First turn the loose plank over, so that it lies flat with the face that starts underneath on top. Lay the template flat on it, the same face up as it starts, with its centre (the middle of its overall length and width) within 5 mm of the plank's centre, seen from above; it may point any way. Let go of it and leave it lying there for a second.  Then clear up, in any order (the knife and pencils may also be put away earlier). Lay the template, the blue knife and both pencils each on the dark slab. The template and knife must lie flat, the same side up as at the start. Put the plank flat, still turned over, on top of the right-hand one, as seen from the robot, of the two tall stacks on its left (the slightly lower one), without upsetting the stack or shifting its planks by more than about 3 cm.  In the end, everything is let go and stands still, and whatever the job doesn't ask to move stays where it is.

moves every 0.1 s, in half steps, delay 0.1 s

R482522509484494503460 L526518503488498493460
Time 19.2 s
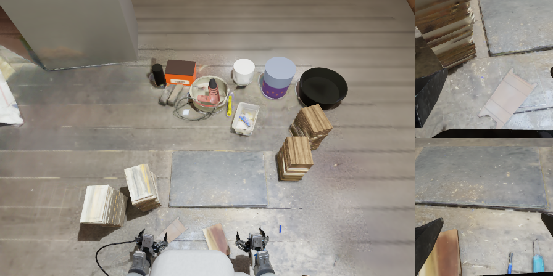C560 R539825321487558580599504513102e566751179 L433826322511560579599502485101e411750179

R465546516466488508460 L554536506477494485460
R455544530460484510461 L579540516469492477461
R457546530456484510481e629554648 L589548516461492472480e519580571
R459546532456484510492e722502722 L585544522459492470492e455576604
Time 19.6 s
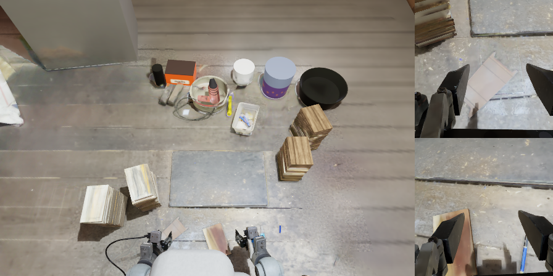C560 R530835324475577559597518518054e576758197 L447837323518576563598483493053e412760188

R465558522450478504500e727460772 L581548518459494474500
R467566516442476505500e678436798 L577548519459494476500
R481572517438476503500e622418807 L581552510455494474500e423542652
R495574524438476501500e568402801 L579554514455494474500e459538646
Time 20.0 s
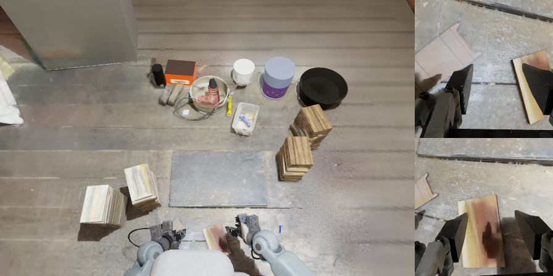C560 R517844325460587528591534524053e603754239 L464847324533586538592461509052e401772212

R503572532440478499500e517390794 L575556519457494474500
R500572538442480501500e465380792 L575558519457492474500
R500574544442480501500e403370799 L579562514455492474500e525528613
R502572552446480498500e343366789 L565556513465494482500e520518597
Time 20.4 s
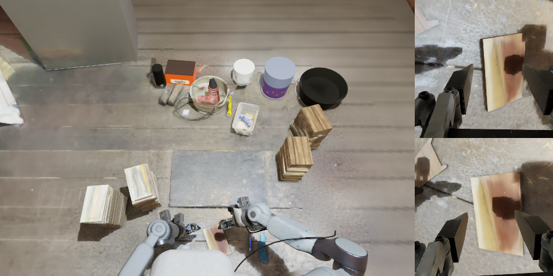C560 R507855325452587490584549522053e601740284 L483857326551585511581448528052e401778235

R517572567452482494500e276374768 L549550514473494489500
R543550576473490489500e322404682 L528530503486498495500
R562528583493494484500e386434601 L508512502e499500516
R555512568507498486500e461468534 L498504500e488496509
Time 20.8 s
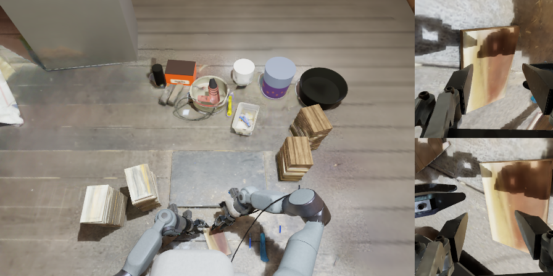C560 R507863332454583469583553518053e580727316 L490864327555583503577448536052e404781246

R519506511
R500504494
R498500498
R498500498
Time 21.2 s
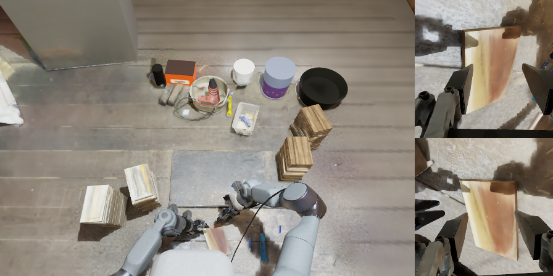C560 R509863333455584469584551518053e576725319 L489864327555584503577448536052e403780247

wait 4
R498520496 L500518500
R496538494 L502538500
R496552490 L502552498e485492531
R498556494500502500500e456534504 L504554496e480490541
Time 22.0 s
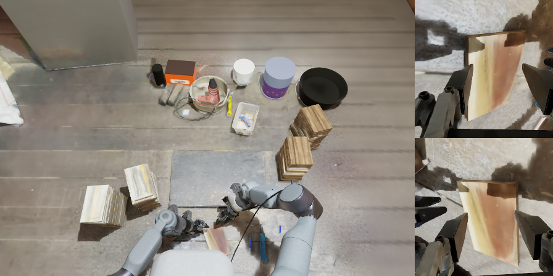C560 R508870331455584469584551518053e572729319 L491869328556583503577447536052e403780249

R498546498e458524508 L494548498
R506536500 L498538496
R500518502 L508520502e489492531
R490508498 L514508503e484488539
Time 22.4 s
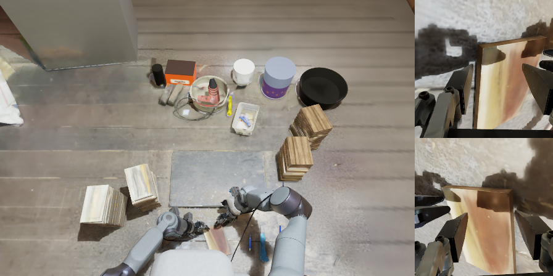C560 R507877330455584469584551517053e566733319 L491877328556583503577447537052e401779254

R486500499e480492509 L512500505
R484496499e480488511 L512498503
R488494497 L512496503e489490529
R486494497 L514494503e482486535
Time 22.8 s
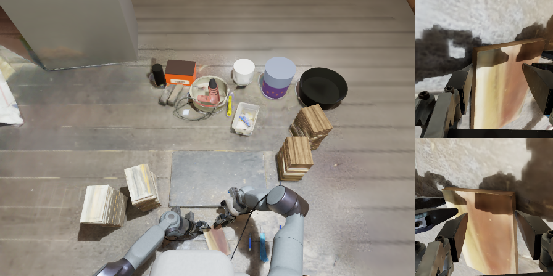C560 R506877330456585469585550517053e564732320 L492877329554584503578449537052e399777259

R486494497 L512492501
R486494497 L512492501
R486494497 L512492501
R486494497 L512492501
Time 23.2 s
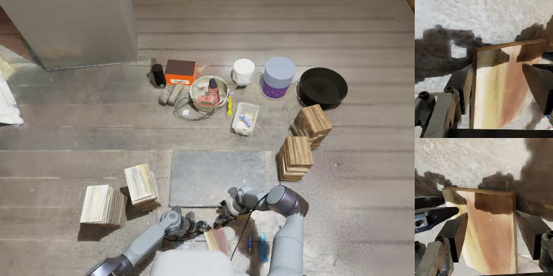C560 R506877330457585470585550518053e566731320 L492877329554584503578449536052e396775261

R486494499 L512492501
R488496499 L510492502
R488496499 L510494502
R488496499 L510494502
R490496498 L510494502
R490496498 L510494502
R490496498 L510494502
R490496498 L510494502
R488496499 L510494502
R488496499 L510494502
R490496498 L510494502
R488484499508502506500 L512482501508502500500
R486472497516502509500 L512470501518502503500
R488454491525502513500 L516452497530504507500
R489442488535502516500 L516440493536506508500e462486468
R489432482537506518500 L518430489540510506500e459480470
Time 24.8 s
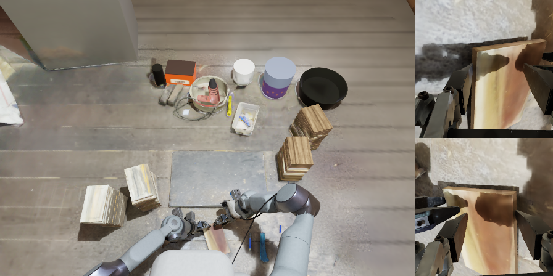C560 R505870332450586489582551527053e576724318 L491870331548586519582449525053e392774257

R491430478537510518500 L518428489542516506500
R491426476531514517500 L516422489534520500500
R489422478523516515500 L514418495528524497500
R483418489513518513500e566476453 L506416510518526495500
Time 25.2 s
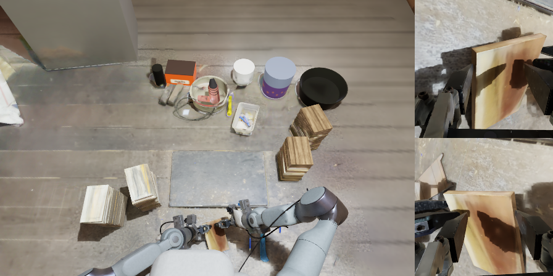C560 R505856332442580516580552531053e592716311 L491856331548580535586449500053e383768254

R486418495504518510500e560476453 L509416512510526492500
R480428507519514511500 L505426524524520495500e470476499
R476440509535510510500 L503442520536516496500e475480481
R482464497540506508500 L508462502540514496500
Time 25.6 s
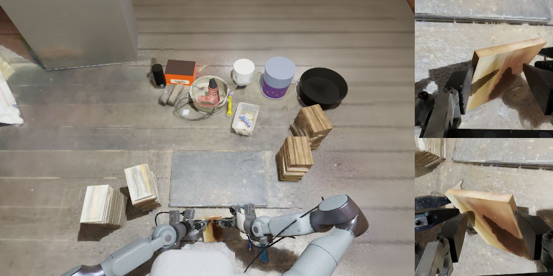C560 R505843335440572535580552529053e601715304 L490842336555573541584450478053e376763254

R482476491542502508500 L508474498544510498500
R486488493544502504500e507564470 L510486494542510498500
R484492497544500504500e504576464 L508492494542510498500
R480494507544502506500 L504500500544508496500
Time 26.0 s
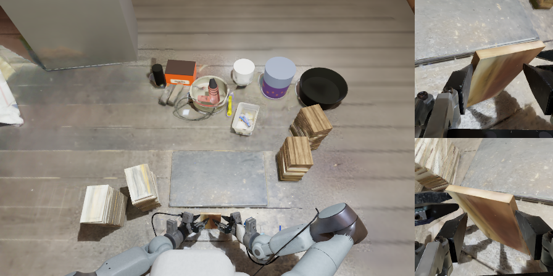C560 R503840335440556558580542542054e602725298 L489837340557556560582462458053e373761250

R481498519548502502500 L504510500542508498500
R479504523544498502500e507594424 L500520504536506500500
R485506527538500502500e508590410 L504518508532506499500e531528483
R491500522522500501500 L510514498518504499500e523522485
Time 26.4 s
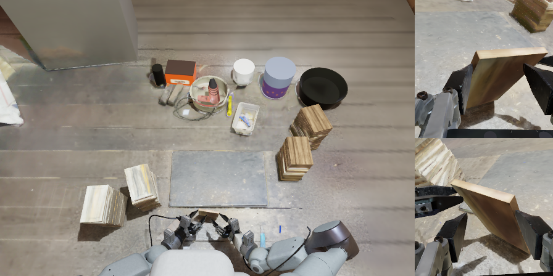C560 R501841340441535572580528553054e601740289 L487837345559535573581476446053e375763248

R492496510506500502500 L511512487
R490490506 L511502487
R490492500 L513502487
R490492500 L511502487
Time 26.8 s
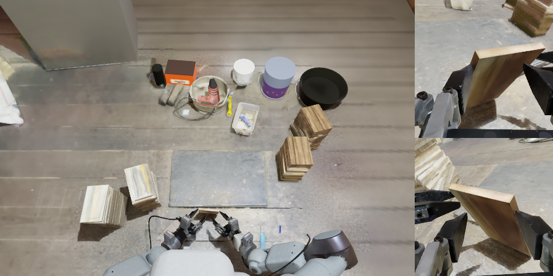C560 R501841341442534574581527552054e602745283 L487838345559534573581477445054e377765246

R490492500 L511502487
R488492499 L511502487
R488492499 L511502487
R490492500 L511502487
R490492500 L511502487
R488492501 L511502487
R488492499 L511502487
R490492498 L511502487
R489504488 L513512475
R489514476 L512524463
R490516454498496500500e510522456 L511526441492504498500
R489508440492496500500e521514443 L511518429488504499500
R489502430474498503500 L512510419472504499500
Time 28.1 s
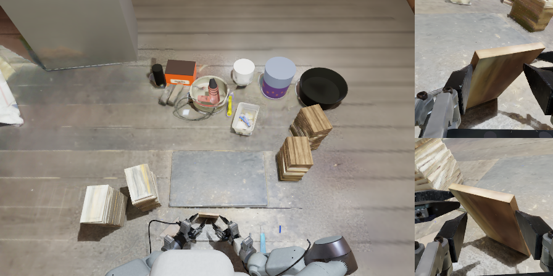C560 R501845334441536572581528552054e604746278 L487842337560536572580475446053e376763244

R489502426458498504500 L512512413456502500500
R489502430454496502500e537464470 L514508419452502498500
R487502437454496504500e533470470 L513508429452502498500
R485508443454498506500 L509512440452502498500
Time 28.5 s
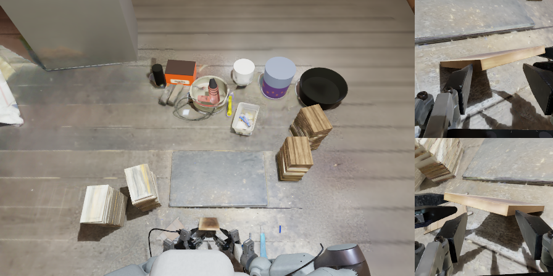C560 R502849319442559556581544538054e610741273 L487847321559559555581458459053e372759242

R485514445454496504500 L509516444452502498500e500498492
R486526449458496504500 L510528450458502498500e510510492
R488538453462498504500 L512540449462500498500
R488556458474496503500 L512558453472502499500
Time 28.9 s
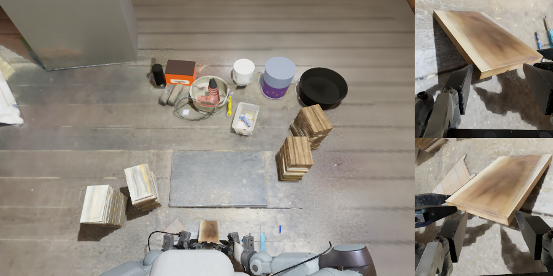C560 R501857306441573534581556520054e611740272 L487855309559574532581447474053e372759242

R487562473484496503500e478538497 L511566467482502499500
R489562478488498503500e478540491 L511564471486500497500
R491556486494500502500 L511558475490500496500
R492542494 L511544483494502498500
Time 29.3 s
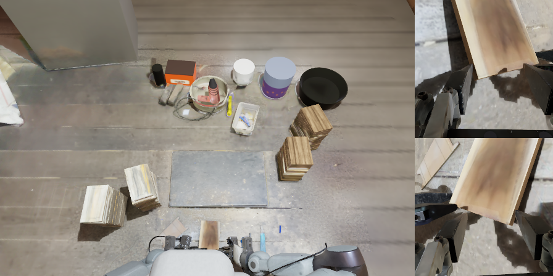C560 R501870301440576526580558515054e607745272 L486869305559577525581444480053e375763242

R492532496500498502500 L513534487
R492520498 L514522489e518514493
R492512500 L512514489e514512491
R494506500 L508508492
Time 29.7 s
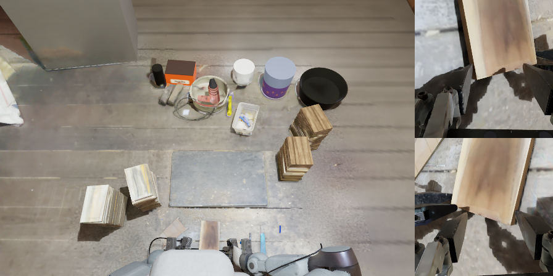C560 R501875301440576526580558515054e605749272 L487874305559577524581445480053e378765242

R496504502 L504506494
R504502502 L498504494
R510500504 L492502494
R516490503 L486490495
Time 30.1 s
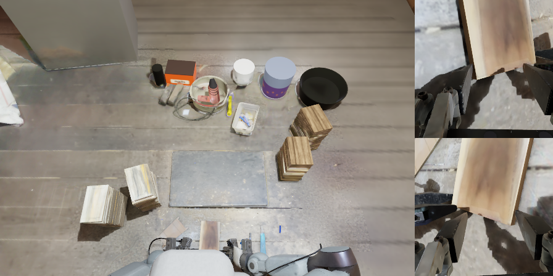C560 R501876300439575525579559516054e605748272 L486875304560576524580443479053e378765242

R522482503 L480482497
R526460505 L478462499
R528444503 L474446499
R518464503e525472481 L484462499
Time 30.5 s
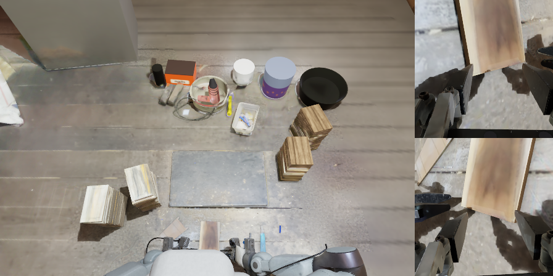C560 R504867301438575526579560516053e608745271 L484866304561576524579443480052e374762241

R510490502e509494486 L492490498
R512506499 L490508496
R516508499 L488510497
R516508501 L490508496
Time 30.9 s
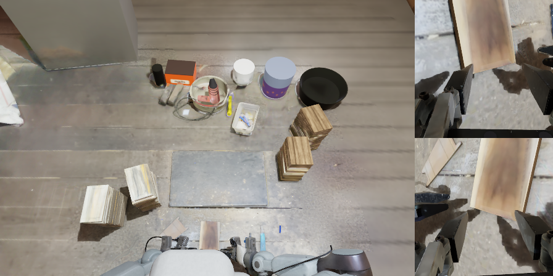C560 R503865301438574525578560516053e611742269 L484864304561575524579442479052e372760241

R516508501 L488508497
R512508501 L492506498
R508506500 L494504500
R506504500 L496504500
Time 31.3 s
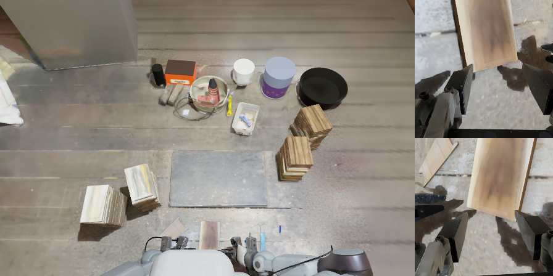C560 R505866301439575526579559516053e611742269 L483865304561576524580443480052e372760241

L496502500
hold
hold
hold
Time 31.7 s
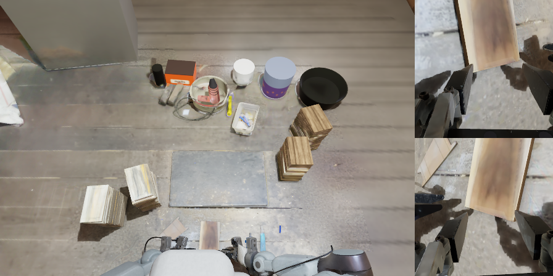C560 R505866301439575526579559516053e611741269 L483865304560576524580443480052e372759241

hold
R526500505500504490482 L475500515504510508533
R550500510499508480482 L449500532509520518533
R571494515501512472488 L428494553515530527523
R579492516500514464500 L426492555520536533506
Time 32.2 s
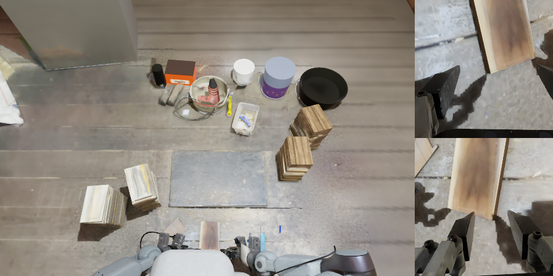C560 R516867303452583529588547511035e613739268 L473866308553582520583455466084e369756246

R585492518500516460500 L425492557520538535500
R581490518502518460500e505498488 L428492553520540533500
R583492518502518460500e501506488 L426490555520540533500
R579494514500516462500 L422494554518538533500
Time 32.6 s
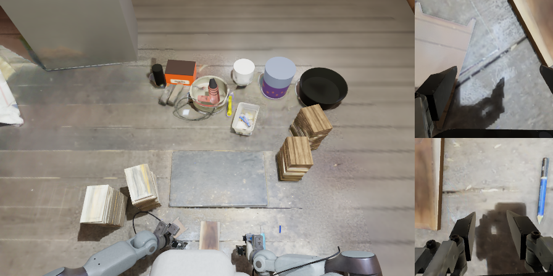C560 R538867306486593534599516499035e615737267 L455866319535592520577484438085e365750256

R563494515501512472500 L436494547515530525500e484462553
R543496514501508482500 L446496538511522520500e486464547
R520496509502504492500 L469498519505514512500
R500498506 L492500506
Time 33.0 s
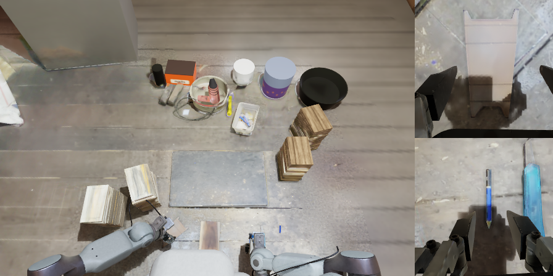C560 R549866308503594534600500493035e614737267 L444865327525594522566501425085e363745263

R496498504 L502500498
R496498504
R496498504
R496498504 L504500500
R496498502
hold
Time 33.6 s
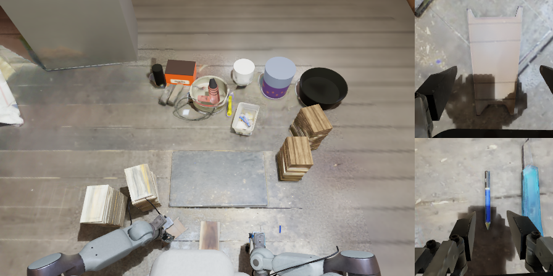C560 R549866308503594534600500493035e614737267 L444865327525594522566500425085e363745264

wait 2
L502524500
L502546502
L500562502
L498570500
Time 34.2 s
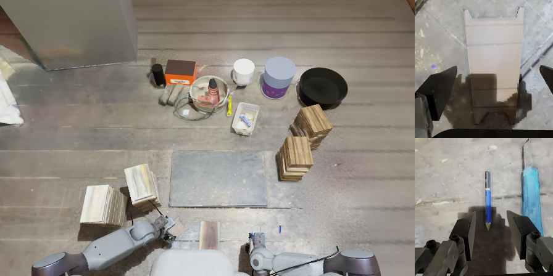C560 R548866308502594534600500493035e614737267 L446872328525594522565500424085e365748265

L496558496
L494544496e513510517
L494528500e507500520
L496516504
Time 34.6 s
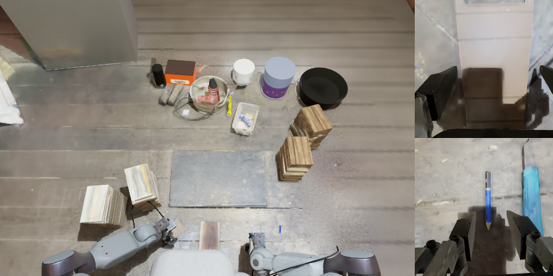C560 R548866308502594534600500493035e614737267 L446881327525594521565500424085e369751267

L496506504
hold
hold
hold
L500500502502498500460
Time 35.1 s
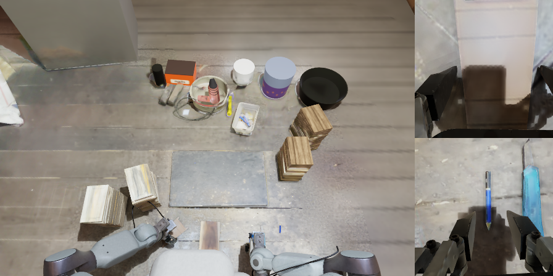C560 R548866308502594534600500493035e614737267 L446882328525594521565500424085e369752269

L500500502502498500460
L502500498500500500460
L500500498500500500460
L500500498500500500460
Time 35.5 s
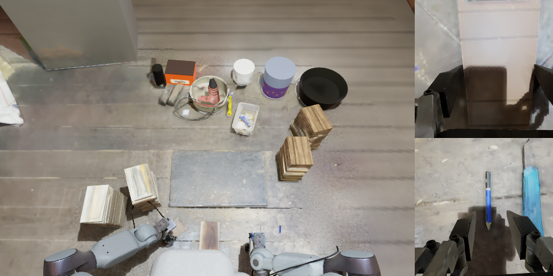C560 R548866308502594534600500493035e614737267 L445882328525594522566501425073e369752268

L502500498500500500460
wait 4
L504478500
L508454500
L542440500
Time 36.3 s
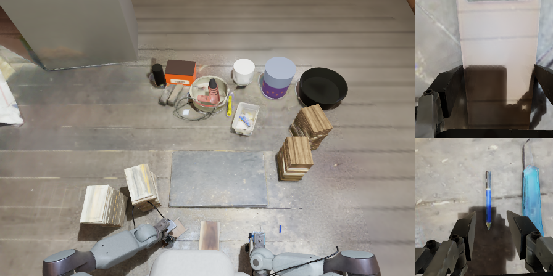C560 R548866308502594534600500493035e614737267 L446878327524595522566500425073e369752268

L576438499
L614462495
L624490490e554544536
L623508484e564548541
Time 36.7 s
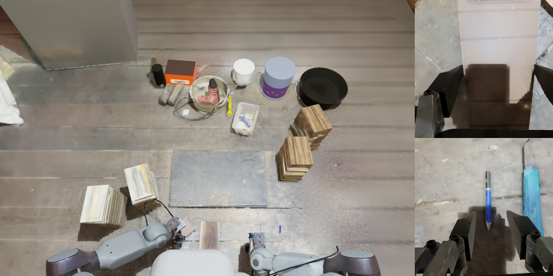C560 R548866308502594534600500493035e614737267 L465871325525594522567500425073e374756270

L616510489
L606512491
L600512487
L574510493e556522534
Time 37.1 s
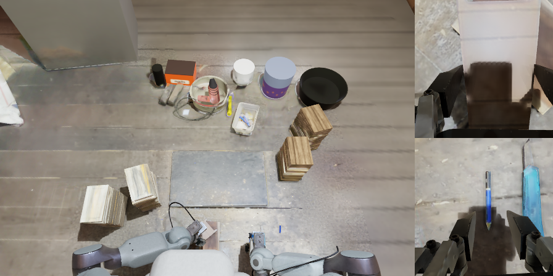C560 R548866308502594534600500493035e614737267 L488873323525594522566500425073e388765276

L556508495e544510536
L522504507
L506502506
L494502506
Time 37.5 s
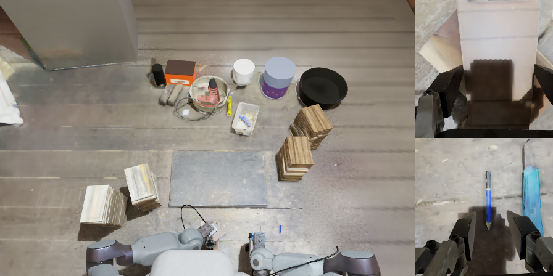C560 R548866308502594534600500493035e614737267 L496874321525594522566500425073e395768280

L496500506
L498500506
L498500506
L498500504
hold
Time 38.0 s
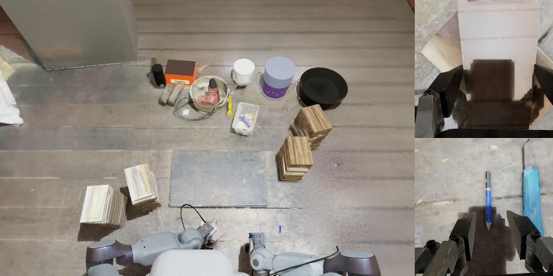C560 R548866308502594534600500493035e614737267 L496874322525594522566501425073e395768280

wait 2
L500510504
L500520504
L502522502
L502520500e508484538
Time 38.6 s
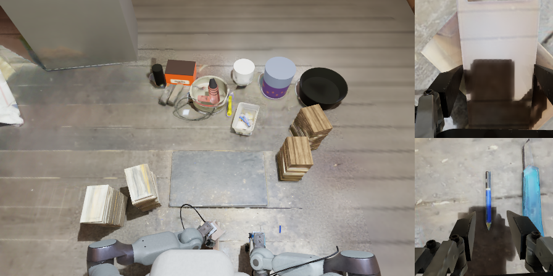C560 R548866308502594534600500493035e614737267 L495877323524594523566501425073e396767282

L502514500e506478546
L496506506
hold
Le502496510
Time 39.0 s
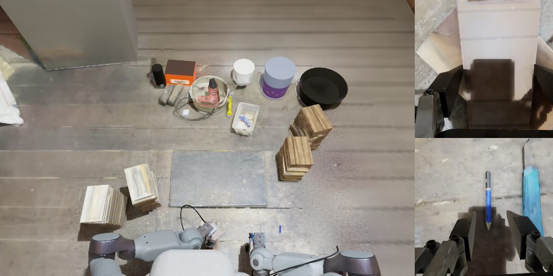C560 R548866308502594534600500493035e614737267 L495879323524594522566501425073e397765286

Le502496510
hold
hold
hold
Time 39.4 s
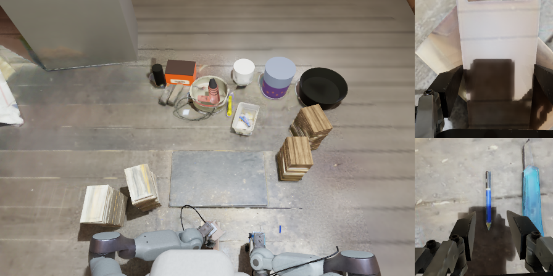C560 R548866308502594534600500493035e614737267 L496879323525594522566501425073e397765287

L502500500500500500514
L500500500500500500514
L500500500500500500511e501482528
Le504478534
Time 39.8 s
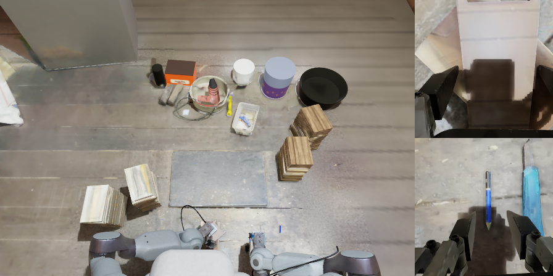C560 R548866308502594534600500493035e614737267 L496879322525594522566500425085e397764288

L498478504
L498458500
L502438498
L506430500500498498500e482458537
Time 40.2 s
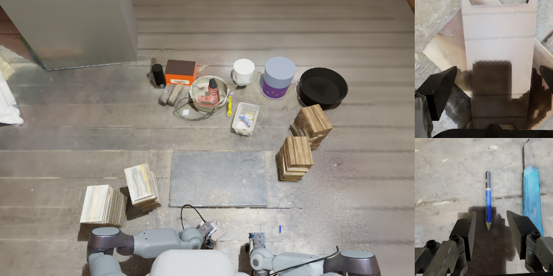C560 R548866308502594534600500493035e614737267 L495872323524594523566501425085e395760292

L506438498e488454545
L502450498
L496476492
L498492492e499486514
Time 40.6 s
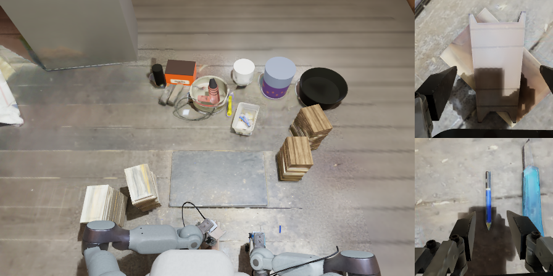C560 R548866308502594534600500493035e614737267 L496862323525594523566501425085e392756296

L498500494e501488514
L498502496
L498502494
L498502494
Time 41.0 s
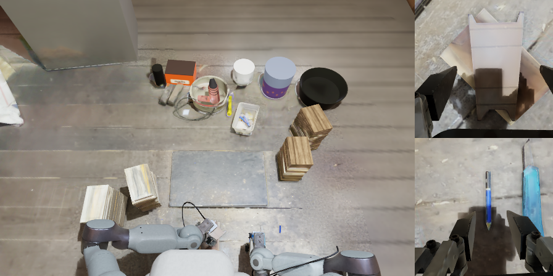C560 R548866308502594534600500493035e614737267 L496862323525594523566501425085e392755297

hold
hold
hold
hold
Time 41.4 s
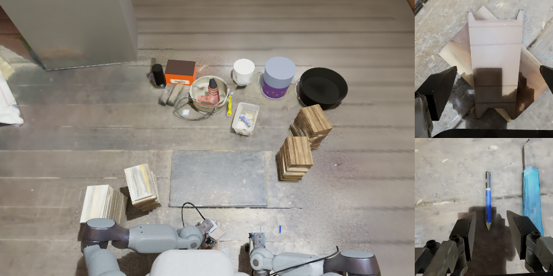C560 R548866308502594534600500493035e614738267 L495862322524594523566501425085e392754297

hold
R498530504500502500500
R498560510500506500500
R504570508498506498500
R510564508
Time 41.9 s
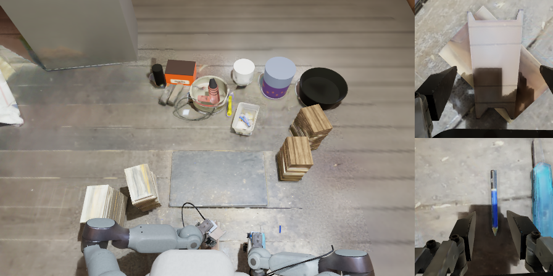C560 R547874310503594534600501490035e611742268 L495862322524594523566501425085e392754297

R508542506
R510526502e492516492
R508512500e498508490
R504506498
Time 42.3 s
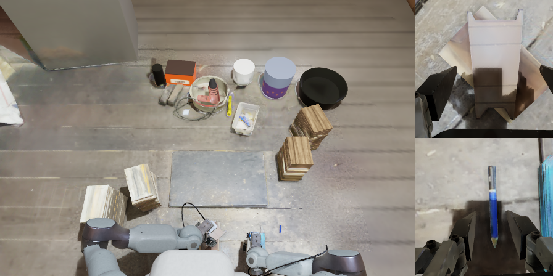C560 R547880311503594534599500490035e608746269 L495862322524594523566501425085e392754297

hold
hold
hold
hold
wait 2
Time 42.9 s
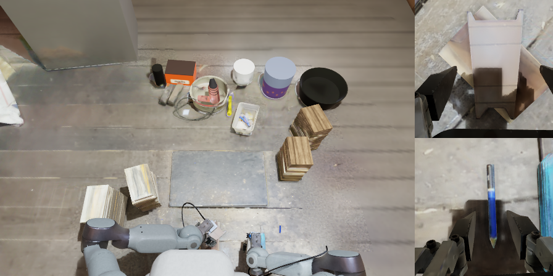C560 R548880311504594534599500490035e608747268 L495862322524594523566501425085e392754297

hold
R500500500500502500465
R500500500500502500465
R500500500500500500478
R502500500500500500495
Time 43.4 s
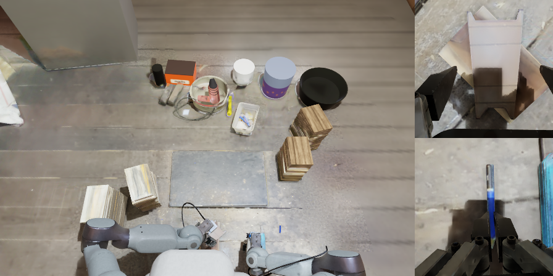C560 R547880311503594534599500489006e608746268 L495862322524594523566501425085e392754297

R502500500500500500495
R502500500500500500495
R502476502
R502454504
R495430532
R491418558
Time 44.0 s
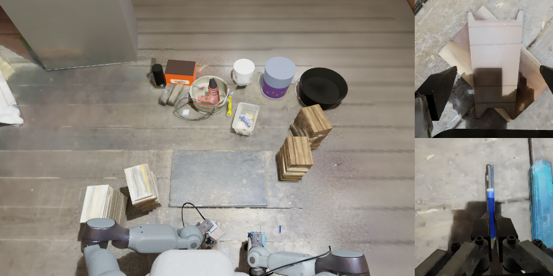C560 R549873311504594533599499489006e610743269 L495862322524594523566501425085e392754297

R492438598
R495468616e489504523
R500488628e479518527
R504496628
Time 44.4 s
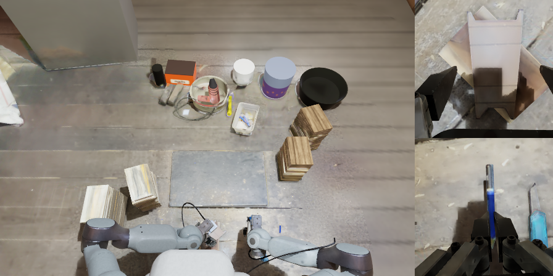C560 R547865332503594533600500490006e609741274 L495862322524594523566501425085e392754297

R506498628
R508496630
R508496630
R508498628e454524544
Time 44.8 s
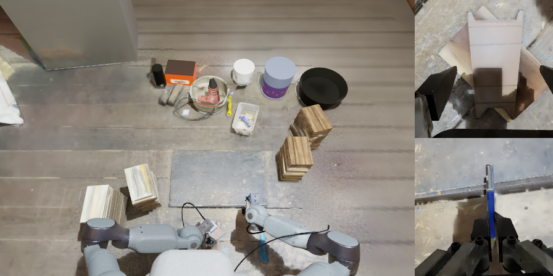C560 R547865357503594533600500490006e602745283 L495862322524594523566501425085e392754297

R508512622e446530544
R509524616
R512546578
R514558547
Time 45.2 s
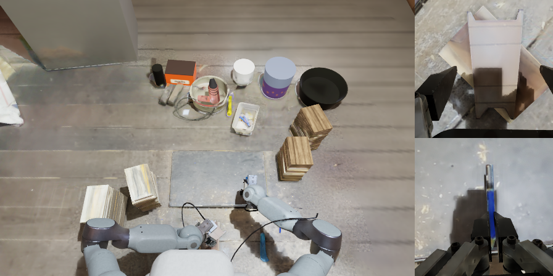C560 R547869379502594535599501490006e591750291 L495862322524594523566501425085e392754297

R513554513
R510538500
R508518498
R500506498
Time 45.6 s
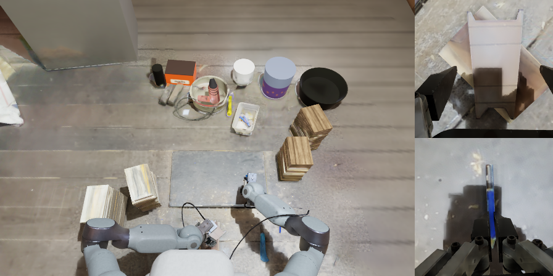C560 R549877381504594534599500489006e586752294 L495862322524594523566501425085e392754297

hold
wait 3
R500500500500500500529
R500500500500500500529
R500500500500500500522
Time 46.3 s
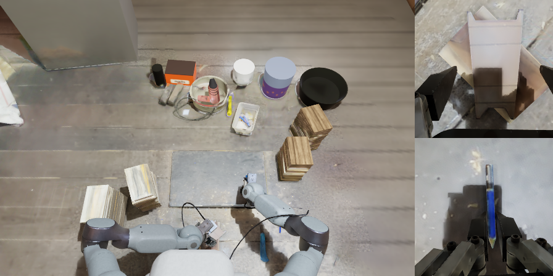C560 R548878381504594534599500489028e586753294 L495862322524594523566501425085e392754297

R500498500500500500506
R504470496
R506440492
R527428467
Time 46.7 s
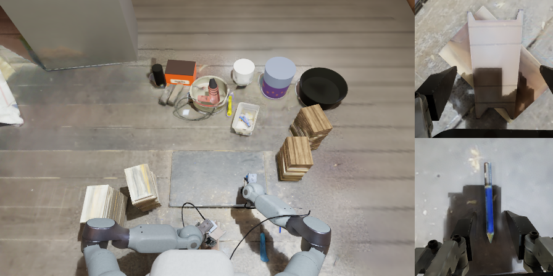C560 R550873379505594533599499489033e590750292 L495862322524594523566501425085e392754297

R539430440502502502500
R558464411500504502500
R556490401500504502500
R561504393
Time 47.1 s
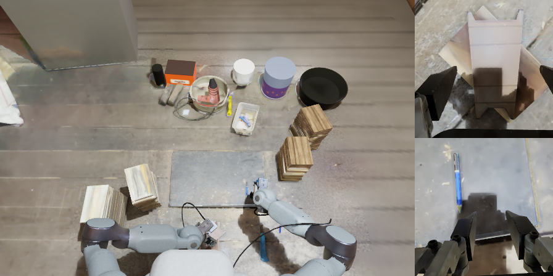C560 R562864365505594534599500485033e605742281 L495862322524594523566501425085e392754297

R563504393498502502500
R565504395498504502500
R567504397
R563506397498504500500
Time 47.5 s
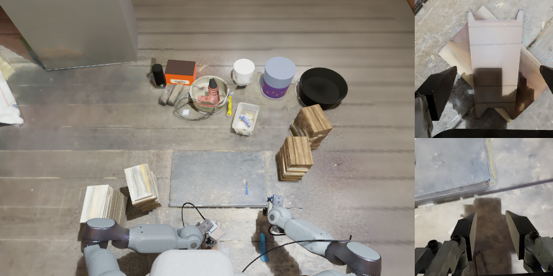C560 R577865344506594534599500483033e615734267 L495862322524594523566501425085e392754297

R565506399
R548504420e524468447
R541504436500502500500e516476457
R517500469
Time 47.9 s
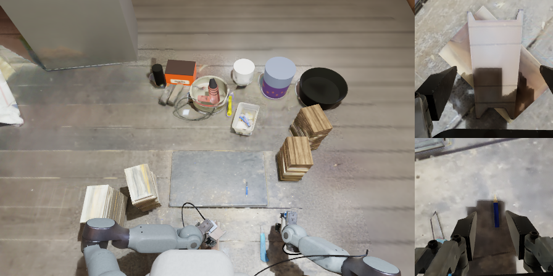C560 R588866328506594534598500481033e621727258 L495862322524594523566501425085e392754297

R506498490
R496496502
R496496502
hold
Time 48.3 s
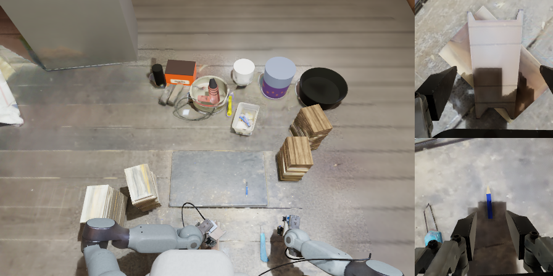C560 R589866326506594534598500481033e621726256 L495862322524594523566501425085e392754297

hold
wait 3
R502530504
R502560508
R504570506
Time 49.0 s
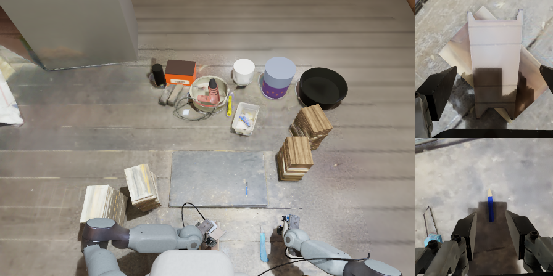C560 R588871328506594535598501481033e620729257 L495862322524594523566501425085e392754297

R508566502498498498500
R508544502
R506526500
R506512500
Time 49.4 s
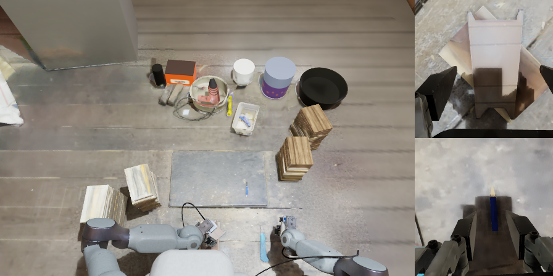C560 R589880329506594534598500482033e617736260 L495862322524594523566501425085e392754297

R502506498
R500504496
R498504496
R498504496
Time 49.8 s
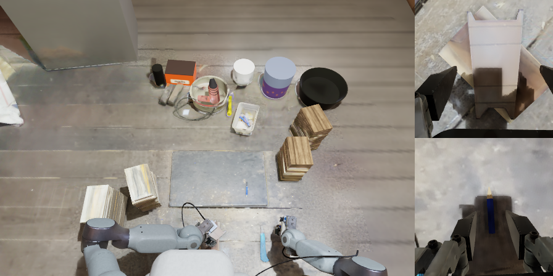C560 R590880329506594534598500482033e616736260 L495862322524594523566501425085e392754297

hold
hold
hold
R500500500500500500467
R500500500500500500467
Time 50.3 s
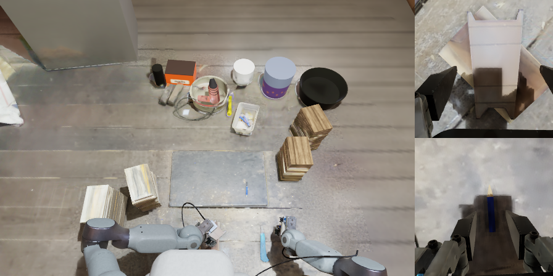C560 R589880329506594534598500482022e616736260 L495862322524594523566501425085e392754297

R500500500500500500479
hold
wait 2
R498476502
R496452504
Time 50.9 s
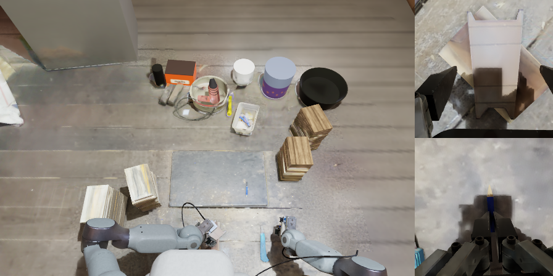C560 R589879328506594533598500482006e617735260 L495862322524594523566501425085e392754297

R475428527
R450416548
R417438572
R406468582
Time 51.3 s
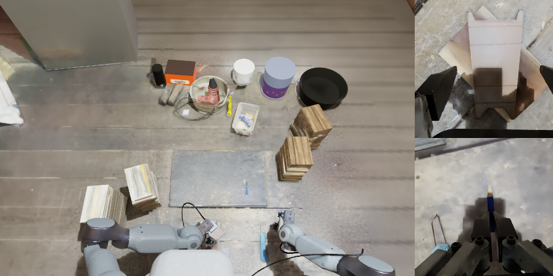C560 R582867335508594533598499481006e617734262 L495862322524594523566501425085e392754297

R394488587
R406492588e448568546
R412494588e442568545
R412496586
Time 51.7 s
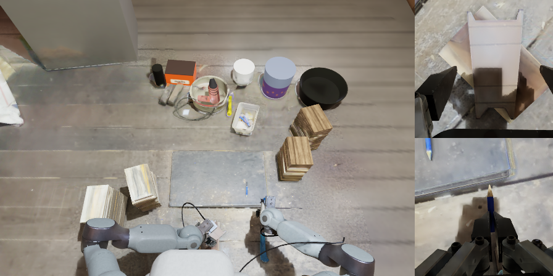C560 R560866352506594533598500482006e607745272 L495862322524594523566501425085e392754297

R412496586
R414494590
R418506586
R420518582
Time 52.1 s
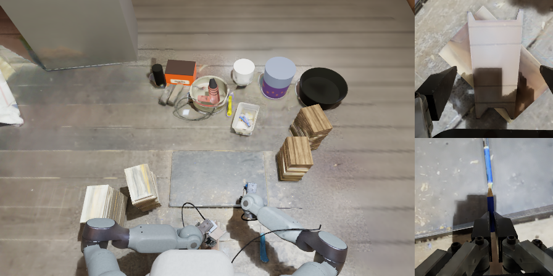C560 R540866368505594534598501483006e593754284 L495862322524594523566501425085e392754297

R450542556
R479562533
R506556508
R508536502
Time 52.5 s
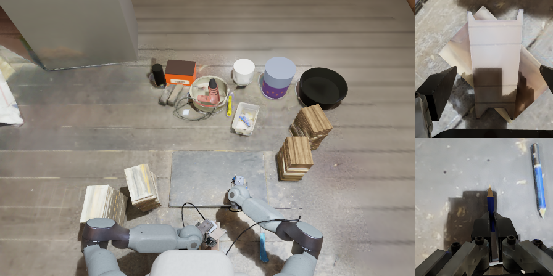C560 R532875376506594534598501482006e580759291 L495862322524594523566501425085e392754297

R508516502
R504506500
hold
hold
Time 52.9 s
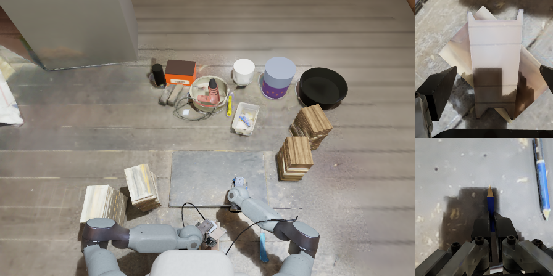C560 R533877376506594534598500482006e578760292 L495862322524594523566501425085e392754297

R502500500500500500540
R502500500500500500540
R500500500500500500540
R500498500500500500523
R502472496500500500511
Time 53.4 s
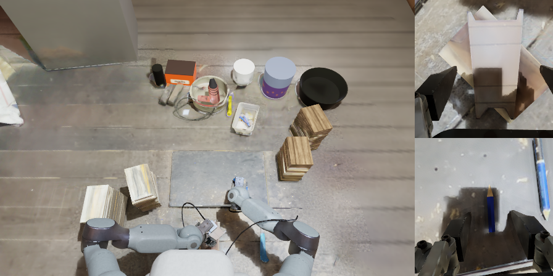C560 R533877376506594534598500482053e580760291 L495862322524594523566501425085e392754297

R504444492
R512426465
R519422441502496502500
R528454411500494502500
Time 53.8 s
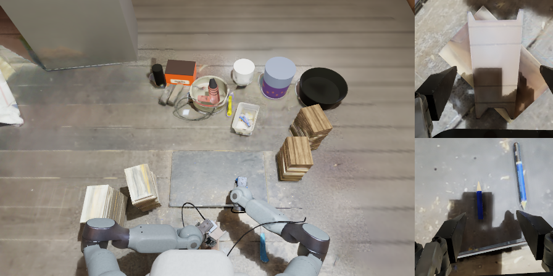C560 R538866369507594534598499482056e589756286 L495862322524594523566501425085e392754297

R529480395500494504500
R535494386500494502500
R537496384498494500500
R533496386498494502500
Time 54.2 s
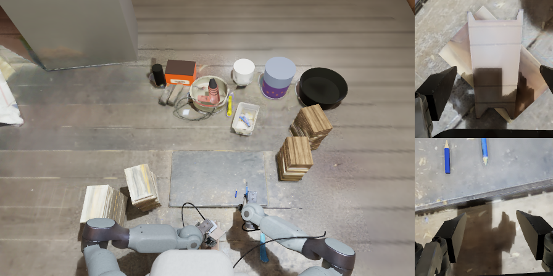C560 R548863348506594534599499485056e604749272 L495862322524594523566501425085e392754297

R537496388500494502500e552466420
R541498386500494502500e548462420
R537498384498494502500
R537496394
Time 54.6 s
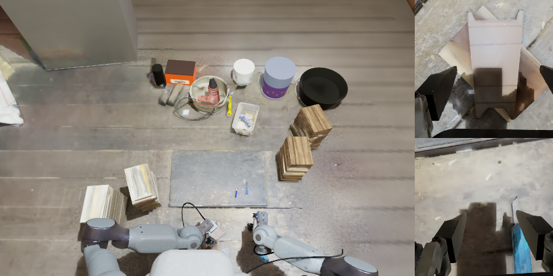C560 R557863325505594535599499489056e614741258 L495862322524594523566501425085e392754297

R535498394498496502500
R528498413
R523498431
R505496468
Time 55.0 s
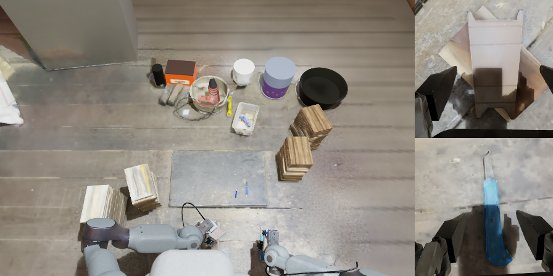C560 R564863308503594534600500490056e620732251 L495862322524594523566501425085e392754297

R499498488
R496498502
R496498502
R498498504
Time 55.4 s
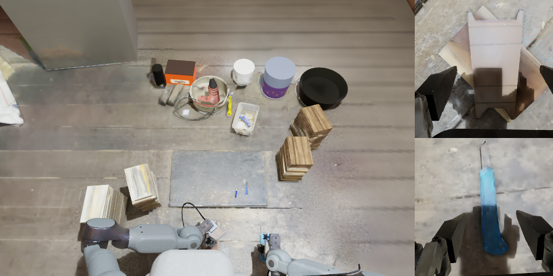C560 R564863306503594534600500491056e620732250 L495862322524594523566501425085e392754297

R498498504
R498498502
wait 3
R500520502502498500500
R498544500
R502566490498498498500
R505572488496496498500
R508558492
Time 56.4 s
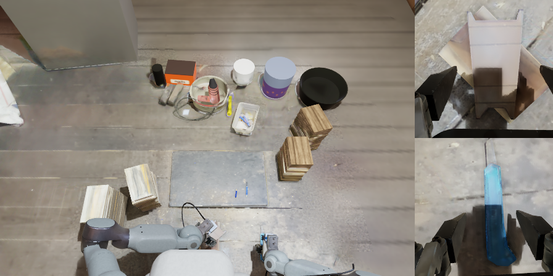C560 R563873307501594535600501493056e617737251 L495862322524594523566501425085e392754297

R510544492
R506528494
R504520494
R504510494
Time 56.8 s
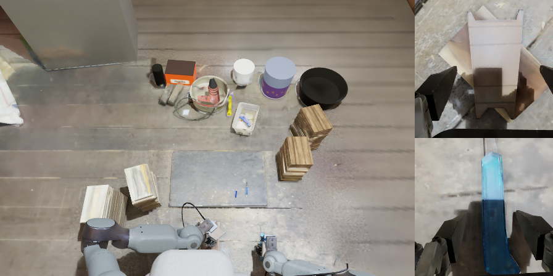C560 R564879307502594534600500493056e615741251 L495862322524594523566501425085e392754297

R502506494
R502504494
R502504494
R502504494
R502504494
R500502494
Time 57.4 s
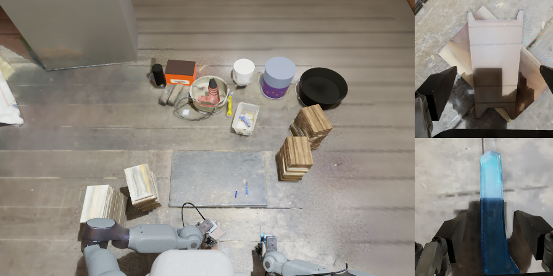C560 R564879307502594534600500493056e615741251 L495862322524594523566501425085e392754297

R500502496
hold
hold
hold
R500500500500500500460
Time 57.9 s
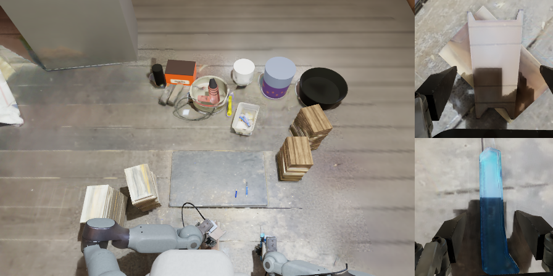C560 R564880306502594534600500493056e615741251 L495862322524594523566501425085e392754297

R500500500500500500460
R498474502500500500460
R496448504500500500468
R480426537502500500468
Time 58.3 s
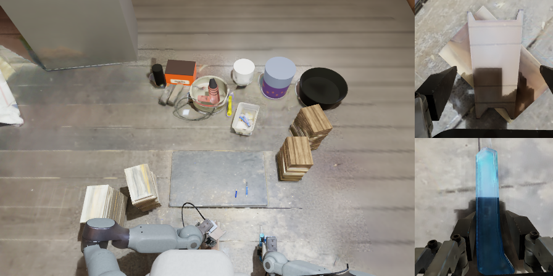C560 R564876305503594533600499493034e616740252 L495862322524594523566501425085e392754297

R459414570502500502468
R437438603
R433470617
R427490621e448572542
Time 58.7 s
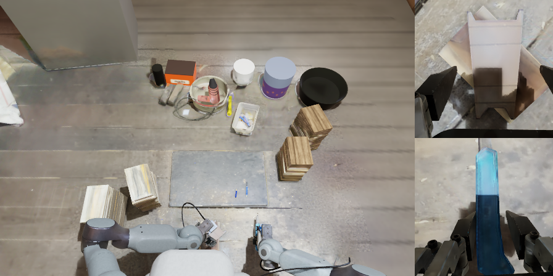C560 R553865321501594533600501494034e613742257 L495862322524594523566501425085e392754297

R437494621e442572545
R439494621
R441496621
R442496623
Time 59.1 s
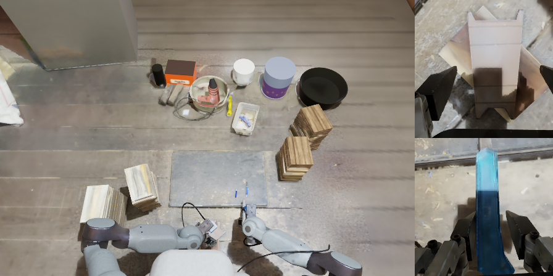C560 R538865344501594533600501494034e601755268 L495862322524594523566501425085e392754297

R441496621
R441496621
R443496619
R445504617
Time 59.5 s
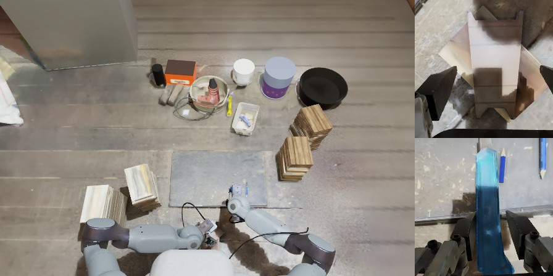C560 R524865367501594533600501494034e584761284 L495862322524594523566501425085e392754297

R445514615
R468540584
R488564551
R511562518e461494528
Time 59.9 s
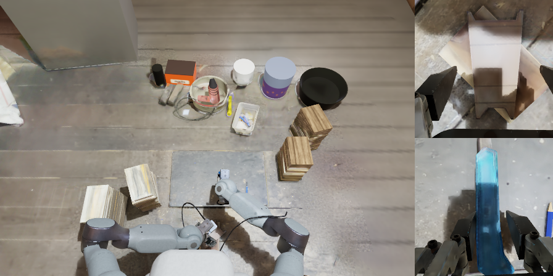C560 R514872384501594534600501494034e568763296 L495862322524594523566501425085e392754297

R512540505e481490521
R510512510
R504502504
R500500500
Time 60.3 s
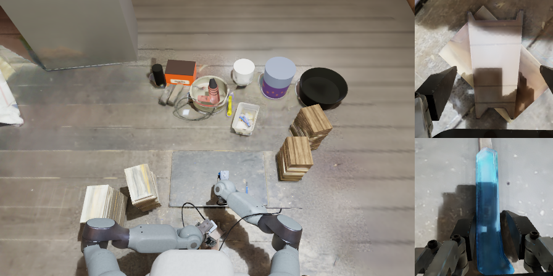C560 R515876384502594534600501493034e564762298 L495862322524594523566501425085e392754297

R500500500
hold
hold
hold
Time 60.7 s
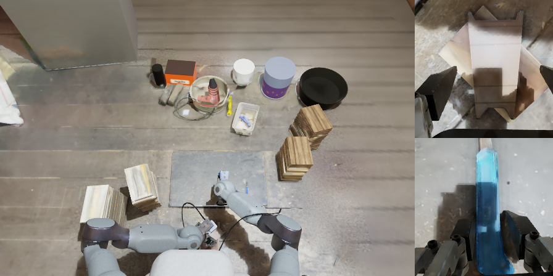C560 R515877384502594534600500493034e564762298 L495862322524594523566501425085e393754298

hold
R500498502500500500524
R500498502500500500524
R500498502500500500520 Le507480526
R500498502500500500506 Le510472534
R500470498e527480511 L496498506
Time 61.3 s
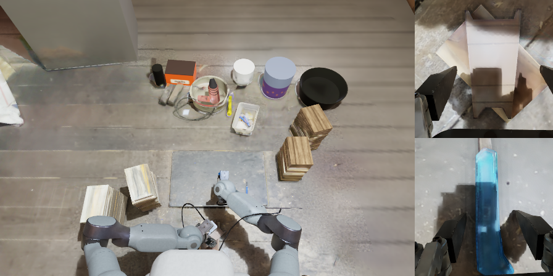C560 R515876384502594534600500493056e566761298 L496862322525594523566501425085e393753300

R500440496500498502500e544472510
R505416482504494508500
R506412456505492516500 Le511472532
R510442421505490520500 Le514468537
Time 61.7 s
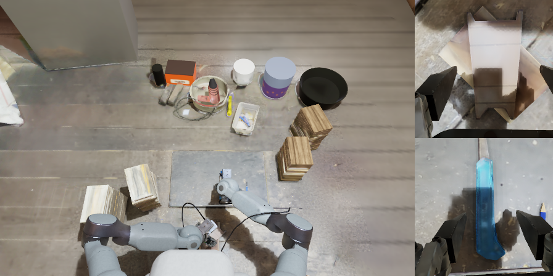C560 R517863380497594535600505495056e578757294 L495862322525594522567500426085e394751302

R510468401505488522500 L498498506
R511490383503486522500
R515496385503488522500
R517498383503488522500 L500524498e519490519
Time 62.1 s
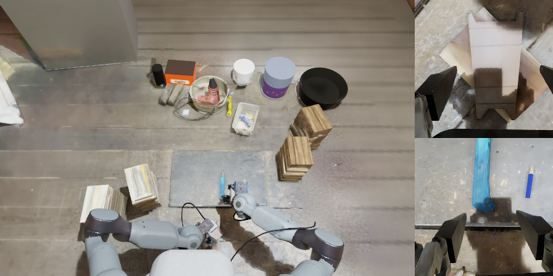C560 R521859361479590538598521503056e598751280 L495862322524594522566501425085e396749305

R519500383503488522500 L502546500e527500517
R521502385503488522500 L496564502
R521502385503488520500 L492570504
R523502385501490518500 L494558500
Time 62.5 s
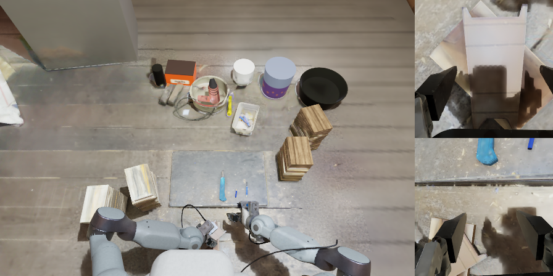C560 R525859339462584539592536513056e611743265 L497872322525594523566500425085e400750306

R521502387501490518500e537462430 L494544500
R518502405501492514500e525470443 L498528502
R517502425500496510500 L498518500
R508498466 L498508502
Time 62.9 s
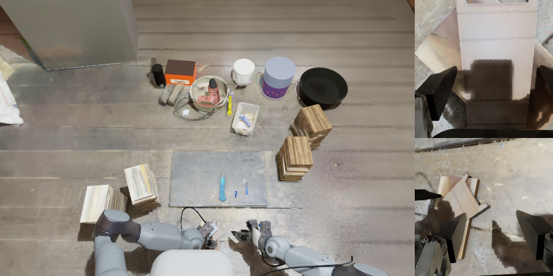C560 R528859321451578538587546519056e617737254 L496878322524594523566501425085e402753305

R503502482 L498504500
hold
hold
hold
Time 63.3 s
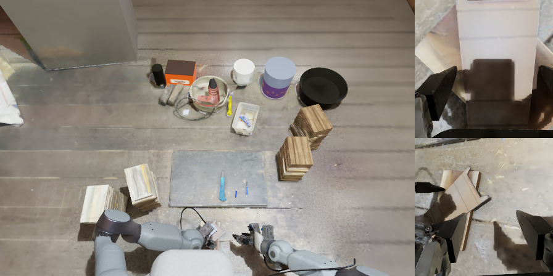C560 R529859319451578537587546519056e618735253 L496879322524594523566501425085e403753305

hold
hold
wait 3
L500500500500500500460
L500500500500500500460
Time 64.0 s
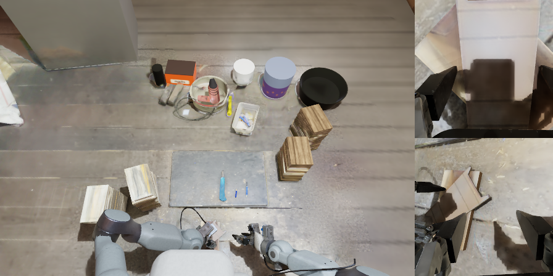C560 R529859319450578537587546519056e618735253 L496879322524594523566501425074e403753305

L500500500500500500460
L500500500500500500460
L500500500500500500460
L500500500500500500460
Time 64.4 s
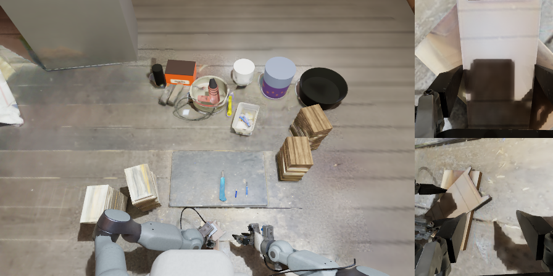C560 R529859319450578537587546519056e618735253 L496879322525594523566501425073e402753306

L498478502
L498454506
L494436538
L493430566
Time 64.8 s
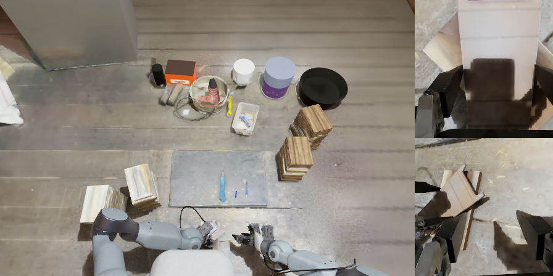C560 R529859319450578537587546519056e618735253 L495872324524595522566500425073e400749307

L483452601
L479476613
L470494624
L466496628
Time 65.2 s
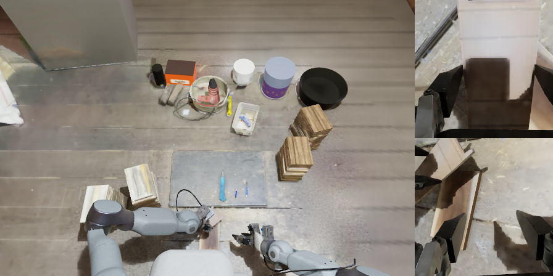C560 R529859319450578537587546519056e618735253 L491866344525594521566499425073e399741312

L468498628
L466498630
L466498628
L464498628
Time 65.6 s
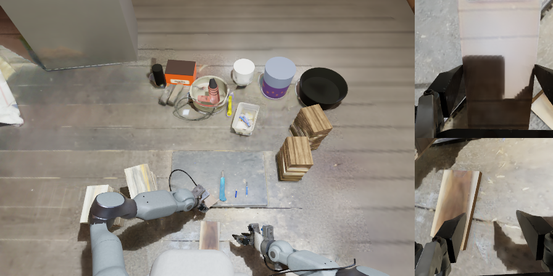C560 R529859319450578537587546519056e618735253 L486866368526594522566499425073e404737317

L463514622
L461526618
L468546582
L472562547
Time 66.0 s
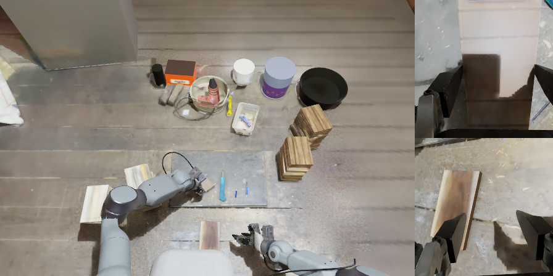C560 R529859319450578537587546519056e618735253 L482870390526594523566500425073e415738320

L482558511
L488538503
L492516504
L496506500
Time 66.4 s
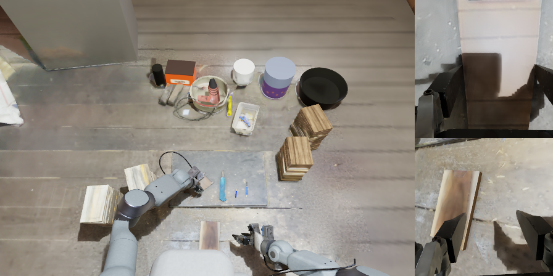C560 R529859319450578537587546519056e618735253 L480878391525594523566501425073e422743319

hold
hold
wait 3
R494502500500500500484 L500502498498500500514
R488504501498500500484 L500502500500500500512
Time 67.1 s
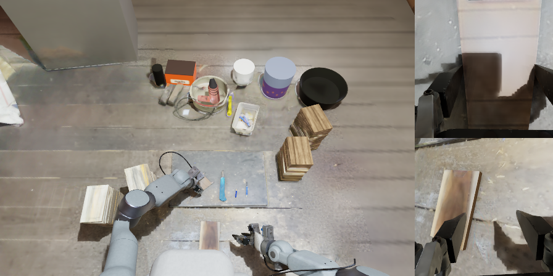C560 R529859319451579537587546519052e618735253 L480878391525594522566500425073e423744319

R478504499498500502489 L498500500500500500509
R476504501498502504500
R474504501 L500468494
R476506501496500502500 L502438490500498498500
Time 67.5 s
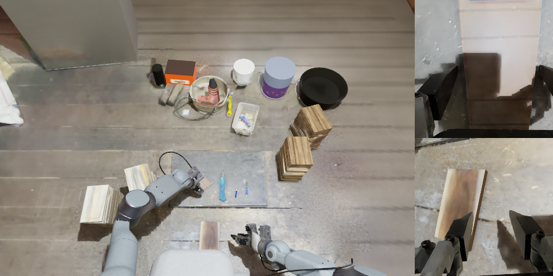C560 R525860319450578537586547517041e617738254 L479877390524595522566501425083e418742318

R470508499496500504500 L512420457498486492500
R470508503496502504500 L522424415493478486500
R468508503 L532456374491476482500
R468508503496502504500 L534480366491472480500
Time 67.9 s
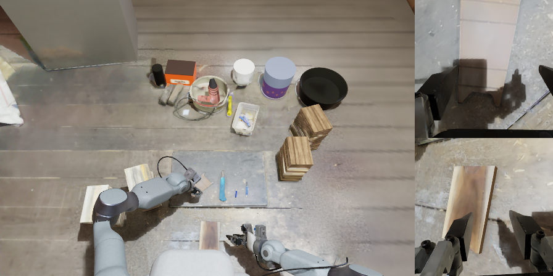C560 R518861318448578535585550516041e614742255 L478864379526593525578495437083e401738315

R466506504496500504500 L531498354489470478500
R470506503496500504500 L526498359491468480500
R472504505 L524498361491468482500
R476506503498502502500 L526498359489468480500e450548416
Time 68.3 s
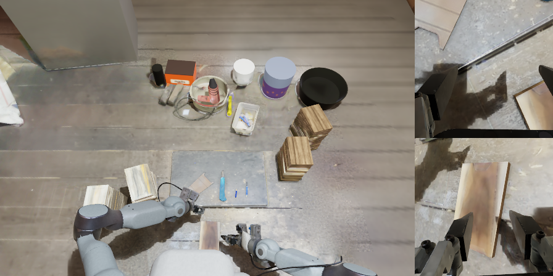C560 R512862318446578533584553514041e612745256 L481864351531591527589482459083e387744302

R478506503 L520498367491470482500e456548412
R480506503498500502500 L516498371491470484500
R484504503 L517496395493478486500
R486504503e492514492 L514496417496486490500
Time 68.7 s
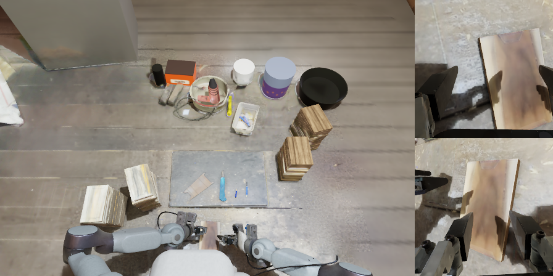C560 R508863318445577532583554513041e610748257 L484864327535589529593470479083e380751288

R492502502e494512492 L506498460498494496500
R498500504 L505500482e497508484
R500500506 Le498506490
R500500504
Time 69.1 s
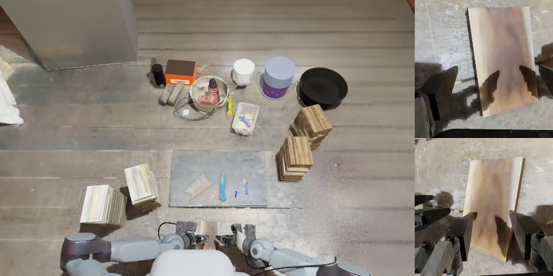C560 R507864317445577532583554513041e609749256 L485864321536589529593468482083e378753284

R500500504
R500500504
hold
hold
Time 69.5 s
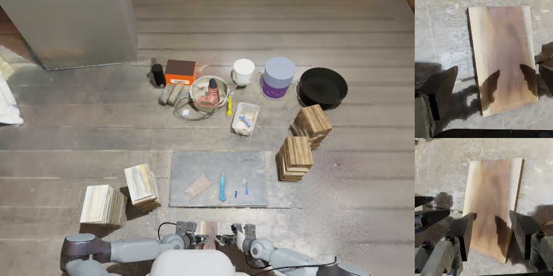C560 R507864318445577532583554513041e609749256 L484864321536589529593468482083e378753284

hold
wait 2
R498514500 L500512500500500500460
R496528500 L500526500500500500460
R494540496498502502500 L502540500500500500468
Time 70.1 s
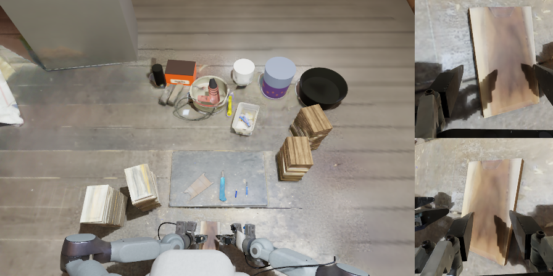C560 R506866319445577532583554513041e608751256 L484866322536589529593468482052e379754283

R496546492 L502548500500500500487
R498546492 L500546498
R498542494 L498542498
R498532494 L498532498
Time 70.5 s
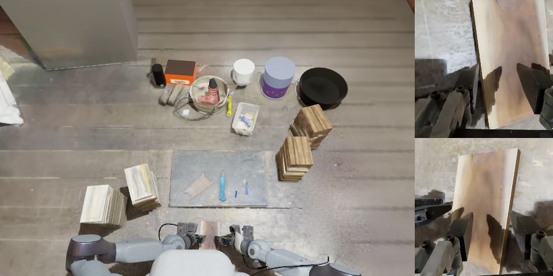C560 R505874318445577532583555512041e604755257 L485874322536589529593468482040e382757283

R498524494 L498526498
R492514496 L506516500e510514490
R484506497 L516508497e512516491
R484500495 L518502497
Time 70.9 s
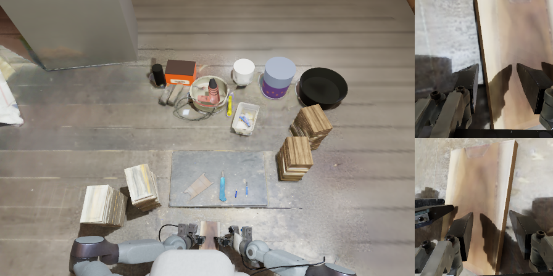C560 R503877318445577532583555512041e602758257 L486878322536589529593468482040e384759282

R486498497 L516498499
R486496495 L514498499
R484494495e496506492 L514498497
R484492495 L512496497
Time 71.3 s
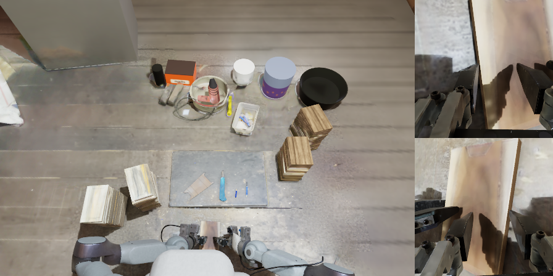C560 R503878318446578532584553511041e601758257 L487878322535589529593469482040e385760282

R484492495 L512496497
R484494495 L512496497
R486494495 L512496497
R486492495 L512496497
R486494497 L512496497
R486494497 L512498497
R488494497 L512496497
R488494497 L512496497
R488494497 L512496497
R488494497 L512496497
R488494497 L512496497
R488494497 L512496497
R488494497 L512496497
R488494497 L512496497
R488494499 L512496497
R490494498 L512496497
R488480499 L510482500
R486464499 L510466500
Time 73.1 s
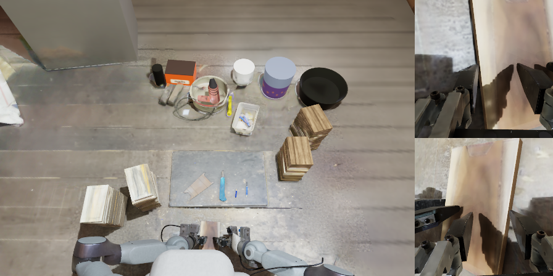C560 R503877317446578532584553511041e602758256 L486878322534589529594470482041e384759282

R486440507 L510438504
R486424511 L510420508
R483404519 L507402516
R479394521502496502500 L503390516502498496500e463470490
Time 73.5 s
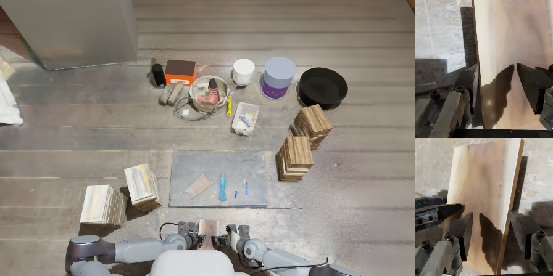C560 R501864318446578531584553511041e606754256 L484865322534590528594470483041e379755282

R473388527502494504500 L497384522502496496500e463472484
R471388531502492504500e514480501 L495388520500494496500
R468388538504492504500e508488506 L491390522500494498500
R466390542504492504500 L487390529502494498500
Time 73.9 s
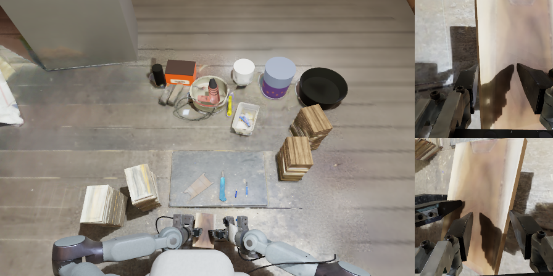C560 R496843323444578528583554515041e609749259 L479844327531590530595471488041e372748280

R460394544502490504500 L483392533504492498500
R458396546502490506500 L480394535502492498500e476472491
R452400550504488506500 L474400539502492500500e478474491
R450404554502488504500 L472402543502490500500
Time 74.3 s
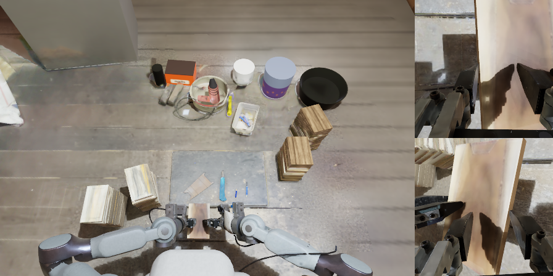C560 R489824331441577524580556521041e608748266 L472825334527591532596473495041e366741280

R445406557502488504500 L468408547502490500500
R443408561502488506500e474482585 L464408552504490498500
R441416561502488506500e472472595 L460414552504490498500
R441424563502486504500 L460416554504490500500
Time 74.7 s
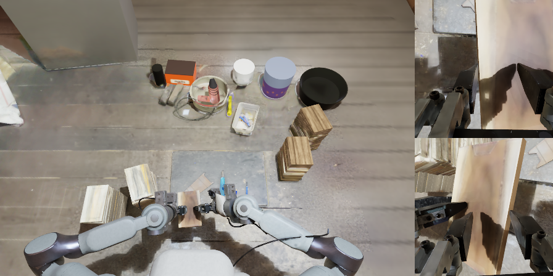C560 R478807343437575519577557529042e601747280 L461809344522591535597475504041e362733279

R437432563500488504500 L457424558502490500500
R435436567500490504500 L455428564502490500500
R429442569498490506500e448450596 L447436570502490500500e490478496
R427448571498490506500e449420606 L443442573504492498500
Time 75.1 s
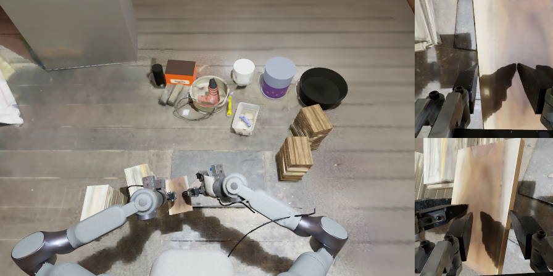C560 R465794356434574514573559535042e591741298 L449796355516592536597478512042e359726279

R425460573498490504500 L441454575502492498500
R423470576498490502500 L439466575502492498500
R429484569498494502500e427424577 L443478571502492498500
R437492563500496502500 L451486564502494496500
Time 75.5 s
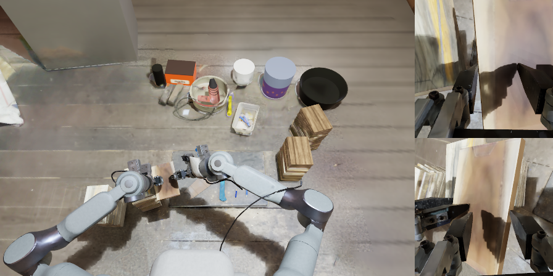C560 R450788371432573509570560540042e579728316 L434791369512592537596480518042e358723278

R450500548 L466490550
R460498540498498502500e450454534 L476492541
R479498521e473460523 L495492524
R492496508 L507490512
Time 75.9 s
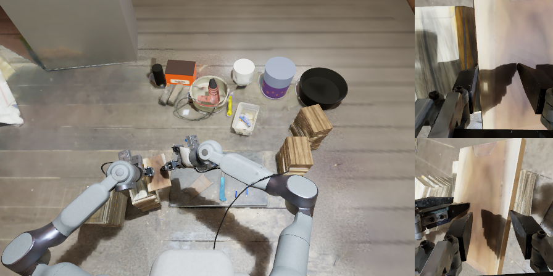C560 R443788379432573508569560541042e570720323 L426791377512592537596479520042e357722278

R496496500 L514492503
R496496500 L512492503
R496494500 L512492503
R496494500 L512492503
R496494500 L512492503
R496494500 L512492503
R496494500 L512492503
R496494500 L512492503
R496494500 L512492503
R496494500 L512492503
R496494500 L512492503
R482496497 L498492500500500498500
R468496493 L486494497
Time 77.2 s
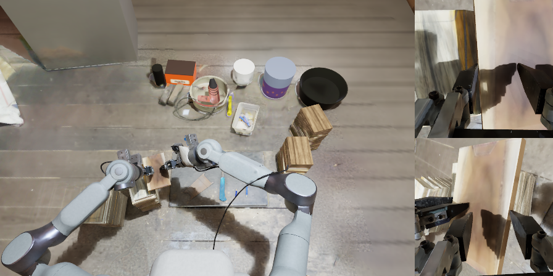C560 R442789379432573508569560541042e567718324 L425790377512592537596479520042e356721277

R449496486e463474518 L466494492
R439498483498498502500e455468520 L457496486502498496500
R433500483500494500500 L449500484
R431502485 L451502482
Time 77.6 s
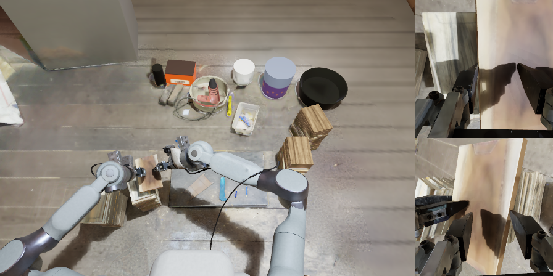C560 R431789376432573507568560542042e560715327 L414791374511592538595479522042e353718271

R439518487498498502500 L459520484500498496500
R449536488e450502508 L467538487
R470548491e464502506 L488548491
R486548497 L504550494
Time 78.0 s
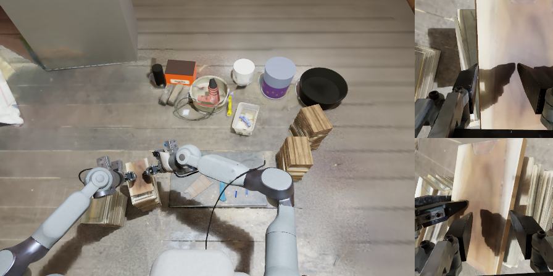C560 R422796373432573506568560542042e551717328 L404797372511592538595479523042e351715264

R494536502 L514540497
R496528500 L516532497
R494508502 L514514499e500494506
R494498502e496492502 L514504499e500492506
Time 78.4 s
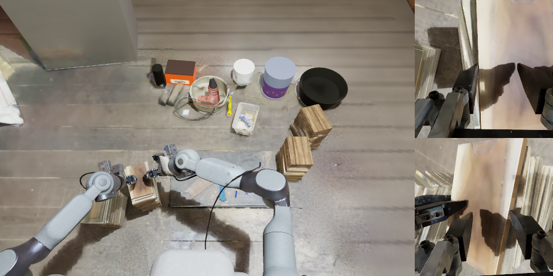C560 R422803373432573506568560542042e549718328 L405804371511592538595479523042e351716264

R498494504e498484504 L504500498
R504494504 L498502496
R506494506 L494500496
R510494508 L492500496
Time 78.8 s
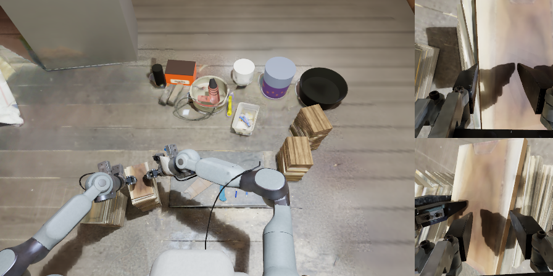C560 R422802373431573505567561542042e549716329 L404804371513592538595478522041e351714264

R510482510 L494486496
R511472512e508468506 L494474498
R513448515e512454507 L490446500
R517434517 L488428503
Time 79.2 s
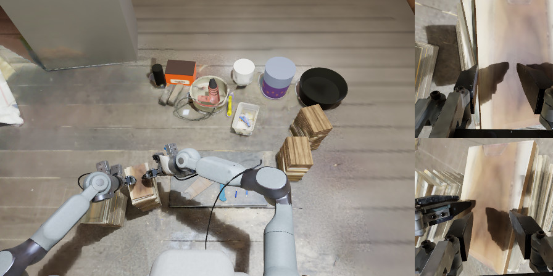C560 R421796372430572504566562542041e550712329 L404799370514592537595477522040e350712262

R525426519 L480420503
R529424521 L476422499
R531440523 L472438497
R527454521 L476452497
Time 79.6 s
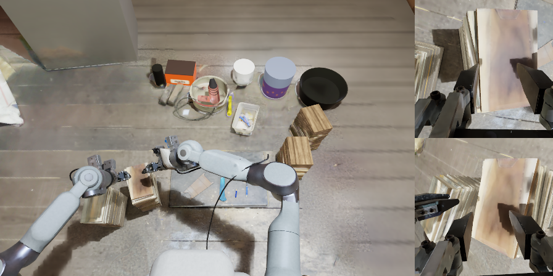C560 R425782374431572504566562542041e554705330 L401784369514592538595477522040e349709259

R521478515 L484476497
R513492515e506482500 L490490502
R511500514e502486500 L494498500
R511502514 L494498500
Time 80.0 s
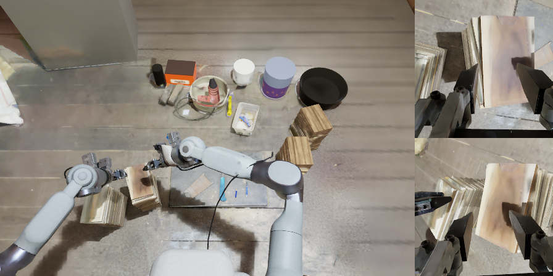C560 R426779374431572504566561543041e556702330 L399782369513592538595477522040e348707258

R509502514 L494498500
R509500514 L494498500
R509500512 L496500500
R506500508
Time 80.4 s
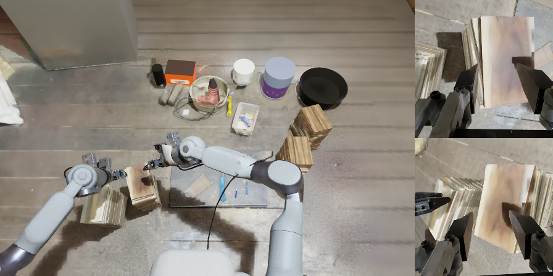C560 R427779375431572505567561542041e556701330 L399781369513592538595477522040e348707258

R504500506
R502500504
hold
hold
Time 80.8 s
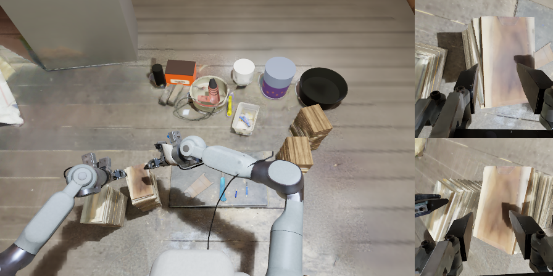C560 R427779375431572505567561542041e556701330 L399781369513592538595477522040e348707258

hold
hold
hold
hold
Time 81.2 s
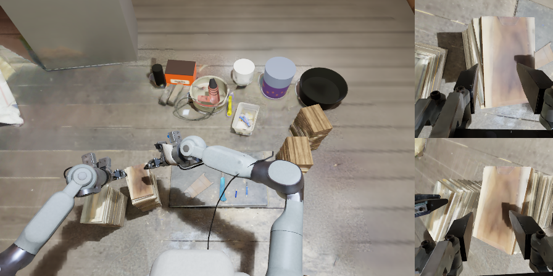C560 R427779375431572505567561542041e556701330 L399781369513592538595477522040e348707258

hold
hold
hold
hold
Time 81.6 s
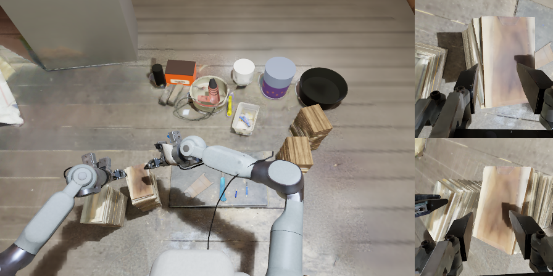C560 R427779375431572505567561542041e556701330 L399781369513592538595477522040e348707258

hold
hold
hold
hold
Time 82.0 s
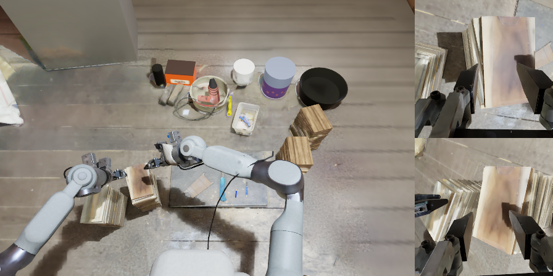C560 R427779375431572505567561542041e556701330 L399781369513592538595477522040e348707258

done
